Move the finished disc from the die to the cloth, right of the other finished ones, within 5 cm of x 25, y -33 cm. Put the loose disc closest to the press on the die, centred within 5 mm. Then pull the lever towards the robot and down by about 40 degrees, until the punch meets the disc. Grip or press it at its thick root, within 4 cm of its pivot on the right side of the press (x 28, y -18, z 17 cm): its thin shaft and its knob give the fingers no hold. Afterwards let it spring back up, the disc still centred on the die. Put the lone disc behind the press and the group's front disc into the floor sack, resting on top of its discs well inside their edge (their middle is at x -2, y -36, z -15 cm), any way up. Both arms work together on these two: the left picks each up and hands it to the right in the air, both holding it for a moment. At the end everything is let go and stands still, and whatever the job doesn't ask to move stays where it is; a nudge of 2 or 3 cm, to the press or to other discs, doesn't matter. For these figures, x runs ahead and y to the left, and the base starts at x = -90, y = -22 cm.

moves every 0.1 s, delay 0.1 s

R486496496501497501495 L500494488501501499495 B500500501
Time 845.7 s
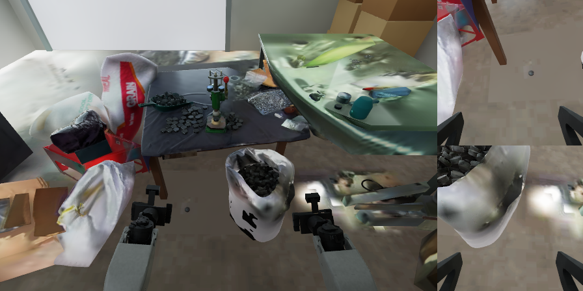C543 R585693358508564576599486502089e577657208 L439684363490560580599516500089e448657210 E500542

R471493491502494502495 L500487477501502497495
R463490490503492503500 L499483469501503496490
R474497490501495503500 L497494475500501498494
R478496491501496502495 L498494476500501498490
R472493491502494502495 L500489473501502496490
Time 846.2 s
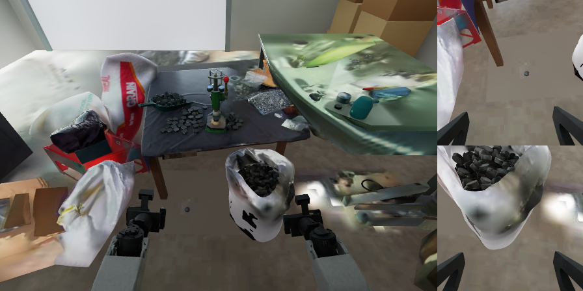C543 R572689355499562578599489510083e577657204 L438678354495558581599513497077e445656201 E500542

R464490489503492503500 L501482470502503496491
R474495490501494502500 L498490477
R478496491501496502495 L499493477500502497490
R474493491502495502495 L500489473501503496495
R465490490503493503500 L498483469502502496492
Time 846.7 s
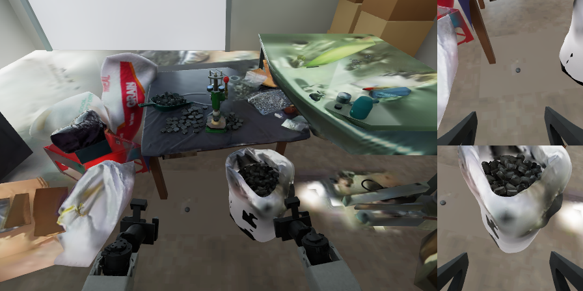C543 R559685352489559580598492519076e576657200 L439673343503557582600506493061e442654190 E500542

R473495491502494502500 L499491477501501498495
R477496491501495502495 L500492477500502498490e492492477
R473493491502494502495 L500488474500503497490e489490473
R465489490503493503495 L501483470502503496491
R474494491501495502500 L497490477
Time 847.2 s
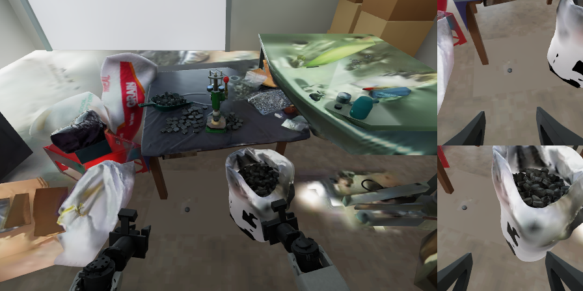C543 R544681348478554581595495529069e576657197 L438665331509554584599502488046e439651178 E500542

R478495492501495502493 L500499487
R473492491502494502494 L502502496
R465490489503492502500 L502499500e495499501
R474494491502494502500 L502499501e494499501
R478495493502495502495
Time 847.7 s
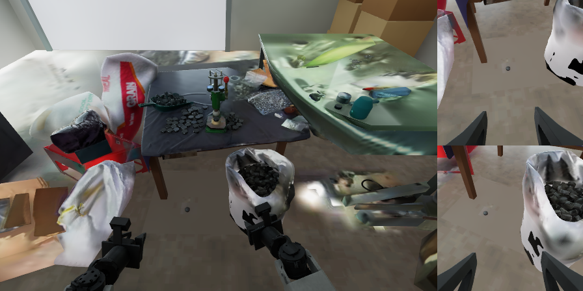C543 R528677343467550580592497540061e575657195 L438665325511554583599499487044e437648172 E500542

R475492492502495502495 L498499500
R466490490503493502500
R475493492502495502500
R477494493501495502495
R473491493502494502495
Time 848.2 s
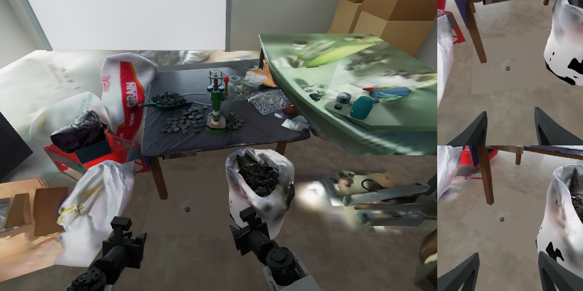C543 R516674339458546578588498548055e574657194 L438665325511554583599500487044e436648172 E500542

R466489491503493503500 Le492498500
R474492492502495502500 Le491498500
R482494495502496501495
R483494496502496501495
R482494496501496502500
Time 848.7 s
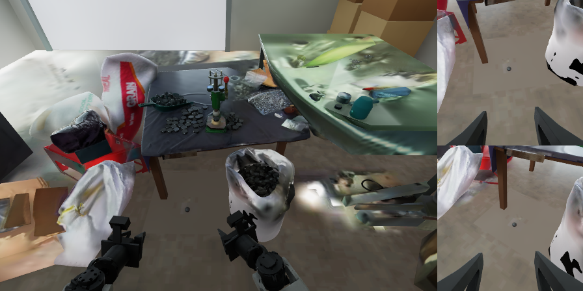C543 R504671334450543575583499556047e573657194 L437665326510554584599500488044e434648172 E500542

R484495497501497502500
R488496498
R490496498501498501500
R491497498 Le491498501
R493497499500498500500 Le490497501
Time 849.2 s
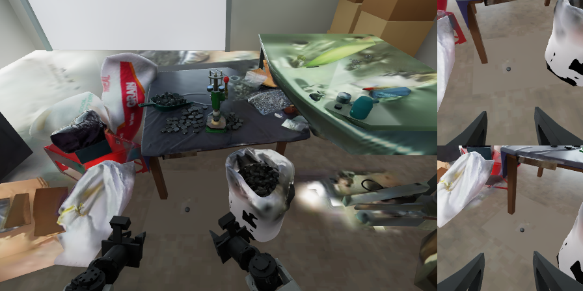C543 R497669332446540574581500559046e572657194 L438664326510554584599500488044e434648172 E500542

R493497499
R491497499501498501500
R494499499
R497499500
hold
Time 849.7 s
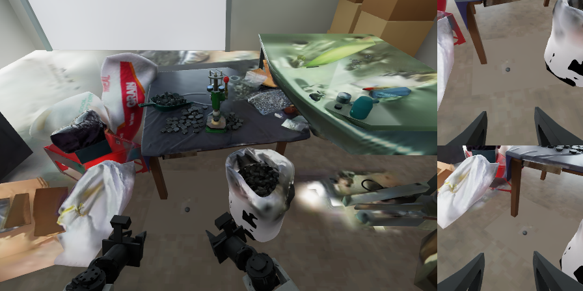C543 R495668332444539573579500561046e572657195 L438664326511554584599500487044e432647173 E500542

hold
hold
hold
E540600
E540600
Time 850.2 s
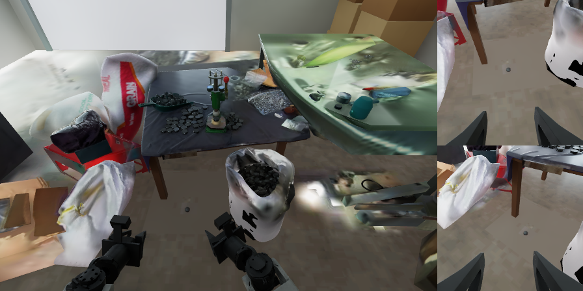C543 R494668332444539573579500561046e572657195 L438664326510554584599500488044e432647173 E502546

E521557
E501509
hold
B504502498
B509505496
B513507495
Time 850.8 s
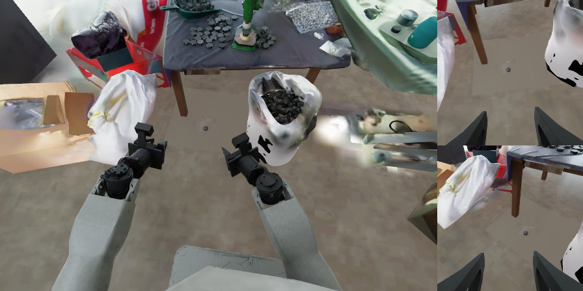C563 R508661334453539579586500551046e567650188 L451657336521554582597500475044e425640184 E508562

B516509494
B517510493
B517510493
B518511493
B518511493
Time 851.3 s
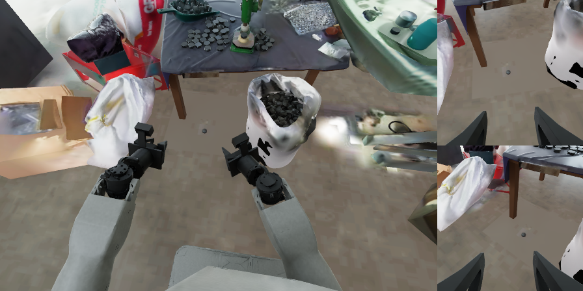C562 R509662336454539580587500550046e566651190 L452658339522554582597500474044e425641187 E508562

B518511493
B518511493
B517511493
B517510493
B517510493
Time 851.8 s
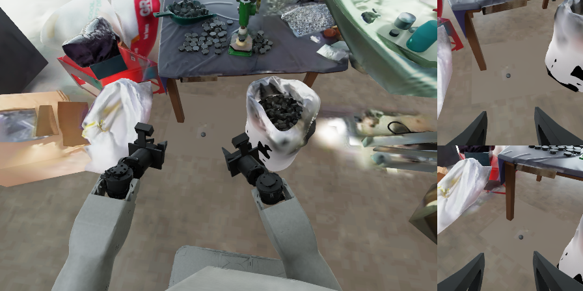C562 R511661337454539580587500550046e568650190 L454657339522554582597500474044e427640188 E508562

B517510493
B518511494
B518511493
B518511493
B518511493
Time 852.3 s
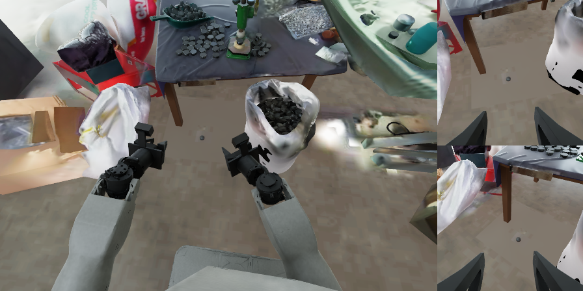C562 R506664336455539580587500549046e562653189 L449660339523554581596500473044e421644187 E508562

B517511493
B517511493
B517511493
B517511493
B518510493
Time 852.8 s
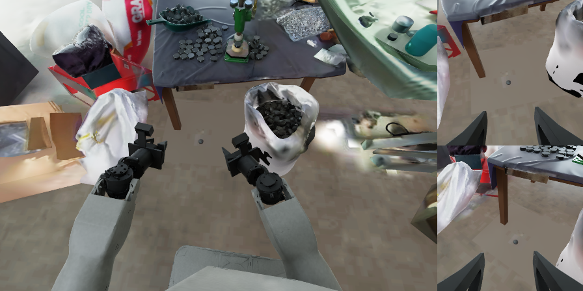C562 R507661335454539580587500550046e565651188 L450658337522554582597500474044e423641185 E508562

B518510493
B518510494
B518511493
B517511493
B517511493
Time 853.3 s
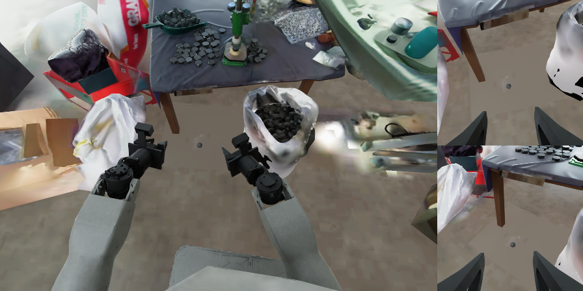C562 R507660340455539580587500549046e564649193 L450656343523554581596500473044e422639192 E508562

B517511493
B517511493
B517511493
B518511493
B518511493
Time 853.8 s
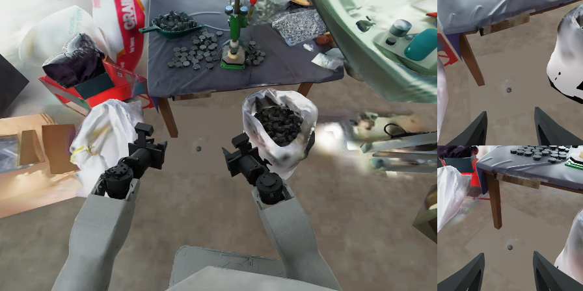C562 R508659340454539580587500550046e566648194 L451655343522554582597500474044e425639191 E508562

B518511494
B517511493
B517510494
B517510493
B517510493
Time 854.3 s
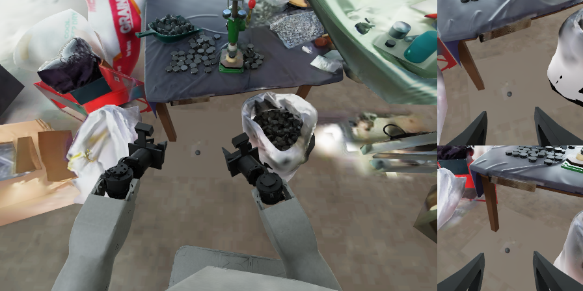C562 R506659336454539580587500550046e564648190 L449655339522554582597500474044e422638187 E508562

B518511493
B518511493
B518511493
B517511493
B517511493
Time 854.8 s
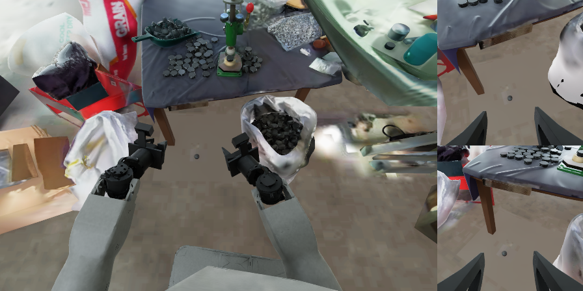C562 R512658340454539580587500549046e569647193 L455654342522554581596500474044e427638191 E508562

B517511493
B517511493
B517511493
B517511493
B517511493
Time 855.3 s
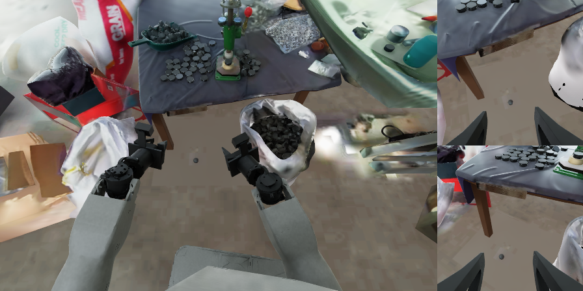C563 R513663335454539580587500550046e571653189 L456660337522554582597500474044e429643186 E508562

B518511493
B518511493
B518510493
B517510494
B517510494
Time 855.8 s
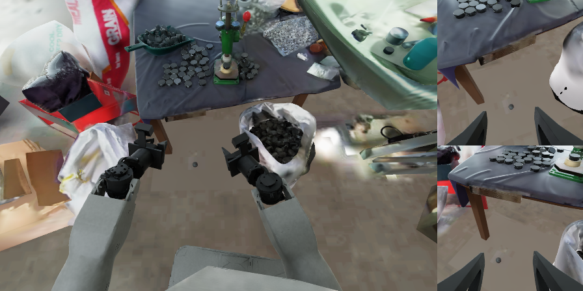C562 R509660332455539580587500549046e566649185 L453656335522554581596500474044e425639183 E508562

B517511493
B517511493
B517511493
B517511493
B517511493
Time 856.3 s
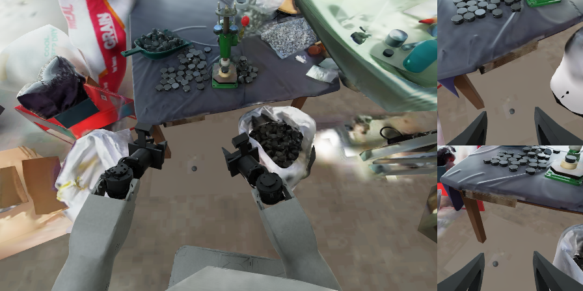C562 R507659337454539580587500550046e564648190 L450655339522554582597500474044e423638188 E508562

B517511493
B517511493
B518511493
B518511493
B518511493
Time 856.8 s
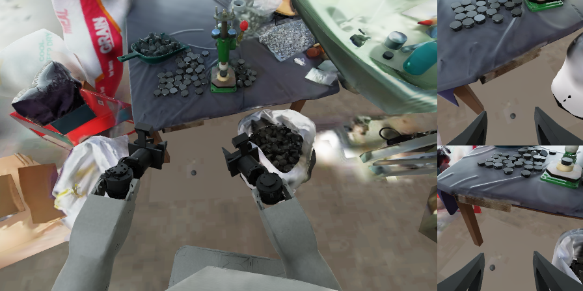C562 R508661337455539580587500549046e565650190 L451657339522554581596500474044e423640188 E508562

B517511493
B517511493
B517511493
B517511493
B517511493
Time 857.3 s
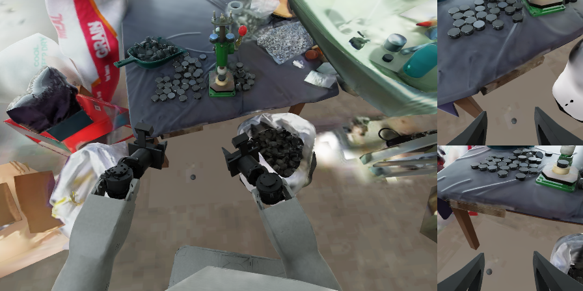C562 R509660337455539580587500549046e566649190 L452656340523554581596500473044e424639189 E508562

B517511494
B517510493
B517510493
B517510493
B517511493
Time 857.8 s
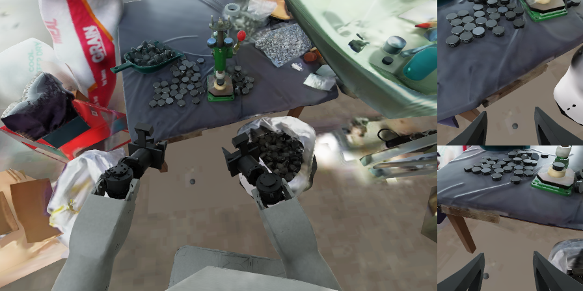C562 R511661339454539580587500550046e570650193 L454657341522554582597500474044e428640190 E508562

B517511493
B517511493
B517511493
B517511494
B517511494
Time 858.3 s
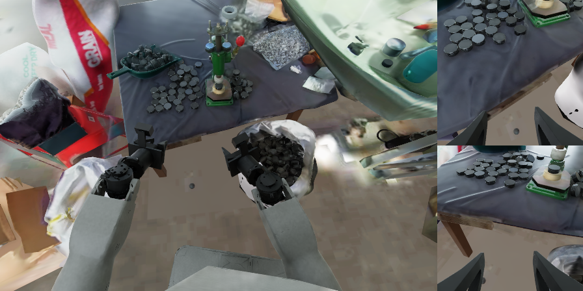C562 R510660335454539580587500550046e568649188 L453657337522554582597500474044e426640186 E508562

B517511493
B517511493
B517511493
B517511493
B517511493
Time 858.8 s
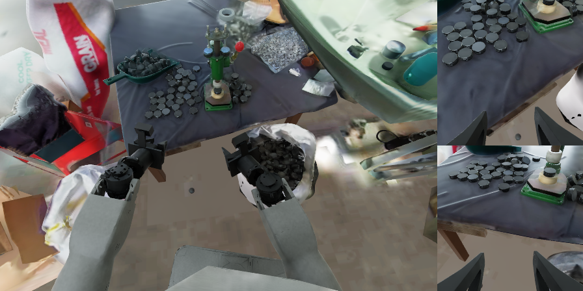C562 R508661335455539580587500549046e564650188 L451657338522554581596500474044e423640187 E508562

B517511493
B517511493
B517511493
B518511493
B518511493
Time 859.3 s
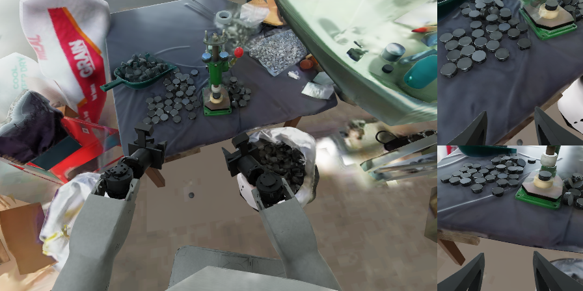C561 R508657340455539580587500549046e565647192 L451654342523554581596500473044e423637191 E508562

B517511493
B517511493
B517511493
B517511494
B517511494
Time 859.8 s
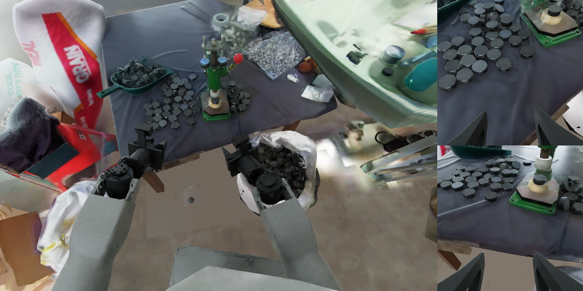C562 R510663338455539580587500549046e567652191 L453660341523554581596500473044e425643190 E508562

B517511493
B517510493
B517510493
B517510493
B517511493
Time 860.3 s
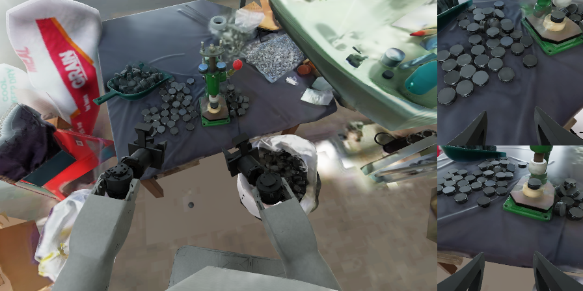C562 R509660336455539580587500549046e566650189 L452657339522554581596500474044e424640188 E508562

B517511493
B517511493
B517511493
B517511493
B517511493
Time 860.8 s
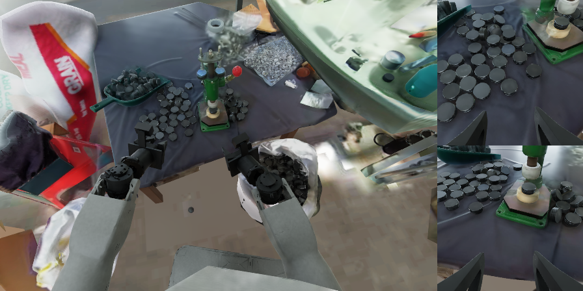C563 R509663334454539580587500550046e567652188 L452659336522554582597500474044e425642185 E508562

B517511493
B517511493
B517511493
B517511493
B517511493
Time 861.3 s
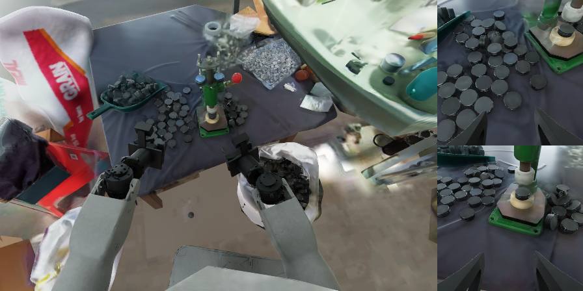C562 R508661335455539580587500549046e566650188 L452658337522554581596500474044e424641186 E508562

B517511493
B517511493
B517511493
B517511493
B517511493
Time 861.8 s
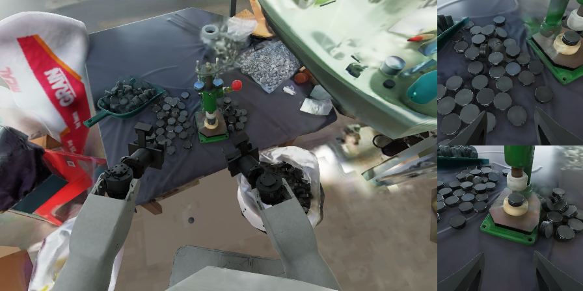C562 R508659336455539580587500549046e565648188 L451655339523554581596500473044e423638187 E508562

B512508496
B508506498
B504504499
hold
hold
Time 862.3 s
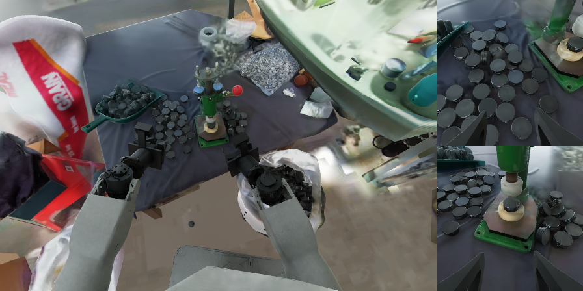C562 R510660335454539580587500550046e568649189 L454657337522554582597500474044e427640185 E508562

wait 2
R493505513
R487509524
R484508530
R488501521
R491502517
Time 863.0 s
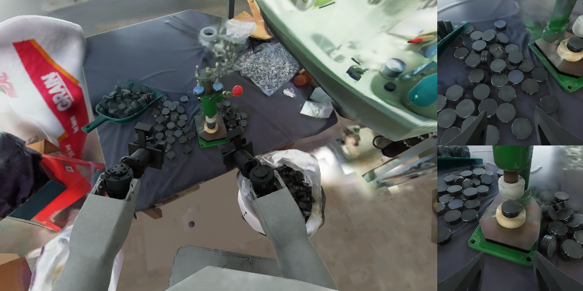C562 R506664344454539579586500550046e565650196 L454657337522554582597500474044e427640185 E508562

R493504516
R493506515
R493504512
R494501511e503500513
R496500509e505500512
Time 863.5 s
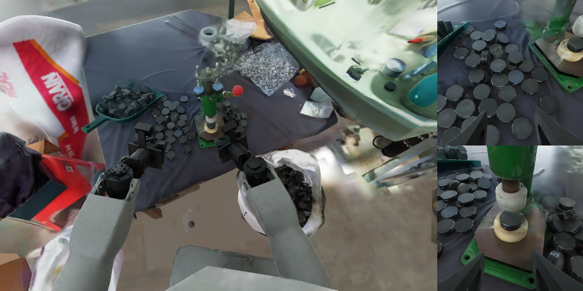C562 R503666349454539580587500550046e562650203 L454657337522554582597500474044e427640185 E508562

R496500507
R499503507
R499504507
R498502507
R499499505
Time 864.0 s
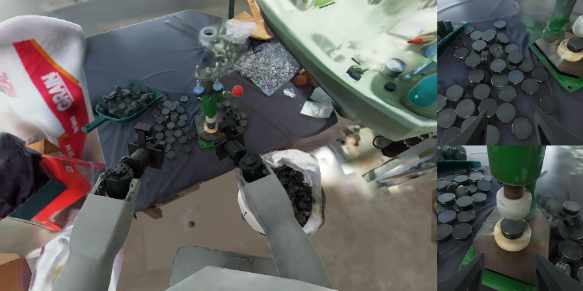C562 R501668352454540579586500551046e562650206 L454657337522554582597500474044e427640185 E508562

R500498503e505500505
Re505500503
hold
R502501500
R502501500
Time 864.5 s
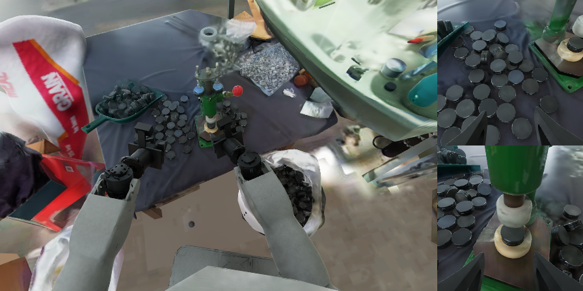C562 R500667353453539580586501550046e562650208 L454657337522554582597500474044e427640185 E508562

hold
hold
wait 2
R494505513
R488509526
R489506523
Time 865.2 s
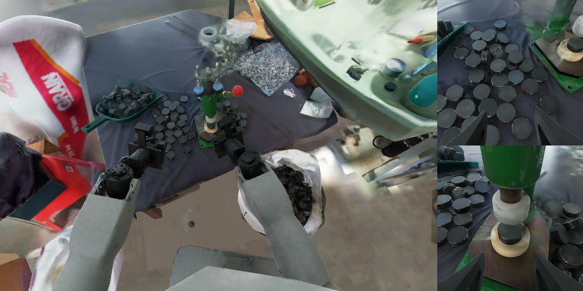C562 R500670355454540579586500550046e563650209 L454657337522554582597500474044e427640186 E508562

R489497518
R491498514e501498517 Le492498502
R492504513e503498518 Le491498502
R492505511
R498501509
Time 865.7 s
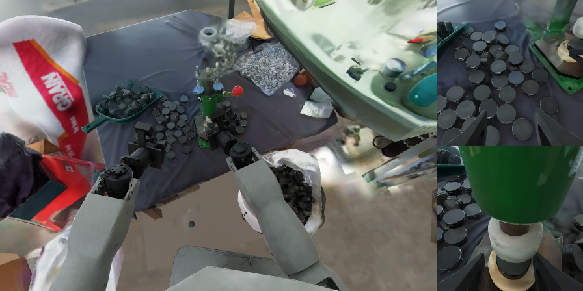C562 R494671363453539579586501551046e560649219 L454656337522553582597500474044e425639186 E508562

R500498505
R500499501499500500495
R500500500499500500495
R500500500500500500490
R500500500500500500490
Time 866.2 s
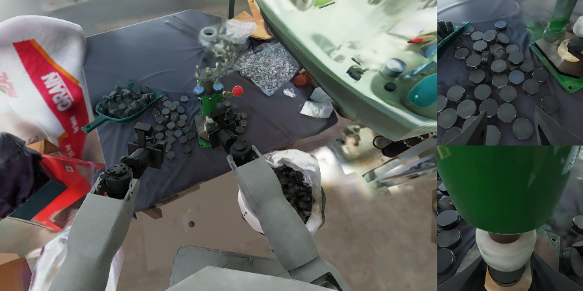C562 R495672365454539579586500551037e561649220 L453656337522553582597500474044e425639186 E508562

R500500500500500500490
R500500500500500500490
R500500500500500500495
R500500500500500500495
R504494493500500500495 L508503507496500502500
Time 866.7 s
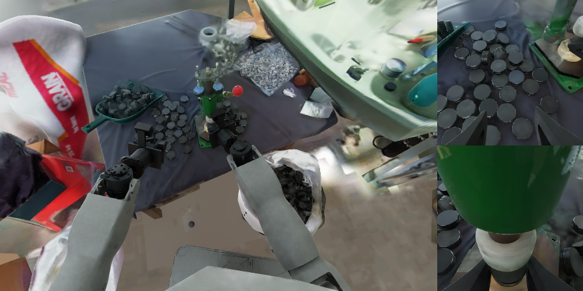C562 R495672365454539579586500551031e561649219 L454657337522553582597500474044e426640188 E508562

R508488486500500500505 L515507514492499503500
R514486477 L519505518491499503500
R519491470 L514498523494498503500
R518497473e522503475 L510500516495499503500e502507528
R524499485500502500500e520502483 L509503514495499503500e500505527
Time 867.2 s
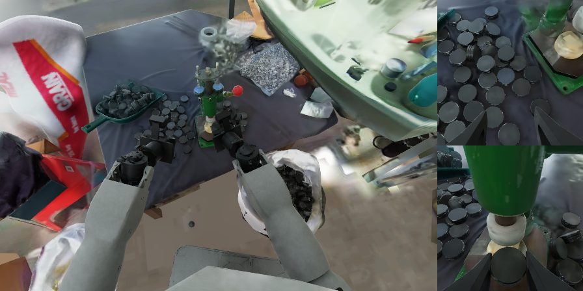C562 R501666355453539580586501550032e566650213 L461660342517565574597502476044e426643198 E508562

R533499495500504499500 L512504514493499503500
R533497500500505499500 L509504514494498503500
R532499506500505500500 L510503515493500503500e443481550
R530502511500505500500 L505502518493499505500e450481554
R532502515500506500500 L506502519493499506500e460482555
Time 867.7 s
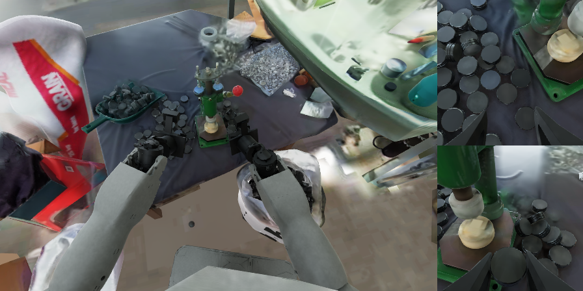C562 R516665356460539583590500544031e572650208 L468664345514574566598501478044e416640212 E508562

R521502509500504500500 L503499516496500504500e471484541
R521503510500504500500 L502496517497500503500
R525502513500504500500 L503499517496498503500
R533502517500505500500 L511506514494499503500
R522499512501504500500 L509502509497501502500e486487530
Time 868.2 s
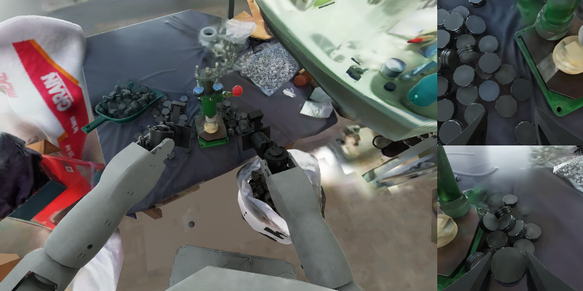C562 R529667362467540585593501536031e573650210 L473667350510581557598503479044e407635229 E508562

R520500511501504499500 L500499515e485487526
R524503513500504500500 L496505518501499502500
R531505517500505500500 L501513517
R528511521501504500500 L508513510e495492519
R517515520 L506510506e489488518
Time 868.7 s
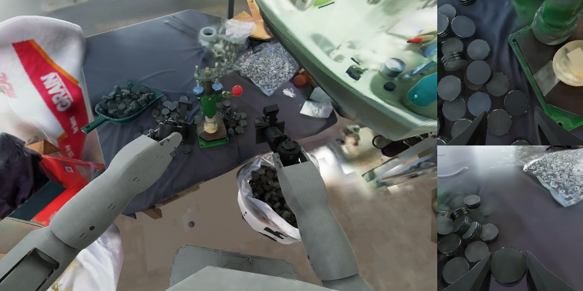C562 R541669369473539588596500529031e575650213 L474671355508582557598505479044e405632237 E508562

R511518516 L497503508
R509514513 L491499513502498501500
R506509510 L498501507e492491512
R504508505 L500503503e490489512
R501509502 L498502504
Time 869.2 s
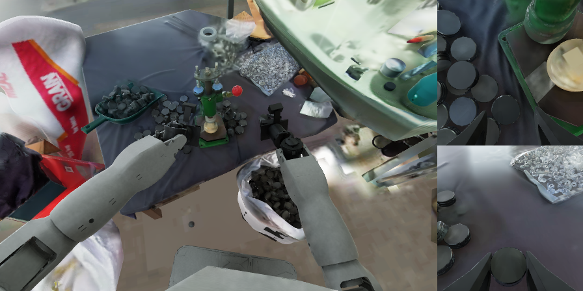C562 R546676375474539588596500528031e576649219 L477675355509582556598503479044e402629242 E508562

R499510500 L494499508
R499510499 L497501505
R499507500 L499501504e492491509
R499507500 L499502504e491490511
R499508500 L496500505
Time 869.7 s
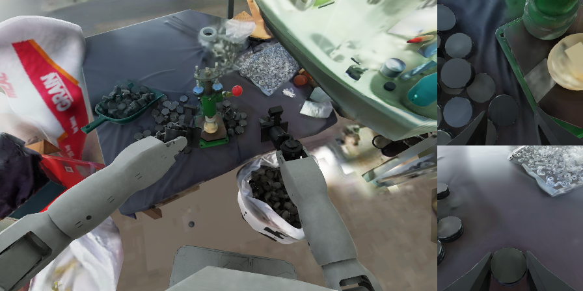C562 R547681375475539589596500527031e576649220 L477677355510582556598504478044e399626245 E508562

R498505500 L495498506
R498502501 L498499503
L499499503e498497504
L499499503e498497504
L499498503
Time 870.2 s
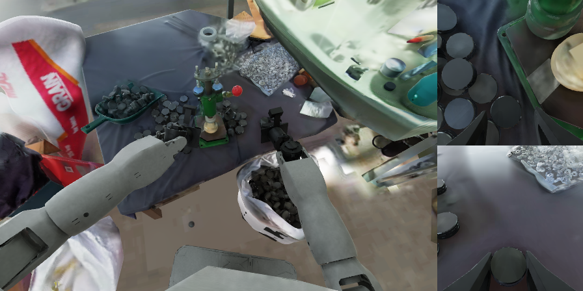C562 R548682375475539589596500527031e576649220 L476677357509582557598504479044e397625246 E508562

hold
hold
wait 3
R500500500499501500515 L500502501
R500500500499501500515 L500503501
R501499500500500500510 L501505501
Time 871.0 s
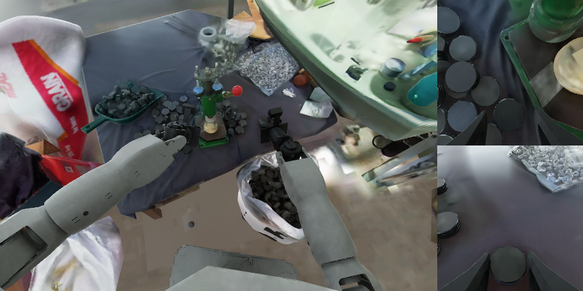C562 R548682376476539589596499527044e576649220 L475677357508582557598505480044e397624247 E508562

L502505500
R501492499 L502505501e497495506
R501485497 L502504501e496494507
R502480496 L501502502
R502479497 L499503502
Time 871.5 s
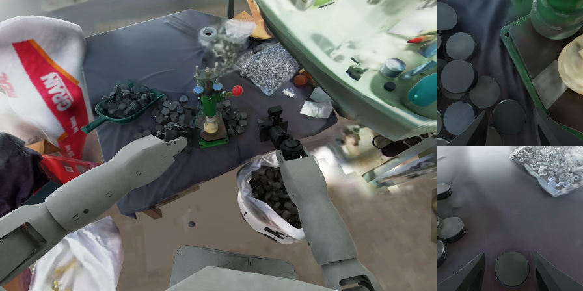C562 R546676376474539588596500528045e576649220 L474679358507582557598505480044e396623248 E508562

R503484497 L502503499
R504489497 L503501499
R504492497 L503501500
R503492498 L502501500e497496505
R503492498 Le497495505
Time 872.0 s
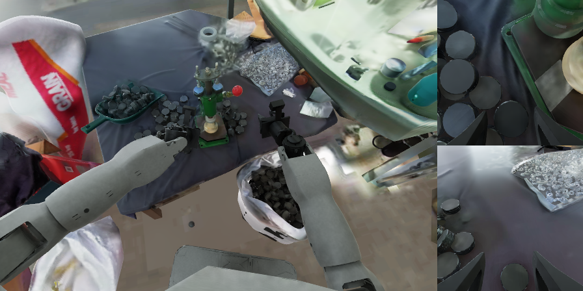C562 R546670375474539588596500529045e577649219 L475680358507581558598506480043e396623249 E508562

R503493498 L502500500
R504493498
R504494499 L502502499
R504497499 L501501499
R503499499
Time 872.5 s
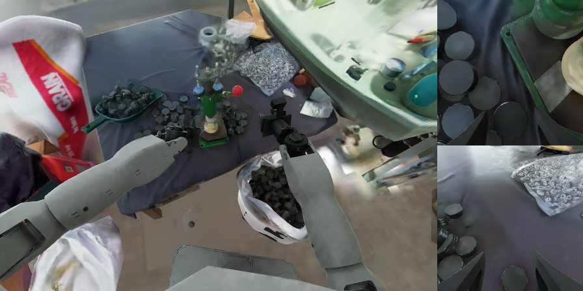C562 R546667374474539588596500529045e577649218 L475680358508582557598505480043e395622250 E508562

R503500499
R503500499
R503500500
R502501500
R502501500
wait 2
L501500500500500500495
L500501500500500501495
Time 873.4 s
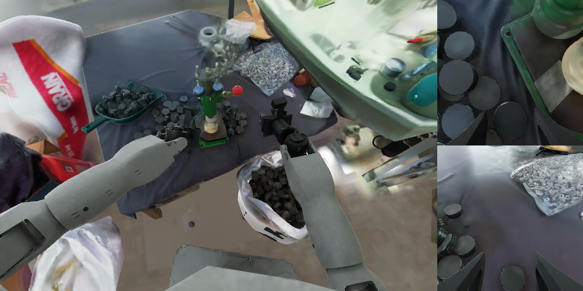C562 R547667374474539588596500528045e578649218 L475680358508582557598505480042e395622250 E508562

L500501500500500501492
L500500500500500500492
L500500500500500500492
L499500500500500500492
L500500500500500500492
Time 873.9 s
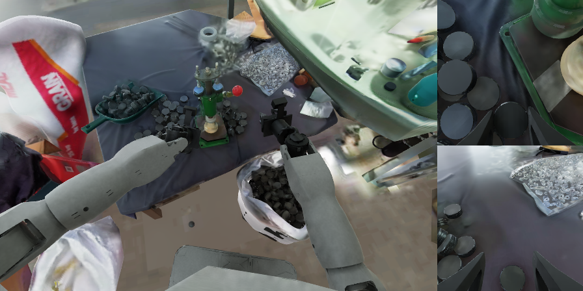C562 R547667374474539588596500528045e578649218 L475680358508581557598505480032e396622250 E508562

L499500500500500500495
L499499501500500500495
R496493499503493498500 L500493500500500500506
R491486498507485496500 L500487499
R493481499509482494500 L502485496501500500500
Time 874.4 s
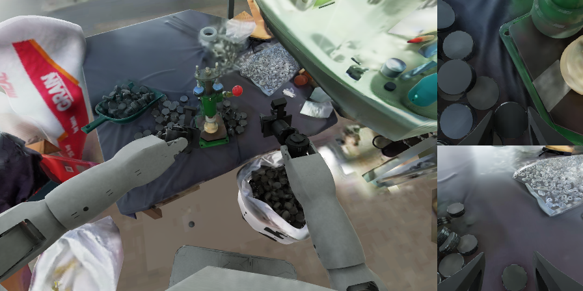C562 R544667372466537587593498537045e582648219 L476680357508582556598504479031e395621250 E508562

R497480501509483493500 L502482497504500499500
R496477503509483493500 L504485494507502498500
R494478502509482493500 L505488490510503497500
R492480500509482493496 L505491486511503497500
R493480500509482494500 L506494484510503498500
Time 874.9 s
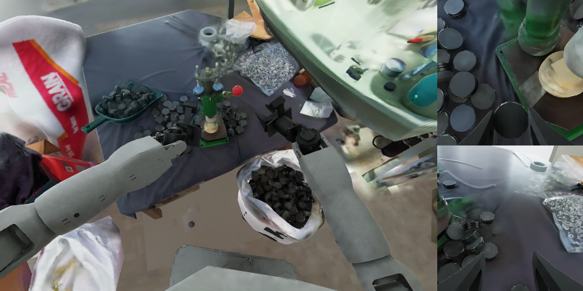C562 R539657371443528577575482563044e597644224 L478670356513572568597504478031e391619247 E508562

R494481501508482494500 L508493485510503497500
R495482501508483493500 L508491487511503497500
R494481502509483493500 L507490487511503497500e495501481
R493481501509482494500 L507491486511503497500e496502480
R493481501508482494500 L508494484510502496500
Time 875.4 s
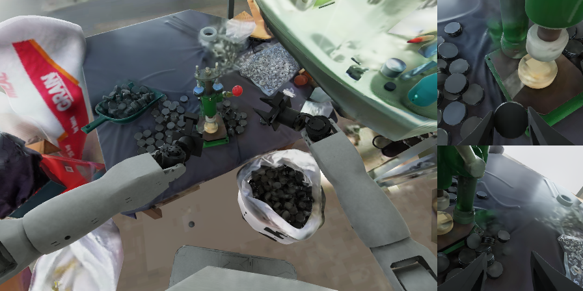C562 R534649370423525559549465580041e606638233 L482666350519557580596505473031e388618240 E508562

R494480502508483494500 L509492486510503496500
R493480502509483494495 L510492489511503497500
R492481501509482494495 L508493494511503497500
R492482501508483494500 L514500503510503497500
R494483502507485495500 L517504511509502497500e517516498
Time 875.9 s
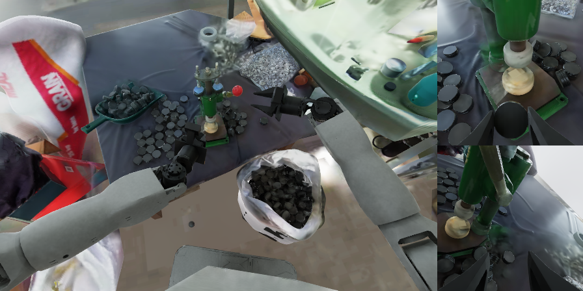C562 R530641368411525538522452585036e610632243 L487662346526541587595504469031e387619235 E508562

R496486502506490496500 L514505512507501498500e518516500
R495487502506490496500 L511505509503501498500
R494488499506488496500 L506503510
R494490500505488496500 L502502511
R497492502503494498500 L502499507
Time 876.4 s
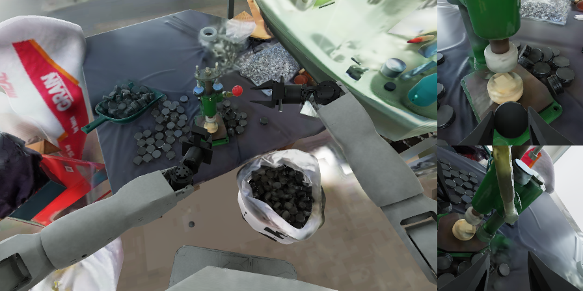C562 R528636367407530519498442581036e611627253 L491667350529535589595504468031e392624235 E508562

R497491503503495499500 L502498504
R495493499503493498500 L502500503
R494493499503492498500 L502499504
R493493499503493498500 L501499505
R494490501503493498500 L501499505
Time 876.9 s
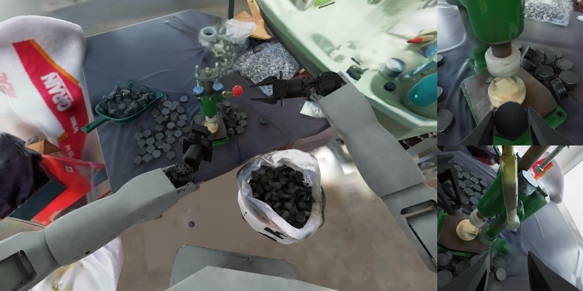C562 R527633367406532511488438578036e611624258 L492667351529535589595504468031e394625236 E508562

R495492501502495499500 L501499503
R497495502 L501498502
R498499500 L501498502
L501498502
L501498501
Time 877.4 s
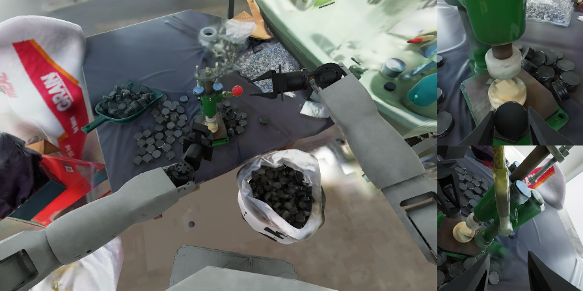C562 R526629369406532508485436576036e611622261 L492667352529534589595504468031e394625236 E508562

hold
hold
hold
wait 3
L502503510500500500509
L504505518
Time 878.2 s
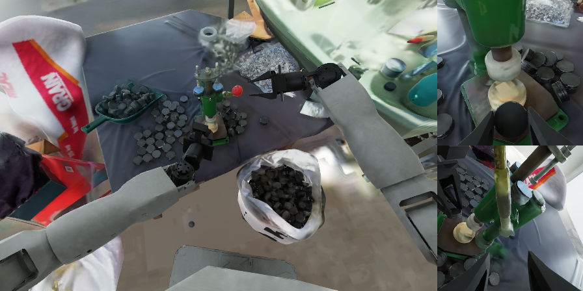C562 R526629368406532508485436576036e610622261 L493667353529534589595504468031e395625237 E508562

L504504521
L504502516
L503504511
L503507507
L503507506
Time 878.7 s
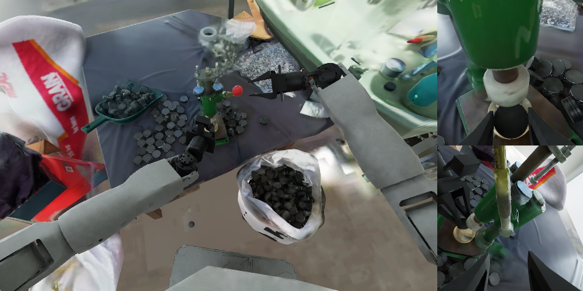C562 R526629368406532508485436576036e610622261 L494668360529533590595504468032e399627241 E508562

L502509504
L501509503
L501511502
L501511502
L500511501
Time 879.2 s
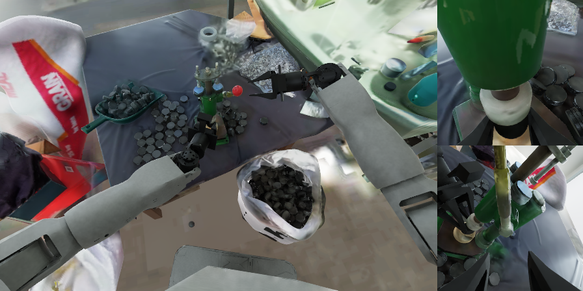C562 R526629368406532508484436576036e610622261 L495668364529531591595504468032e401629243 E508562

L500512499
L499511497
L498511497
L498510497
L499508497
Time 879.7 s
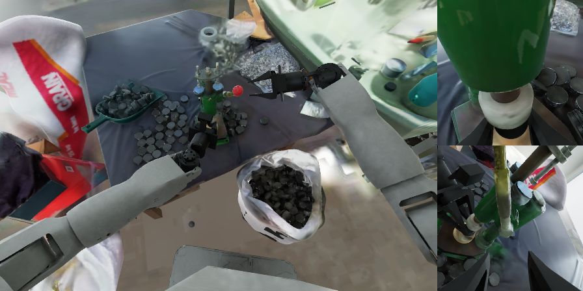C562 R526629368406532508485436576036e610622261 L496669365529531590595504468032e402629243 E508562

L499506498
L499504499
L499504498
L499503498
L499503498
L500503499
L500502498
L500502498
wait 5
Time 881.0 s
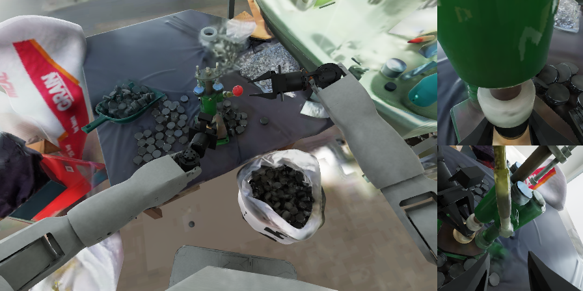C562 R526629368406532508485436576036e610622261 L495670364529533590595504468032e401629243 E508562

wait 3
L500494498
L499489494
L501493496
L500498501
L501499506
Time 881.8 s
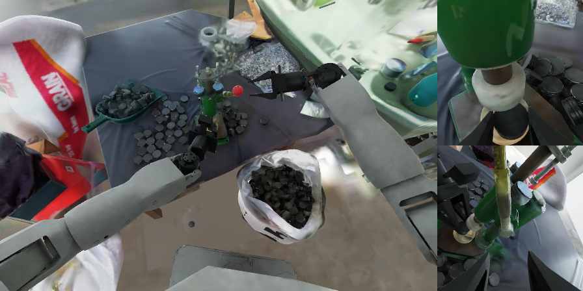C562 R526629368406532508485436576036e610622261 L496670362530534589594504467032e401629242 E508562

L501501506
L500501505
L500500504
L499500503
L499500503
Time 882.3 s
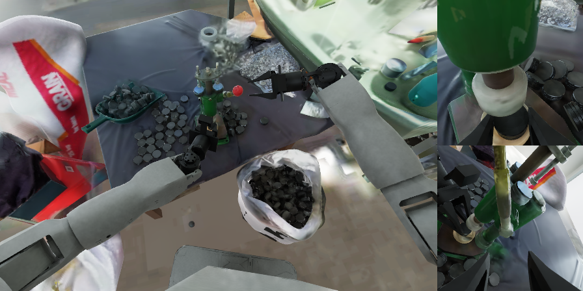C562 R526629368406532508485436576036e610622261 L496670363529532590595504468032e401629242 E508562

L499500503
L499500503
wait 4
L499495499
L498489497
L500492498
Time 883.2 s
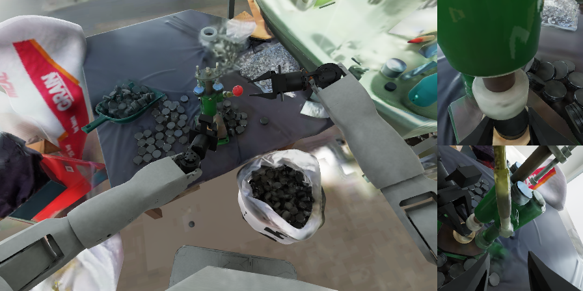C562 R526629368406532508485436576036e610622261 L496670363529534589594504467032e402629243 E508562

L500497502
L502498505
L501501505
L501501504
hold
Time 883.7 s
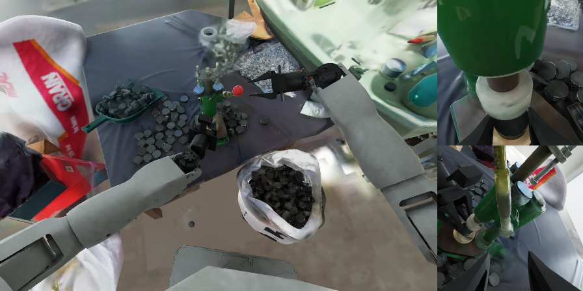C562 R526629368406532508485436576036e610622261 L495670364529533590595504468032e401629243 E508562

hold
hold
hold
L500500500500500500518
L500500500500500500518
L501497500501499499512
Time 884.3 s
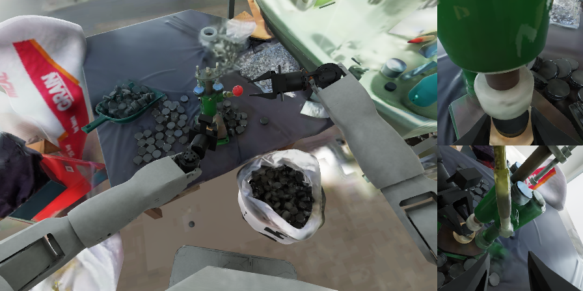C562 R526629368406532508485436576036e610622261 L496671363530533589594504467046e402629243 E508562

L498497502
L499498501
L499498501
hold
L498493495
L497487490
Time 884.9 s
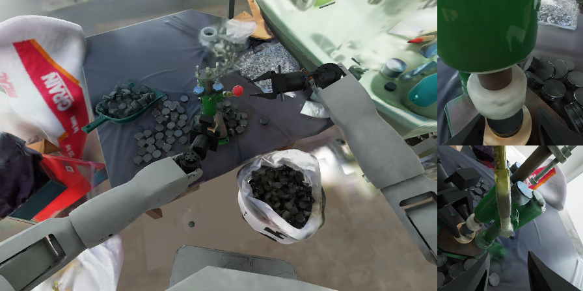C562 R526629368406532508485436576036e610622261 L496671363529533590595504468048e401629242 E508562

L492485478
L489482472
L488484469
L486490475494501502500
L486491482488501503500
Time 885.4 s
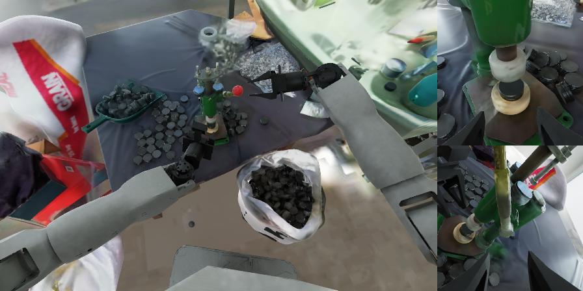C562 R526629368406532508485436576036e610622261 L490668349528538588595503468048e393624237 E508562

L485489491486500504500
L486487497486500504500e491491502
L487489497485500504500e494493503
L488491496484500504500
L490492494484501504500
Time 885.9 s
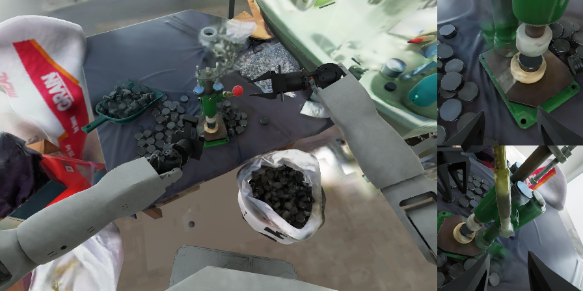C562 R526629368406532508485436576036e610622261 L481665346523564573595501469048e387619237 E508562

L487492496485500504500
R486505500 L487491499486500504500
R473511499 L489488503488500504500
R470511497 L494490502492500502500
R472508497 L497502502494500501500
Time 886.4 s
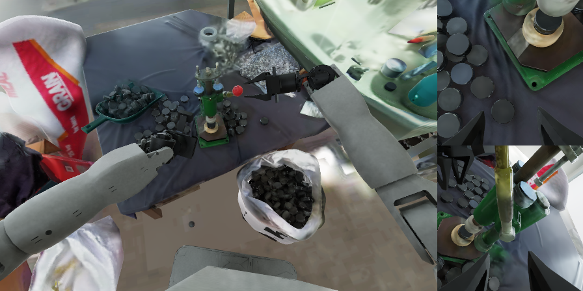C562 R520632368406533507484436575036e608623262 L475666342517583554595500469048e386616240 E508562

R479508500 L497511501495500501500e495490514
R483507501 L497514501496500501500e493487516
R489505501 L496503505
R493504501 L496498510
R493504501 L501502506
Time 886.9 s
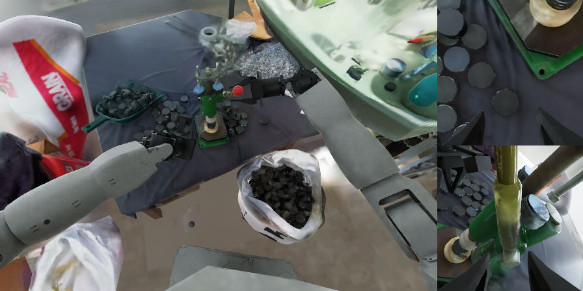C562 R511635367406532507484436575036e602625263 L473672341515587547595500469048e384613244 E508562

R493503500 L503505503e497492510
R494502500 L504505502e496491512
R495502501 L502500505
R495503502 L498497511
R494503501 L501501507
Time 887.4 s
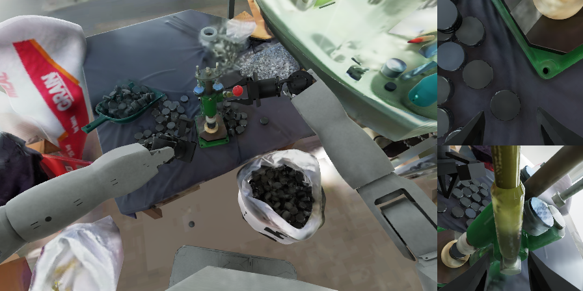C562 R508636368406532507484436575036e600625263 L473676341515587547595500469048e383611246 E508562

R496501501 L503501503
R498500501 L503498503e498495508
L505496502e498495508
L503493505
L501492507
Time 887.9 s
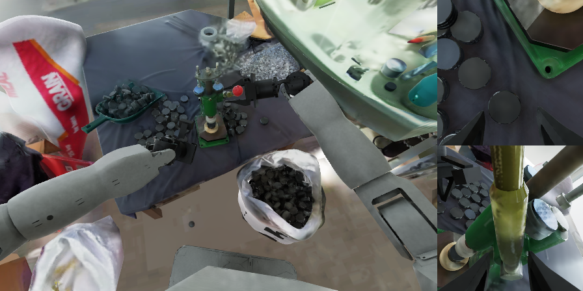C562 R507637368406532507484436575036e600625263 L473679340516587546595500469048e383611247 E508562

L502493505
L503497502
L502498501
hold
hold
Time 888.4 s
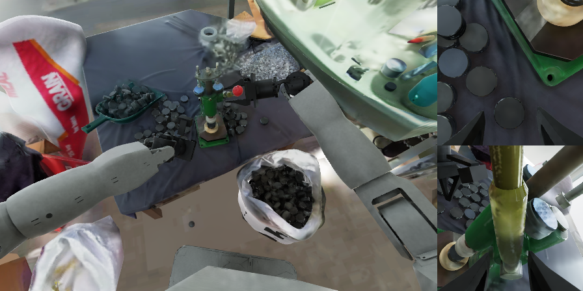C562 R507637368406532507484436575036e600625263 L473677342516587548595500469048e383610248 E508562

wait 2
R500500500500500500495
R500500500501500500495
R500500500501500500490
R500500499500500500490
R500500499500500500490
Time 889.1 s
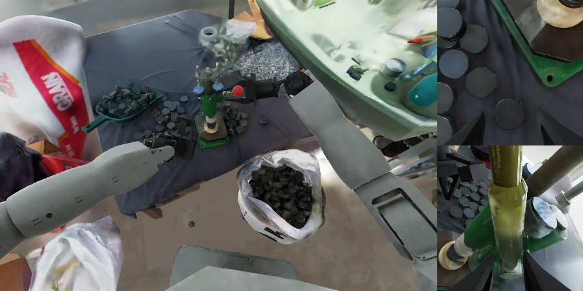C562 R507637368406532508484436575022e600625263 L473677342516586548595500469048e383610248 E508562

R500500499500500500490
R500500500500500500491
R500501500500500500492
R500501499500500500495
R500500499500500500495
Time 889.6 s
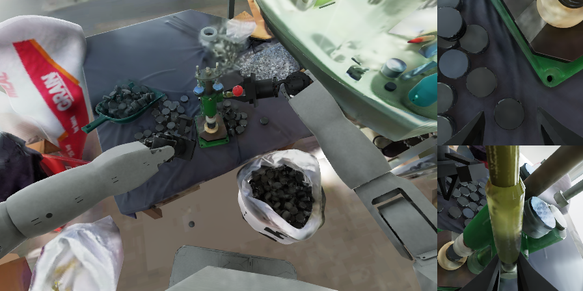C562 R507637368406532508485436575015e600625263 L473677342516586548595500469048e383610248 E508562

R501502499507500501505
R501503498513500502500
R500505496518500504500
R500506496519500504500
R501506496520500504500 Le497494506
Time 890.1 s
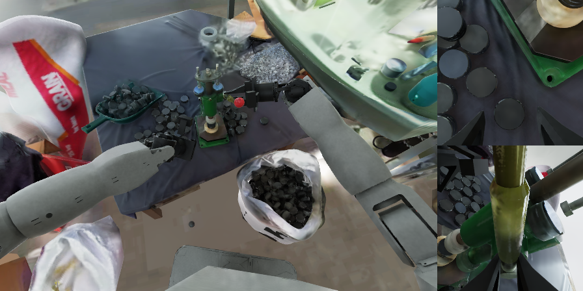C562 R507637367404525515488420558015e600628259 L473677342516586548595500469048e383610248 E508562

R501506496520500504500 Le497493507
R501507496519500504500 L499499502
R501508496519500503500
R500507496517499503500e505501495 L500505499
R499506496513499502500e512496500 L499509499
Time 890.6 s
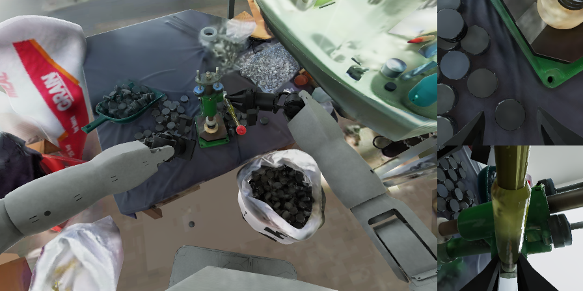C562 R508639367403512522495405530016e599632253 L473676342516586548595500469048e382609249 E508562

R498507495510498500500 L500509501
R503507497507498498500 L499508500
R501504498507499501500e511493504 L501507499e500497506
R500504497509499501500e515491505 L501508499e500497506
R500505497509499500500 L500507501
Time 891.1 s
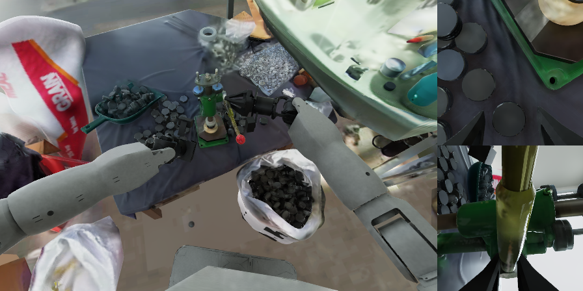C562 R507640366403503524500401513016e602631253 L473680342516586548595500469048e382609249 E508562

R503505499505499498500 L498504502
R500503498e505496503 L500502501
R500502498e506496503
R499502498
R500501498
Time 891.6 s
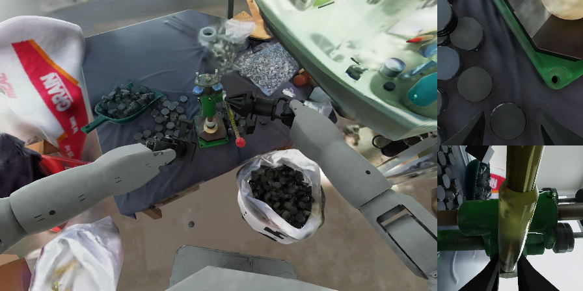C562 R507640366403502524500400507016e605629255 L473681343516586548595500469048e382609250 E508562

R499501498
R500501498
hold
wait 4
R500499499492499498500 L500500500499500500495
R499497500484499496500 L500500500499500500495
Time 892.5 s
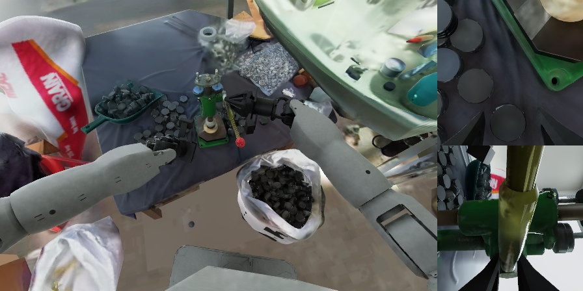C562 R507640366403503523499401512016e606627256 L473681343516586548595500469048e383609250 E508562

R500497501481500495500e519483513 L500500501500500500490
R501497501481500495500e521479515 L500500500500500500490
R502497502481500494500 L500500500500500500490
R503498503481500494500 L500500499500500500490
R500497503480500494500 L500500500500500500490
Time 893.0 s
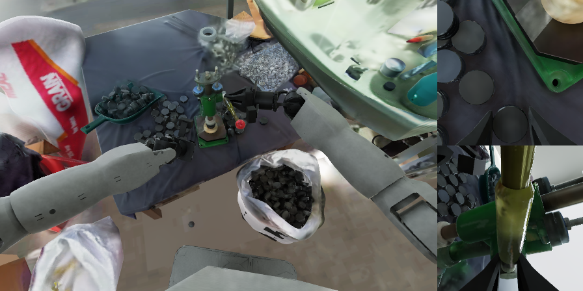C562 R507638367403518518492411545016e611621261 L473681343516586548595500469032e383609250 E508562

R500497503480500494500 L500500500500500500490
R500498502489500496521 L500500500500500500495
R500500501497501498521 L499500500500500500495
R500503499498501499513 L500500499500500500495
R501501501 L500500499500500500505
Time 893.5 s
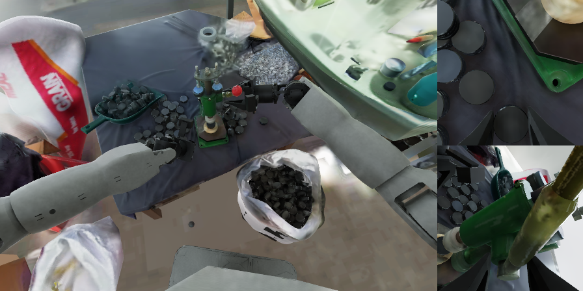C562 R506637367404526513487420558035e612618265 L473681343516586548595500469031e383609250 E508562

R502499503
R502500503
R502499503
R516495501 L502486499
R530492498 L502471499
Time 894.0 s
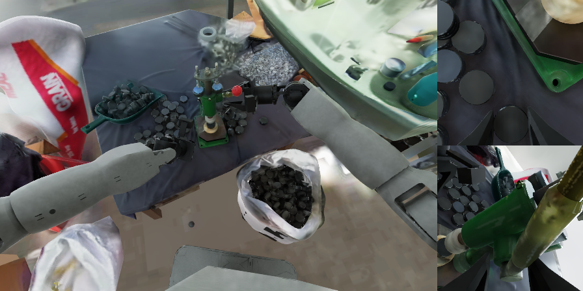C562 R507637366404526513487421560036e614617264 L473681342516587547595500469031e382607251 E508562

R531494498 L503472499e493488506
R530497493503500498500 L505479501503507497500
R526499485504498497500 L508484499505514494500
R515504476508495492500 L508488495506517493500
R508509473511494488500 L508489493506517493500
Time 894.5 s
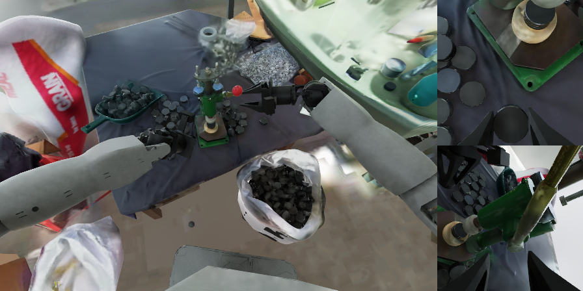C562 R521636361406532513480419554036e623615258 L478669342531582549589494454031e377601252 E508562

R501510470513493488500 L510490492505516493500
R498510469513493489500 L510489494506516493500
R498512468512493488500 L512488496506516493500
R498512468512493488500 L512489497506516493500
R500511470513493488500 L513490497506516492500
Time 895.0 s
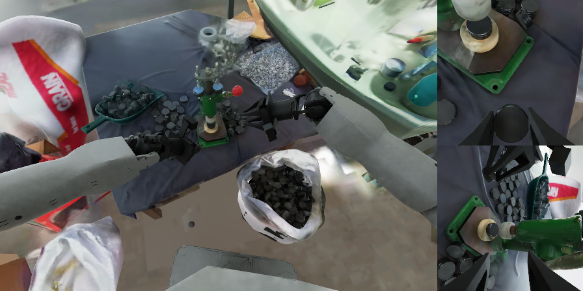C562 R521643346415551510454417530036e631614252 L485665336556572542569488428031e373594250 E508562

R499511471513493489500 L512491498506516492500
R498511470512493489500 L512492499506516493500
R498512469512493488500e514493489 L515492500506516493500
R499506481507496493500e510493495 L517492501506516492500
R500499494 L518493501505516492500
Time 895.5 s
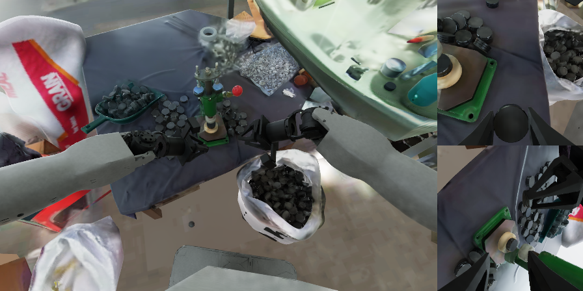C562 R520650331425565512436424509036e636613246 L492661334574560530545488411031e373593252 E508562

R501495504 L520493501505516492500
R500495505 L521493503506516492500
R499497502 L521493503506516492500
R499498502 L521494502506516492500e518518512
R499498501e503494504 L514496503504510495500e512513506
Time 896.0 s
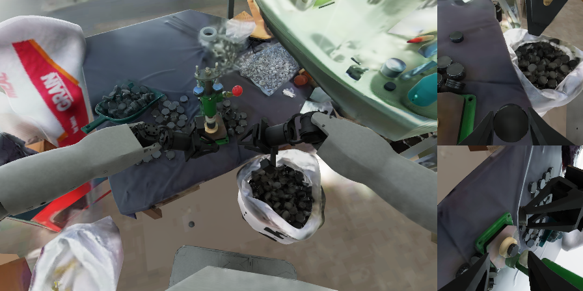C562 R520650330425565512435424508036e637612246 L501659333588547510515492401031e378598257 E508562

Re504494504 L513496502503508495500
R502499501 L512497500503510494500
L511498500503510495500
R499502498 L509497503502505497500
R499501499 L508496502502505498500
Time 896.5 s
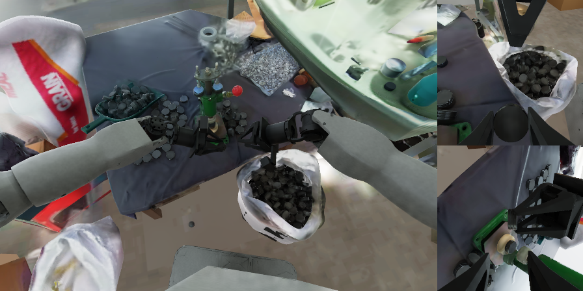C562 R520649331425565513436424508036e638610247 L507657334592539497498497400031e384603262 E508562

L508497500502506497500
L509497501503506497500
L509497501503506497500
Re504494503 L509497500502507496500
Re504493503 L506498502501505497500
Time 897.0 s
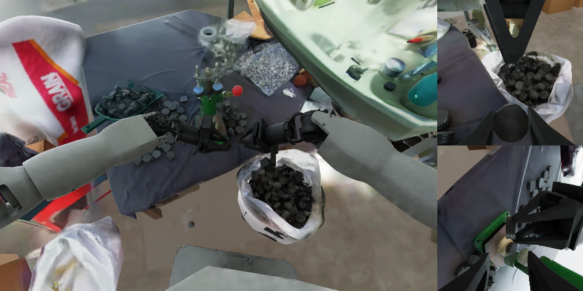C562 R520650331425565512436424508036e638610247 L510656333593535489488501401031e386605264 E508562

R502499502 L504499502
R501498502 L502499501
hold
hold
hold
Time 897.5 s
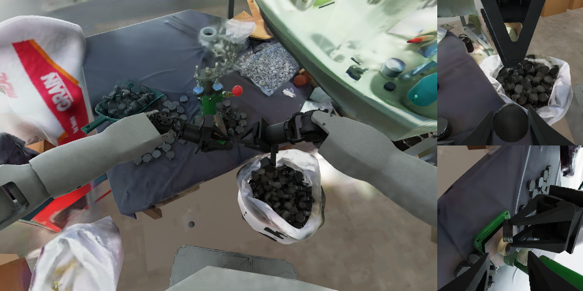C562 R520649331425565512435424508036e638609248 L511656333593533486485502401031e388606265 E508562

hold
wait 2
R491507502
R484513504
R482515504
R479510501
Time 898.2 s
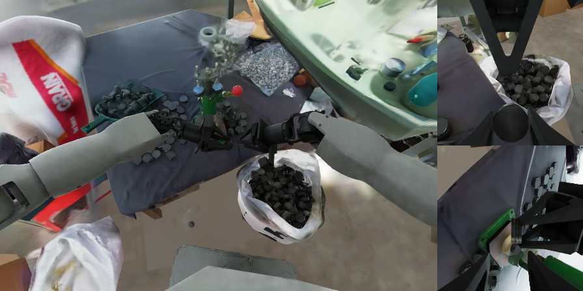C562 R519653333426566513435425509036e637610249 L511656333593533486485502401031e388606266 E508562

R484508501
R488506501
R492506501
R492505501
R492506501
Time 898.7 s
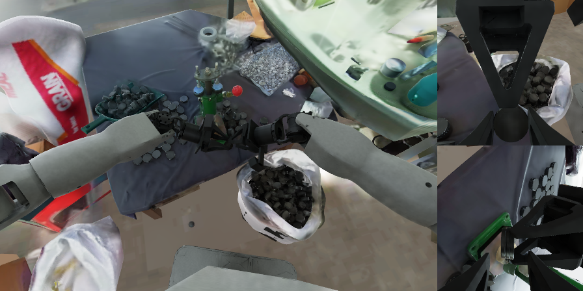C562 R513655334425565513435424508036e632613251 L511656333593533486485502401031e388606266 E508562

R491506500
R491506500
R493504499500500501495
R496502499500500501495
R498501498499500500492
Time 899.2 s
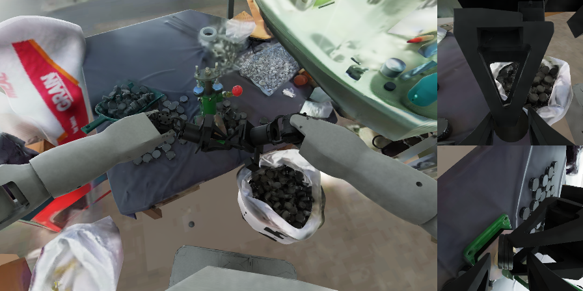C562 R511657335425565513436424508031e630614252 L511656333593533486485502401031e388606266 E508562

R499501499500500500492
R499501499500500500492
R499501499500500500492
R499500499500499500492
R499500499500499500492
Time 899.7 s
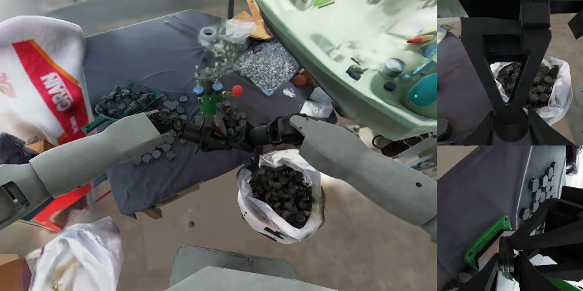C562 R511658334425565513436424508015e630614252 L511656333593533486485502401031e388606266 E508562

R499500500500500500494
R499499500500500500495
R499499500500500500495
R499499500500500500495
R499500500500500500506
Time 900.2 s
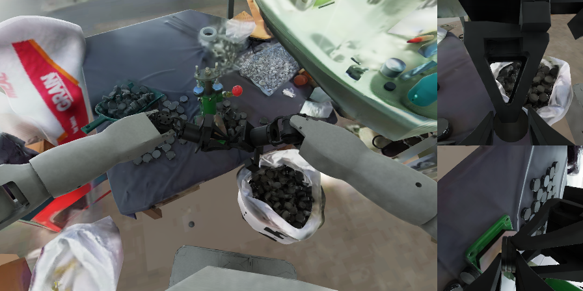C562 R511658334425565513435424508012e630614252 L511656333593533486485502401031e388606266 E508562

hold
hold
hold
L500500499500500500519
L500500499500500500519
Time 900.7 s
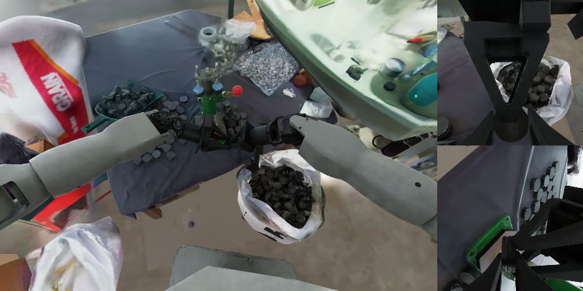C562 R511658335425565513435424508012e630614252 L511656334593533486485502401036e388606266 E508562

L500500500500500500513
hold
hold
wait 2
R512492498 L485496502
R522485495 L472492504
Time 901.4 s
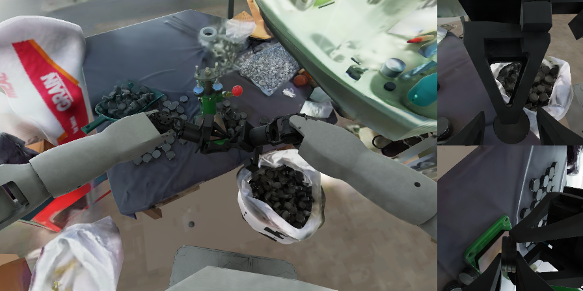C562 R510658334425565513436424508012e631614252 L511656333593533486484502401048e388605265 E508562

R531491493498500498500 L461496505500496504500
R539503493497502495500 L458500507500492508500
R537508491496502493500 L459502505499492510500
R524505492497501496500 L472502500498495506500
R523506492497500496500 L473503504498494506500
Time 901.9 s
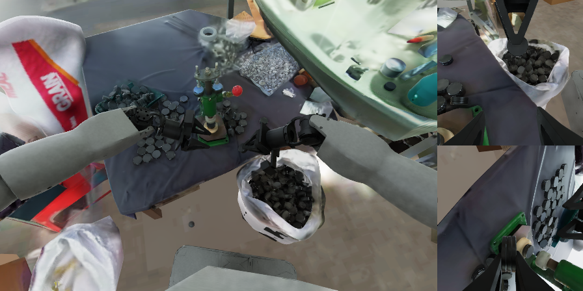C562 R524657330429569511432428513012e639609247 L494654336590542492491501400048e379596261 E508562

R529509490496501495500 L470504508498493508500
R533510487496501494500 L464504510498492510500
R525507492497501496500 L473501510499494507500
R526508493497501495500 L479501517500494506500e497497496
R528510491496501495500 L480502525499494506500e501502501
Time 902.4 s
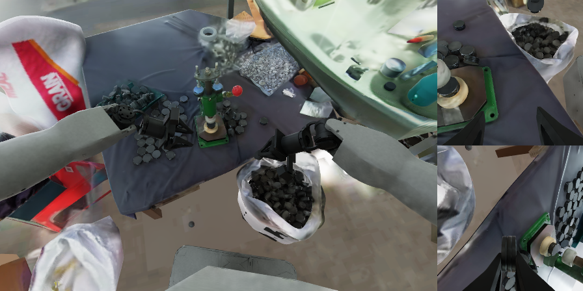C562 R538661326435576508426435518012e646604241 L479656341584554501504497400048e373590258 E508562

R531511488496501494500 L479504528498493507500
R524508492497501496500 L483506519498495506500
R524512493497501495500 L489502523500496505500
R524517491496501494500e508491496 L490500532500495505500
R526521489495501493500e508490496 L490500537499494506500
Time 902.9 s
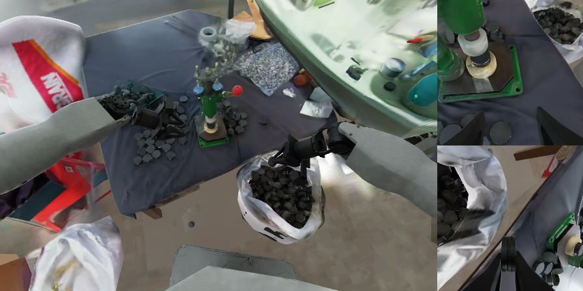C562 R549667320442581503421443522012e650601238 L471659352578562508514495401048e375591260 E508562

R521513495496501495500 L492500527500496505500
R520515500498502497500 L494499528500496505500
R517522499 L494501533499495506500
R517530494499500498500 L495501540499494507500
R514524493 L498498529500496504500
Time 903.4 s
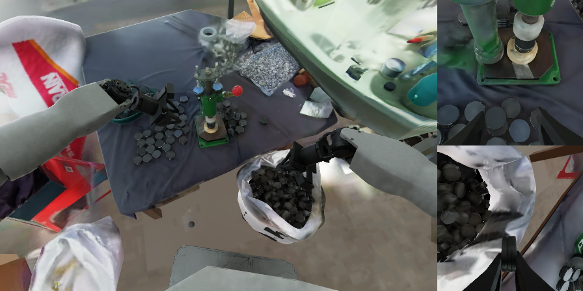C562 R557674320446584502419447525012e651600237 L467660366570570513523495403048e379593266 E508562

R508526493 L500498528500495504500
R505529497 L500502532498494507500
R505535498 L498505539498493509500
R502526497 L505498530500495504500e520509517
R496526495e494505505 L506496529500495504500e520508517
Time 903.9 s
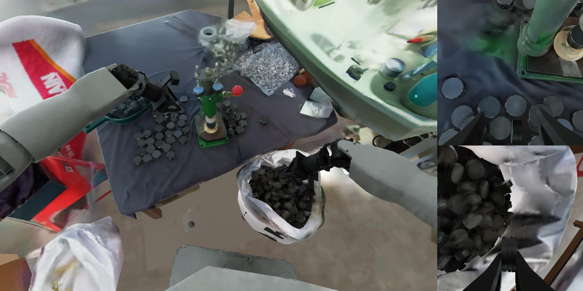C562 R563690318449586501417450526012e650603235 L465662383559579519534497406048e389596276 E508562

R497529498e493506506 L505501532499494506500
R499535499 L501507537498493508500
R499521505 L506500527499496505500
R498524501 L507503524500497503500
R499528500 L504512520500497503500
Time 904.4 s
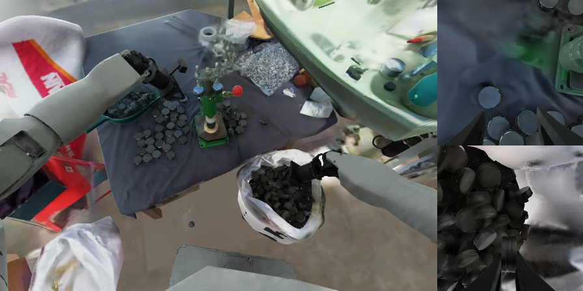C562 R562703317448585501418449525012e646608237 L467663396550584521541498409048e399598285 E508562

R498530498 L498519519499496504500
R496527495 L503514515499497503500
R497515497e496501507 L504508508
R498509500e498498508 L502508503
R500507502 L500509502
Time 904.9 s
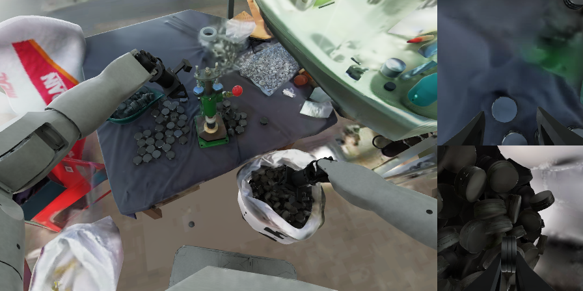C562 R561716312448585498417450526012e642611238 L468671401546586521545498411048e406600290 E508562

R501503510 L499511502
R499504506 L499510502
R498505501 L501508501
R499505501 L502507501
R499506501e499497506 L500508501
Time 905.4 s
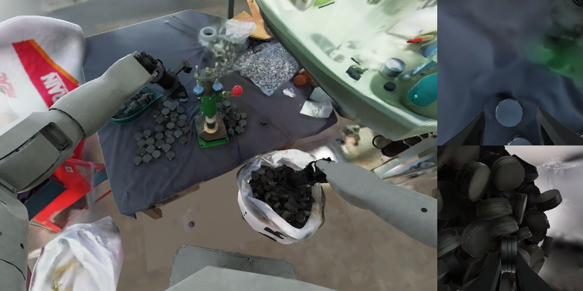C562 R562717316448585500418449526012e641611240 L467673403546586523545499411048e407601290 E508562

R499506500e499497507 L500509500
R501504501 L500507500
R501502503 L500504499
L499502499
L499501500
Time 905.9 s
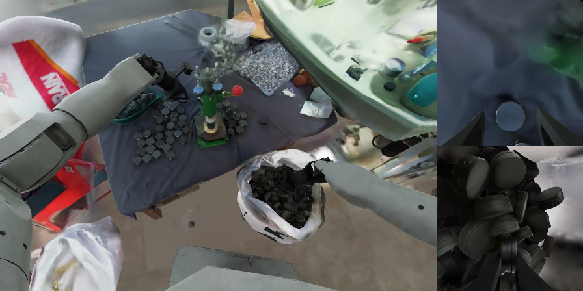C562 R561718317447585500418449526012e641611242 L467675403546586523545499411048e409601291 E508562

hold
R500501500500500500520 L499508500
R500500500500500500520 L498515499
R501500500500500500513 L498518498
L501517497
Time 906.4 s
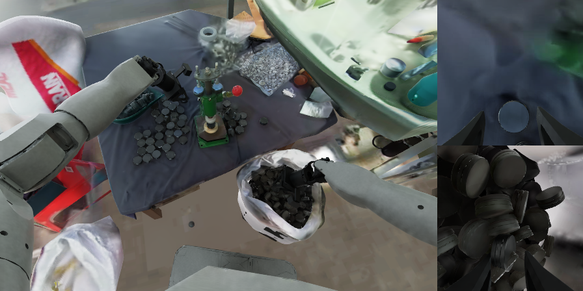C562 R561718317447585500418449526031e641610241 L466679403545586523546500411048e410602291 E508562

R506490500 L501510499
R513480500 L501503500
R512471499e519479497
R514468501e520477497
R510469506
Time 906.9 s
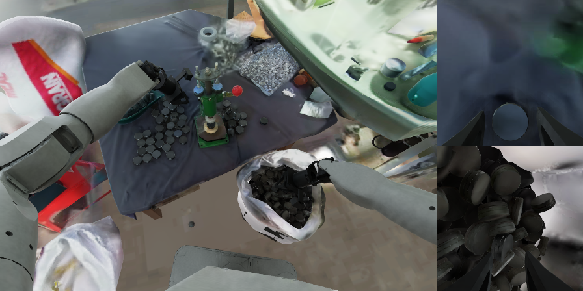C562 R563712314447585499418449526031e644607240 L466681403545586523545499411048e411603291 E508562

R504475504
R502481500
R501484500
R501487500
R502490500
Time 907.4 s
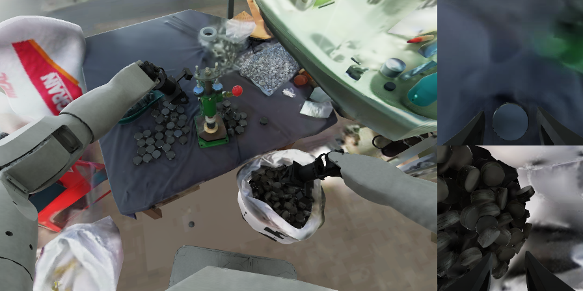C562 R564702316447585500418449526031e649601240 L466681403545586523545500411048e411603291 E508562

R503490500
R501490501e506490503
R501490501e506490503
R502489503
R502491503
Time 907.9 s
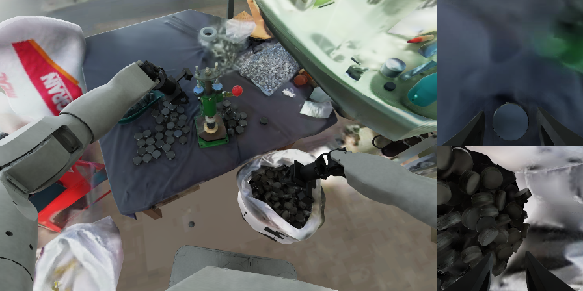C562 R564697316447585499418449526031e651598240 L466681403545586523545500411048e411603291 E508562

R502497500
R502499500
hold
hold
hold
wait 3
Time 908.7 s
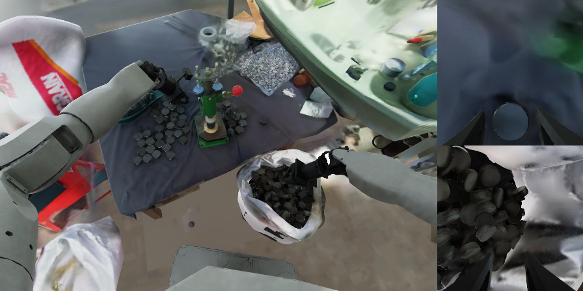C562 R565697316447585500418449526031e651598240 L466681403545586523545500411048e411603291 E508562

L500500500500500500495
L500500501500500500495
L500500500500500500490
L500499500500500500490
L500499500500500500490
L500500500500500500490
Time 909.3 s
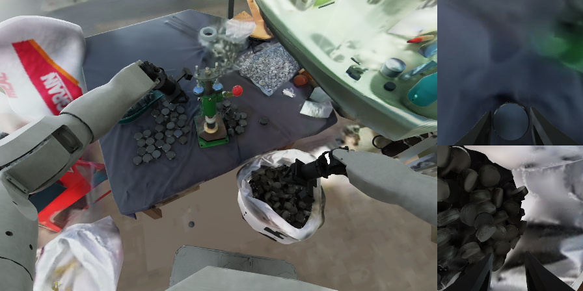C562 R565697316447585500418449526031e651598240 L466681403545586523545500411033e411603291 E508562

L500500501500500500490
L500500500500500500490
L500499500500500500495
L500500500500500500495
R500479500 L500484499500500500495
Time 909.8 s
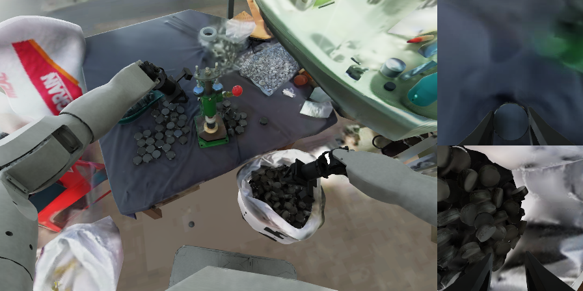C562 R565697316447585500418449526031e652596240 L466681403545586523545500411031e409603290 E508562

R500457500 L500468497500500500505
R499450504 L499468484501503497500
R501455508 L495475474502505493500
R498465503 L493482468502506492500
R490469503502500502500 L492492461500507494500
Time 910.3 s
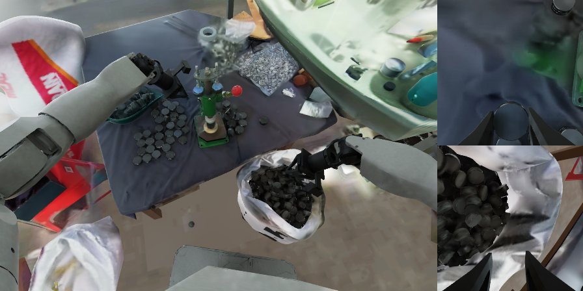C562 R564676317447585500418449526031e656590239 L467666396553582524540501408031e400600284 E508562

R484470506503500503500 L495495458499507494500
R481472506503499503500 L497490462500507493500
R475477508503499505500 L499487464501507492500
R470480512505499506500 L498488463501506492500
R468483512505499506500 L498489463501506493500e478497473
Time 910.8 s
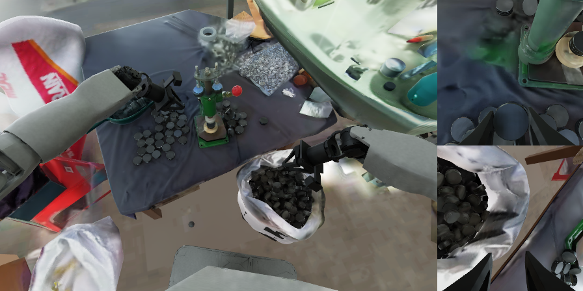C562 R556665320442581504421443524031e656588240 L467662378565574517529497404031e387597273 E508562

R464485510505498507505 L501494461500507493500e481498474
R463486510505498507505 L504497459500507493500
R465486511504498506500 L507497459500507493500
R465487510504498506500 L509496460500506493500
R464486511505498507500 L510495463501506493500
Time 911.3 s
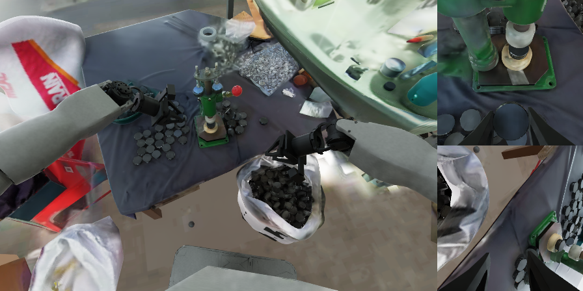C562 R541658324434575508427434517035e652591246 L470659361574566510517496402031e379595263 E508562

R465486511505499506500 L511495465501506494500
R465487511504499506500 L515497466501506493500
R464487510504498507500 L520498468501506492500
R465487511505498507500e482516512 L521498469501506493500
R479492507503499504500e488512506 L527498473501506493500
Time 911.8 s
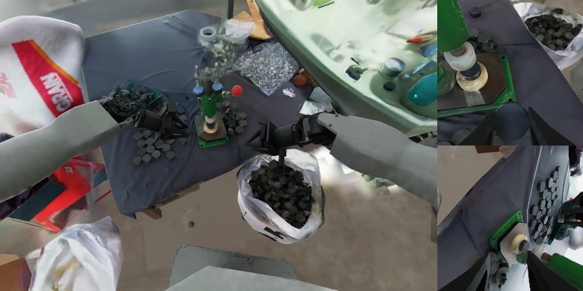C562 R524649331426566513435425508035e646596252 L478657343583556503505497400031e375595256 E508562

R490499501 L532498478501507492500e509517497
R497506496 L534498482501507492500e513521499
R500504498 L539501484500507491500
R501502500 L540499489500507492500
L537499494501506493500
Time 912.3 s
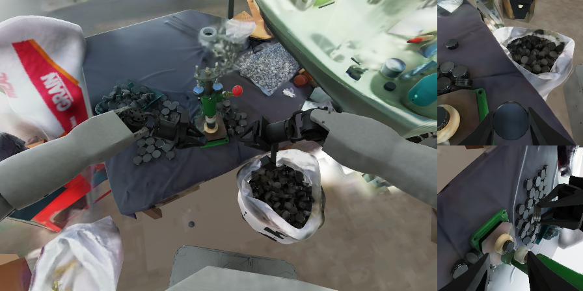C562 R520648332424564513436423507035e643598254 L494656335590544495494499400031e380602256 E508562

L524500497501504496500
L519498499501503496500
L517497500501503496500
L517498501501503497500
L516498499500503497500
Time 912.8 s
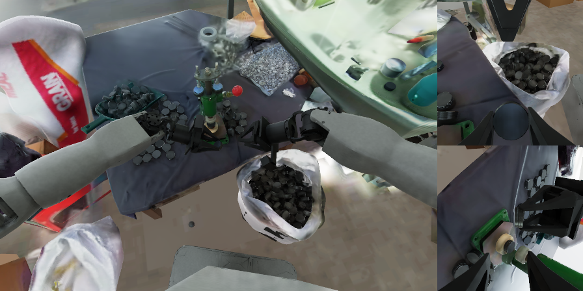C562 R520648332424564513436423507035e643598254 L504657334592539490489501401031e386608258 E508562

L513497499500502497500
L510499499
L509500499501502498500
L508499500
L509499500
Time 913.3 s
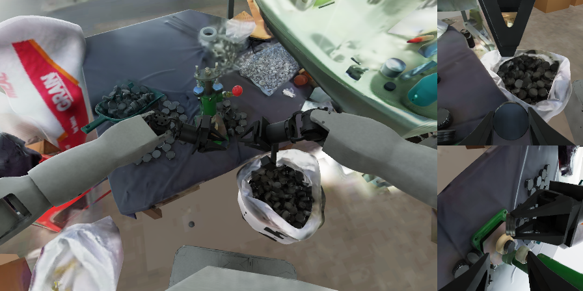C562 R520648332424564513436423507035e643598254 L509657333593536488486502401031e389611260 E508562

L508499499500501499500
L505499500
L502499501
hold
hold
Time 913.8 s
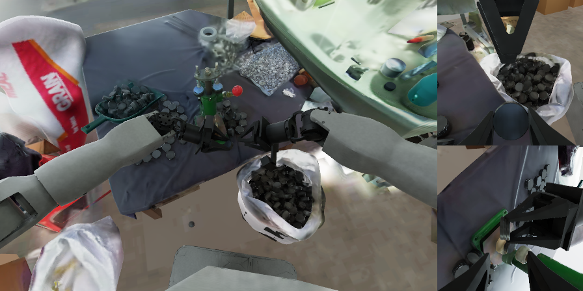C562 R520648332424564513436423507035e643598254 L511656333593535487485502401031e391612261 E508562

hold
R491507502
R484513503
R481516501
R478511497
R483507499
R488505502
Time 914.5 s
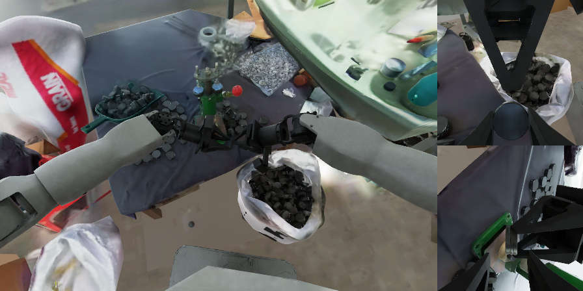C562 R515654332425565513436424508035e639602256 L511656333593535487485502401031e391612261 E508562

R491505502
R491505500
R490505499
R491505500
R491504500
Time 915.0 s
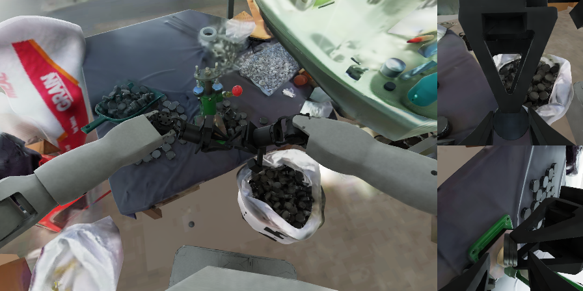C562 R513657333425565513436424508035e636603258 L511656333593535487485502401031e391612261 E508562

R493502500500500500495
R495501500500500500495
R497500499500500500492
R498500499500500500492
R498499499500499500492
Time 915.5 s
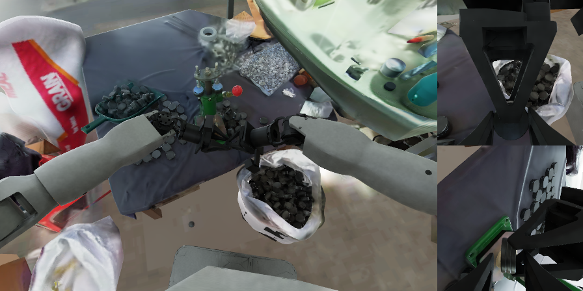C562 R511658334425565513436424508024e635604258 L511656333593535487485502401031e391612261 E508562

R498499499500499500492
R498500500500500500492
R498500500500500500492
R498499499500500500494
R499499500500500500495
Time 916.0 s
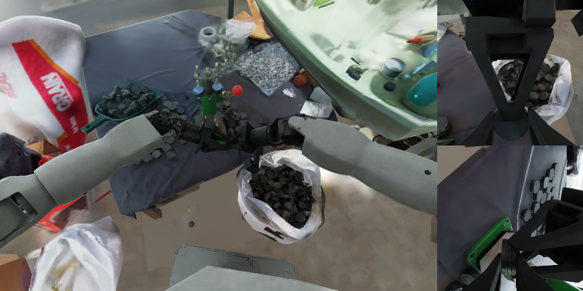C562 R511658334425565513436424508013e635604259 L511656333593535487485502401031e391612261 E508562

R499499500500500500495
R499500500500500500495
R499500500500500501506
hold
hold
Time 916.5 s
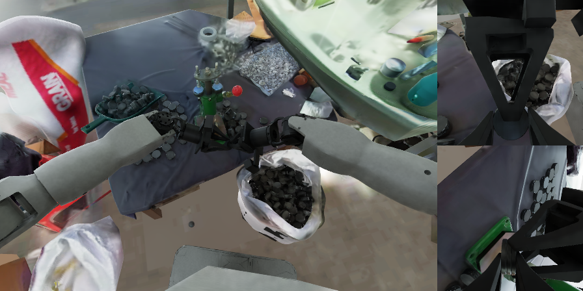C562 R511658334425565513436424508012e635604259 L511656333593535487485502401031e391612261 E508562

hold
L500500500500500500519
L500500500500500500519
L500500500500500500513
hold
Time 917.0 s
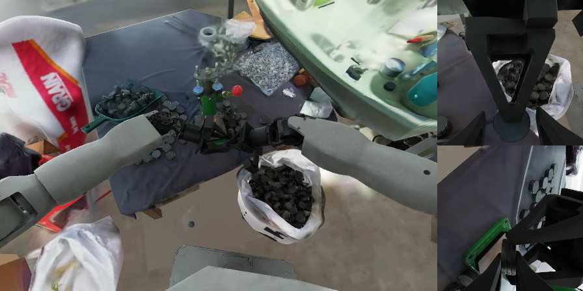C562 R510658333425565513436424508012e635604258 L511656333593535487485502401047e391612261 E508562

hold
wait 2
R513492498 L487495501
R524484495 L475490502
R534491490499501497500 L464491497
R540502488497502494500 L461491494
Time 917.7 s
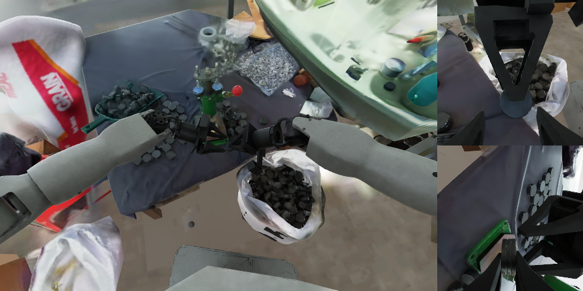C562 R516655331425564512436424509012e639602256 L504653334593534487485503401048e387609259 E508562

R537508483496501493500 L463493488
R522504488497500496500 L477500489
R522504489497501496500 L477499488
R528506486497501495500 L473494487
R532507482497501494500 L466493484
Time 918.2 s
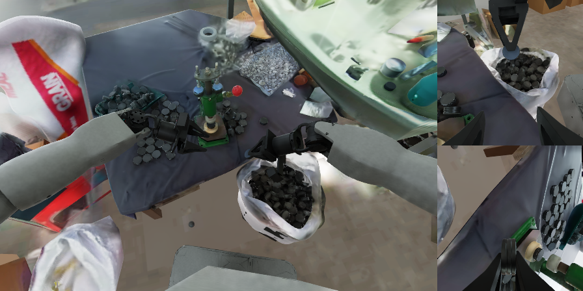C562 R529658324430571509430430515012e647597248 L492649329593534486484503401048e378600254 E508562

R526507488497501495500 L473497491
R525507489497501496500 L474498490
R528508486496501495500 L473494487e485483485
R532509481496501494500 L467493483e482477483
R525507487497501495500e510496484 L474499489
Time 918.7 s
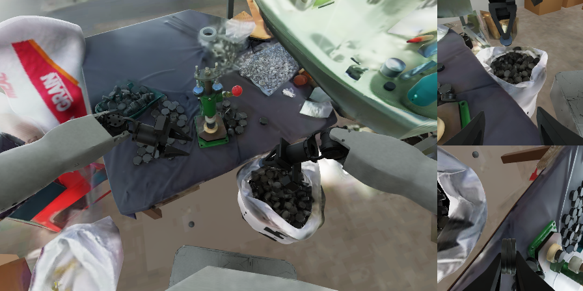C562 R542662317437577506425437519012e653593242 L478644325593534487485505401048e370591248 E508562

R525511489497501495500e507498485 L488503493
R524515486496501495500 L499502497
R527521479494501493500 L502501498
R520514486496501495500 L501501498
R519517492498501497500
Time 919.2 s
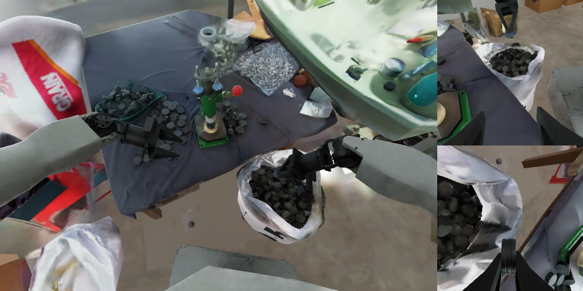C562 R553668312444583503420445524012e656591236 L474645324593535487485503401048e367587246 E508562

R517524492499500498500
R520531489498500497500
R513523489497500498500
R507523494
R505529498
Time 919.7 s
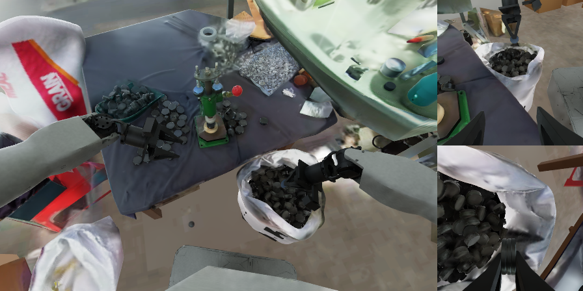C562 R560680306446584500419448526012e657593233 L474646324593535487485503401048e367587246 E508562

R507538496
R502524497
R497526493
R498530498
R498537500
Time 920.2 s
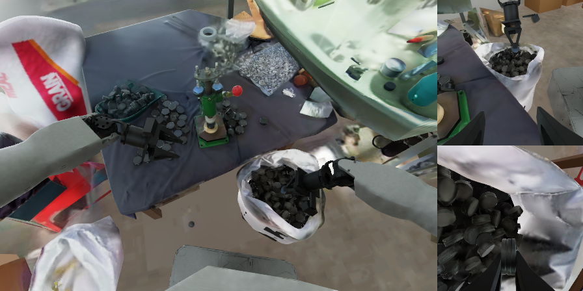C562 R563693306447585501418449526012e655597232 L474646324593535487485503401048e367587246 E508562

R498525499
R497525496
R498526499
R499527500
R497522499
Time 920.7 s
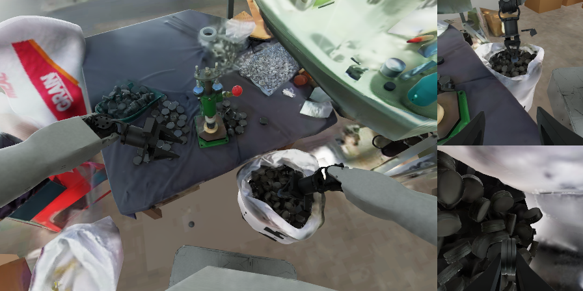C562 R563708307447585501418449526012e650603234 L474646324593535487485503401048e367587246 E508562

R498518498
R499510499
R499508500
R500508500
R499509500
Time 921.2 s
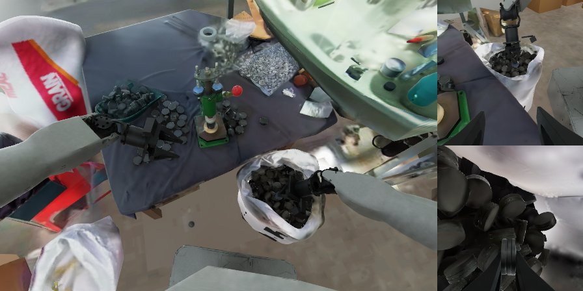C562 R563713306447585501418449526012e648606235 L474646323593535487485503401048e367587246 E508562

R498509499
R498509499
R499508500
R499507499
R499504500
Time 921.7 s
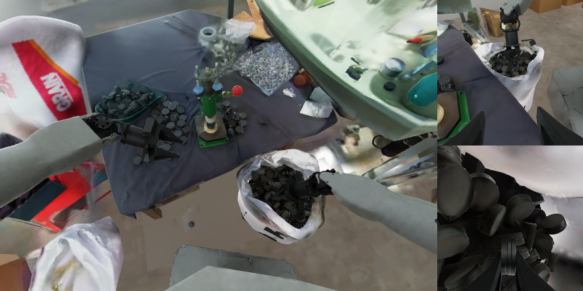C562 R563717306447585501418449526012e646608236 L474646323593535487485503401048e367587246 E508562

R499501499
R499500500
hold
hold
R499500500500500499520
R499500500500500499520
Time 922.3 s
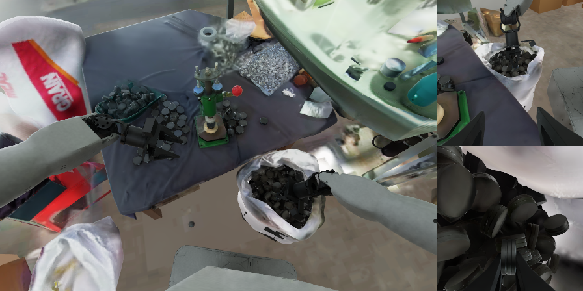C562 R563718306447585501418449526019e646608236 L474646323593535487485503401048e367587246 E508562

R499500500500500500513
hold
hold
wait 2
R507489500
R515477499
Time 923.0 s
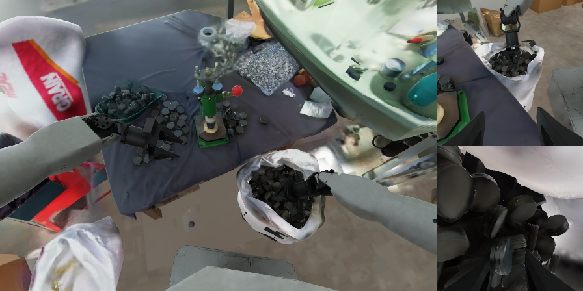C562 R562717306447585500418449526031e647606235 L474646323593535487485503401048e367587246 E508562

R513459500
R516450502
R510441507
R504440506
R503442502
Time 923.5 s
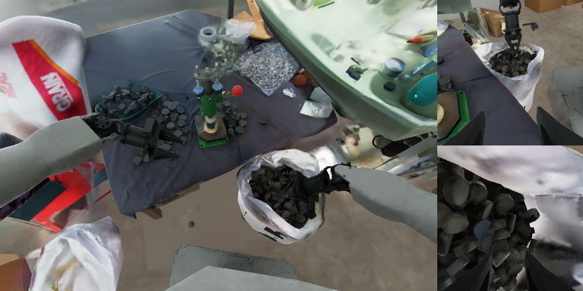C562 R565697305447585500418449527031e654598231 L474646323593535487485503401048e367587246 E508562

R503443501
R504442502
R505442503
R504464503
R504486502
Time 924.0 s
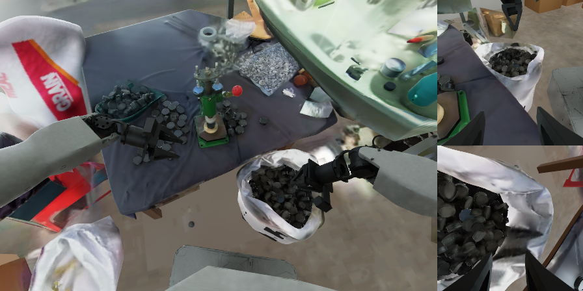C562 R565670305447585500418449527031e661587229 L474646323593535487485503401048e367587246 E508562

R503500501
R501503497
R501502498
hold
hold
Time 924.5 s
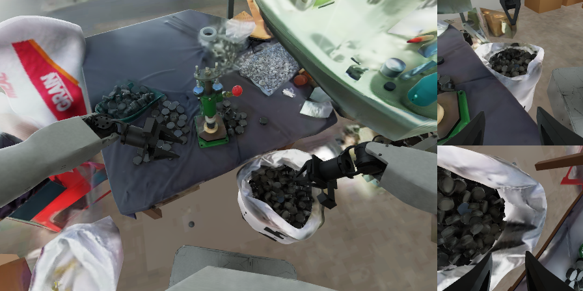C562 R566667306447585501418448526031e662585228 L474646323593535487485503401048e367587246 E508562

hold
hold
hold
hold
hold
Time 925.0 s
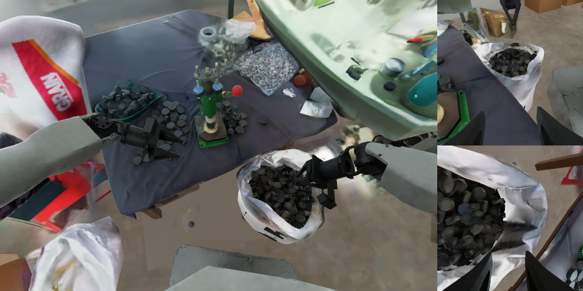C562 R566668306447585501418449526031e662585228 L474646323593535487485503401048e367587246 E508562

hold
hold
hold
hold
hold
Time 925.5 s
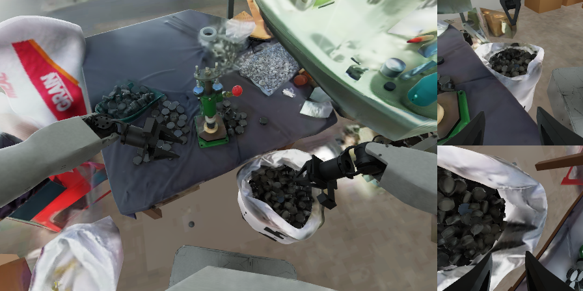C562 R566668306447585501418449526031e662585228 L474646323593535487485503401048e367587246 E508562

done
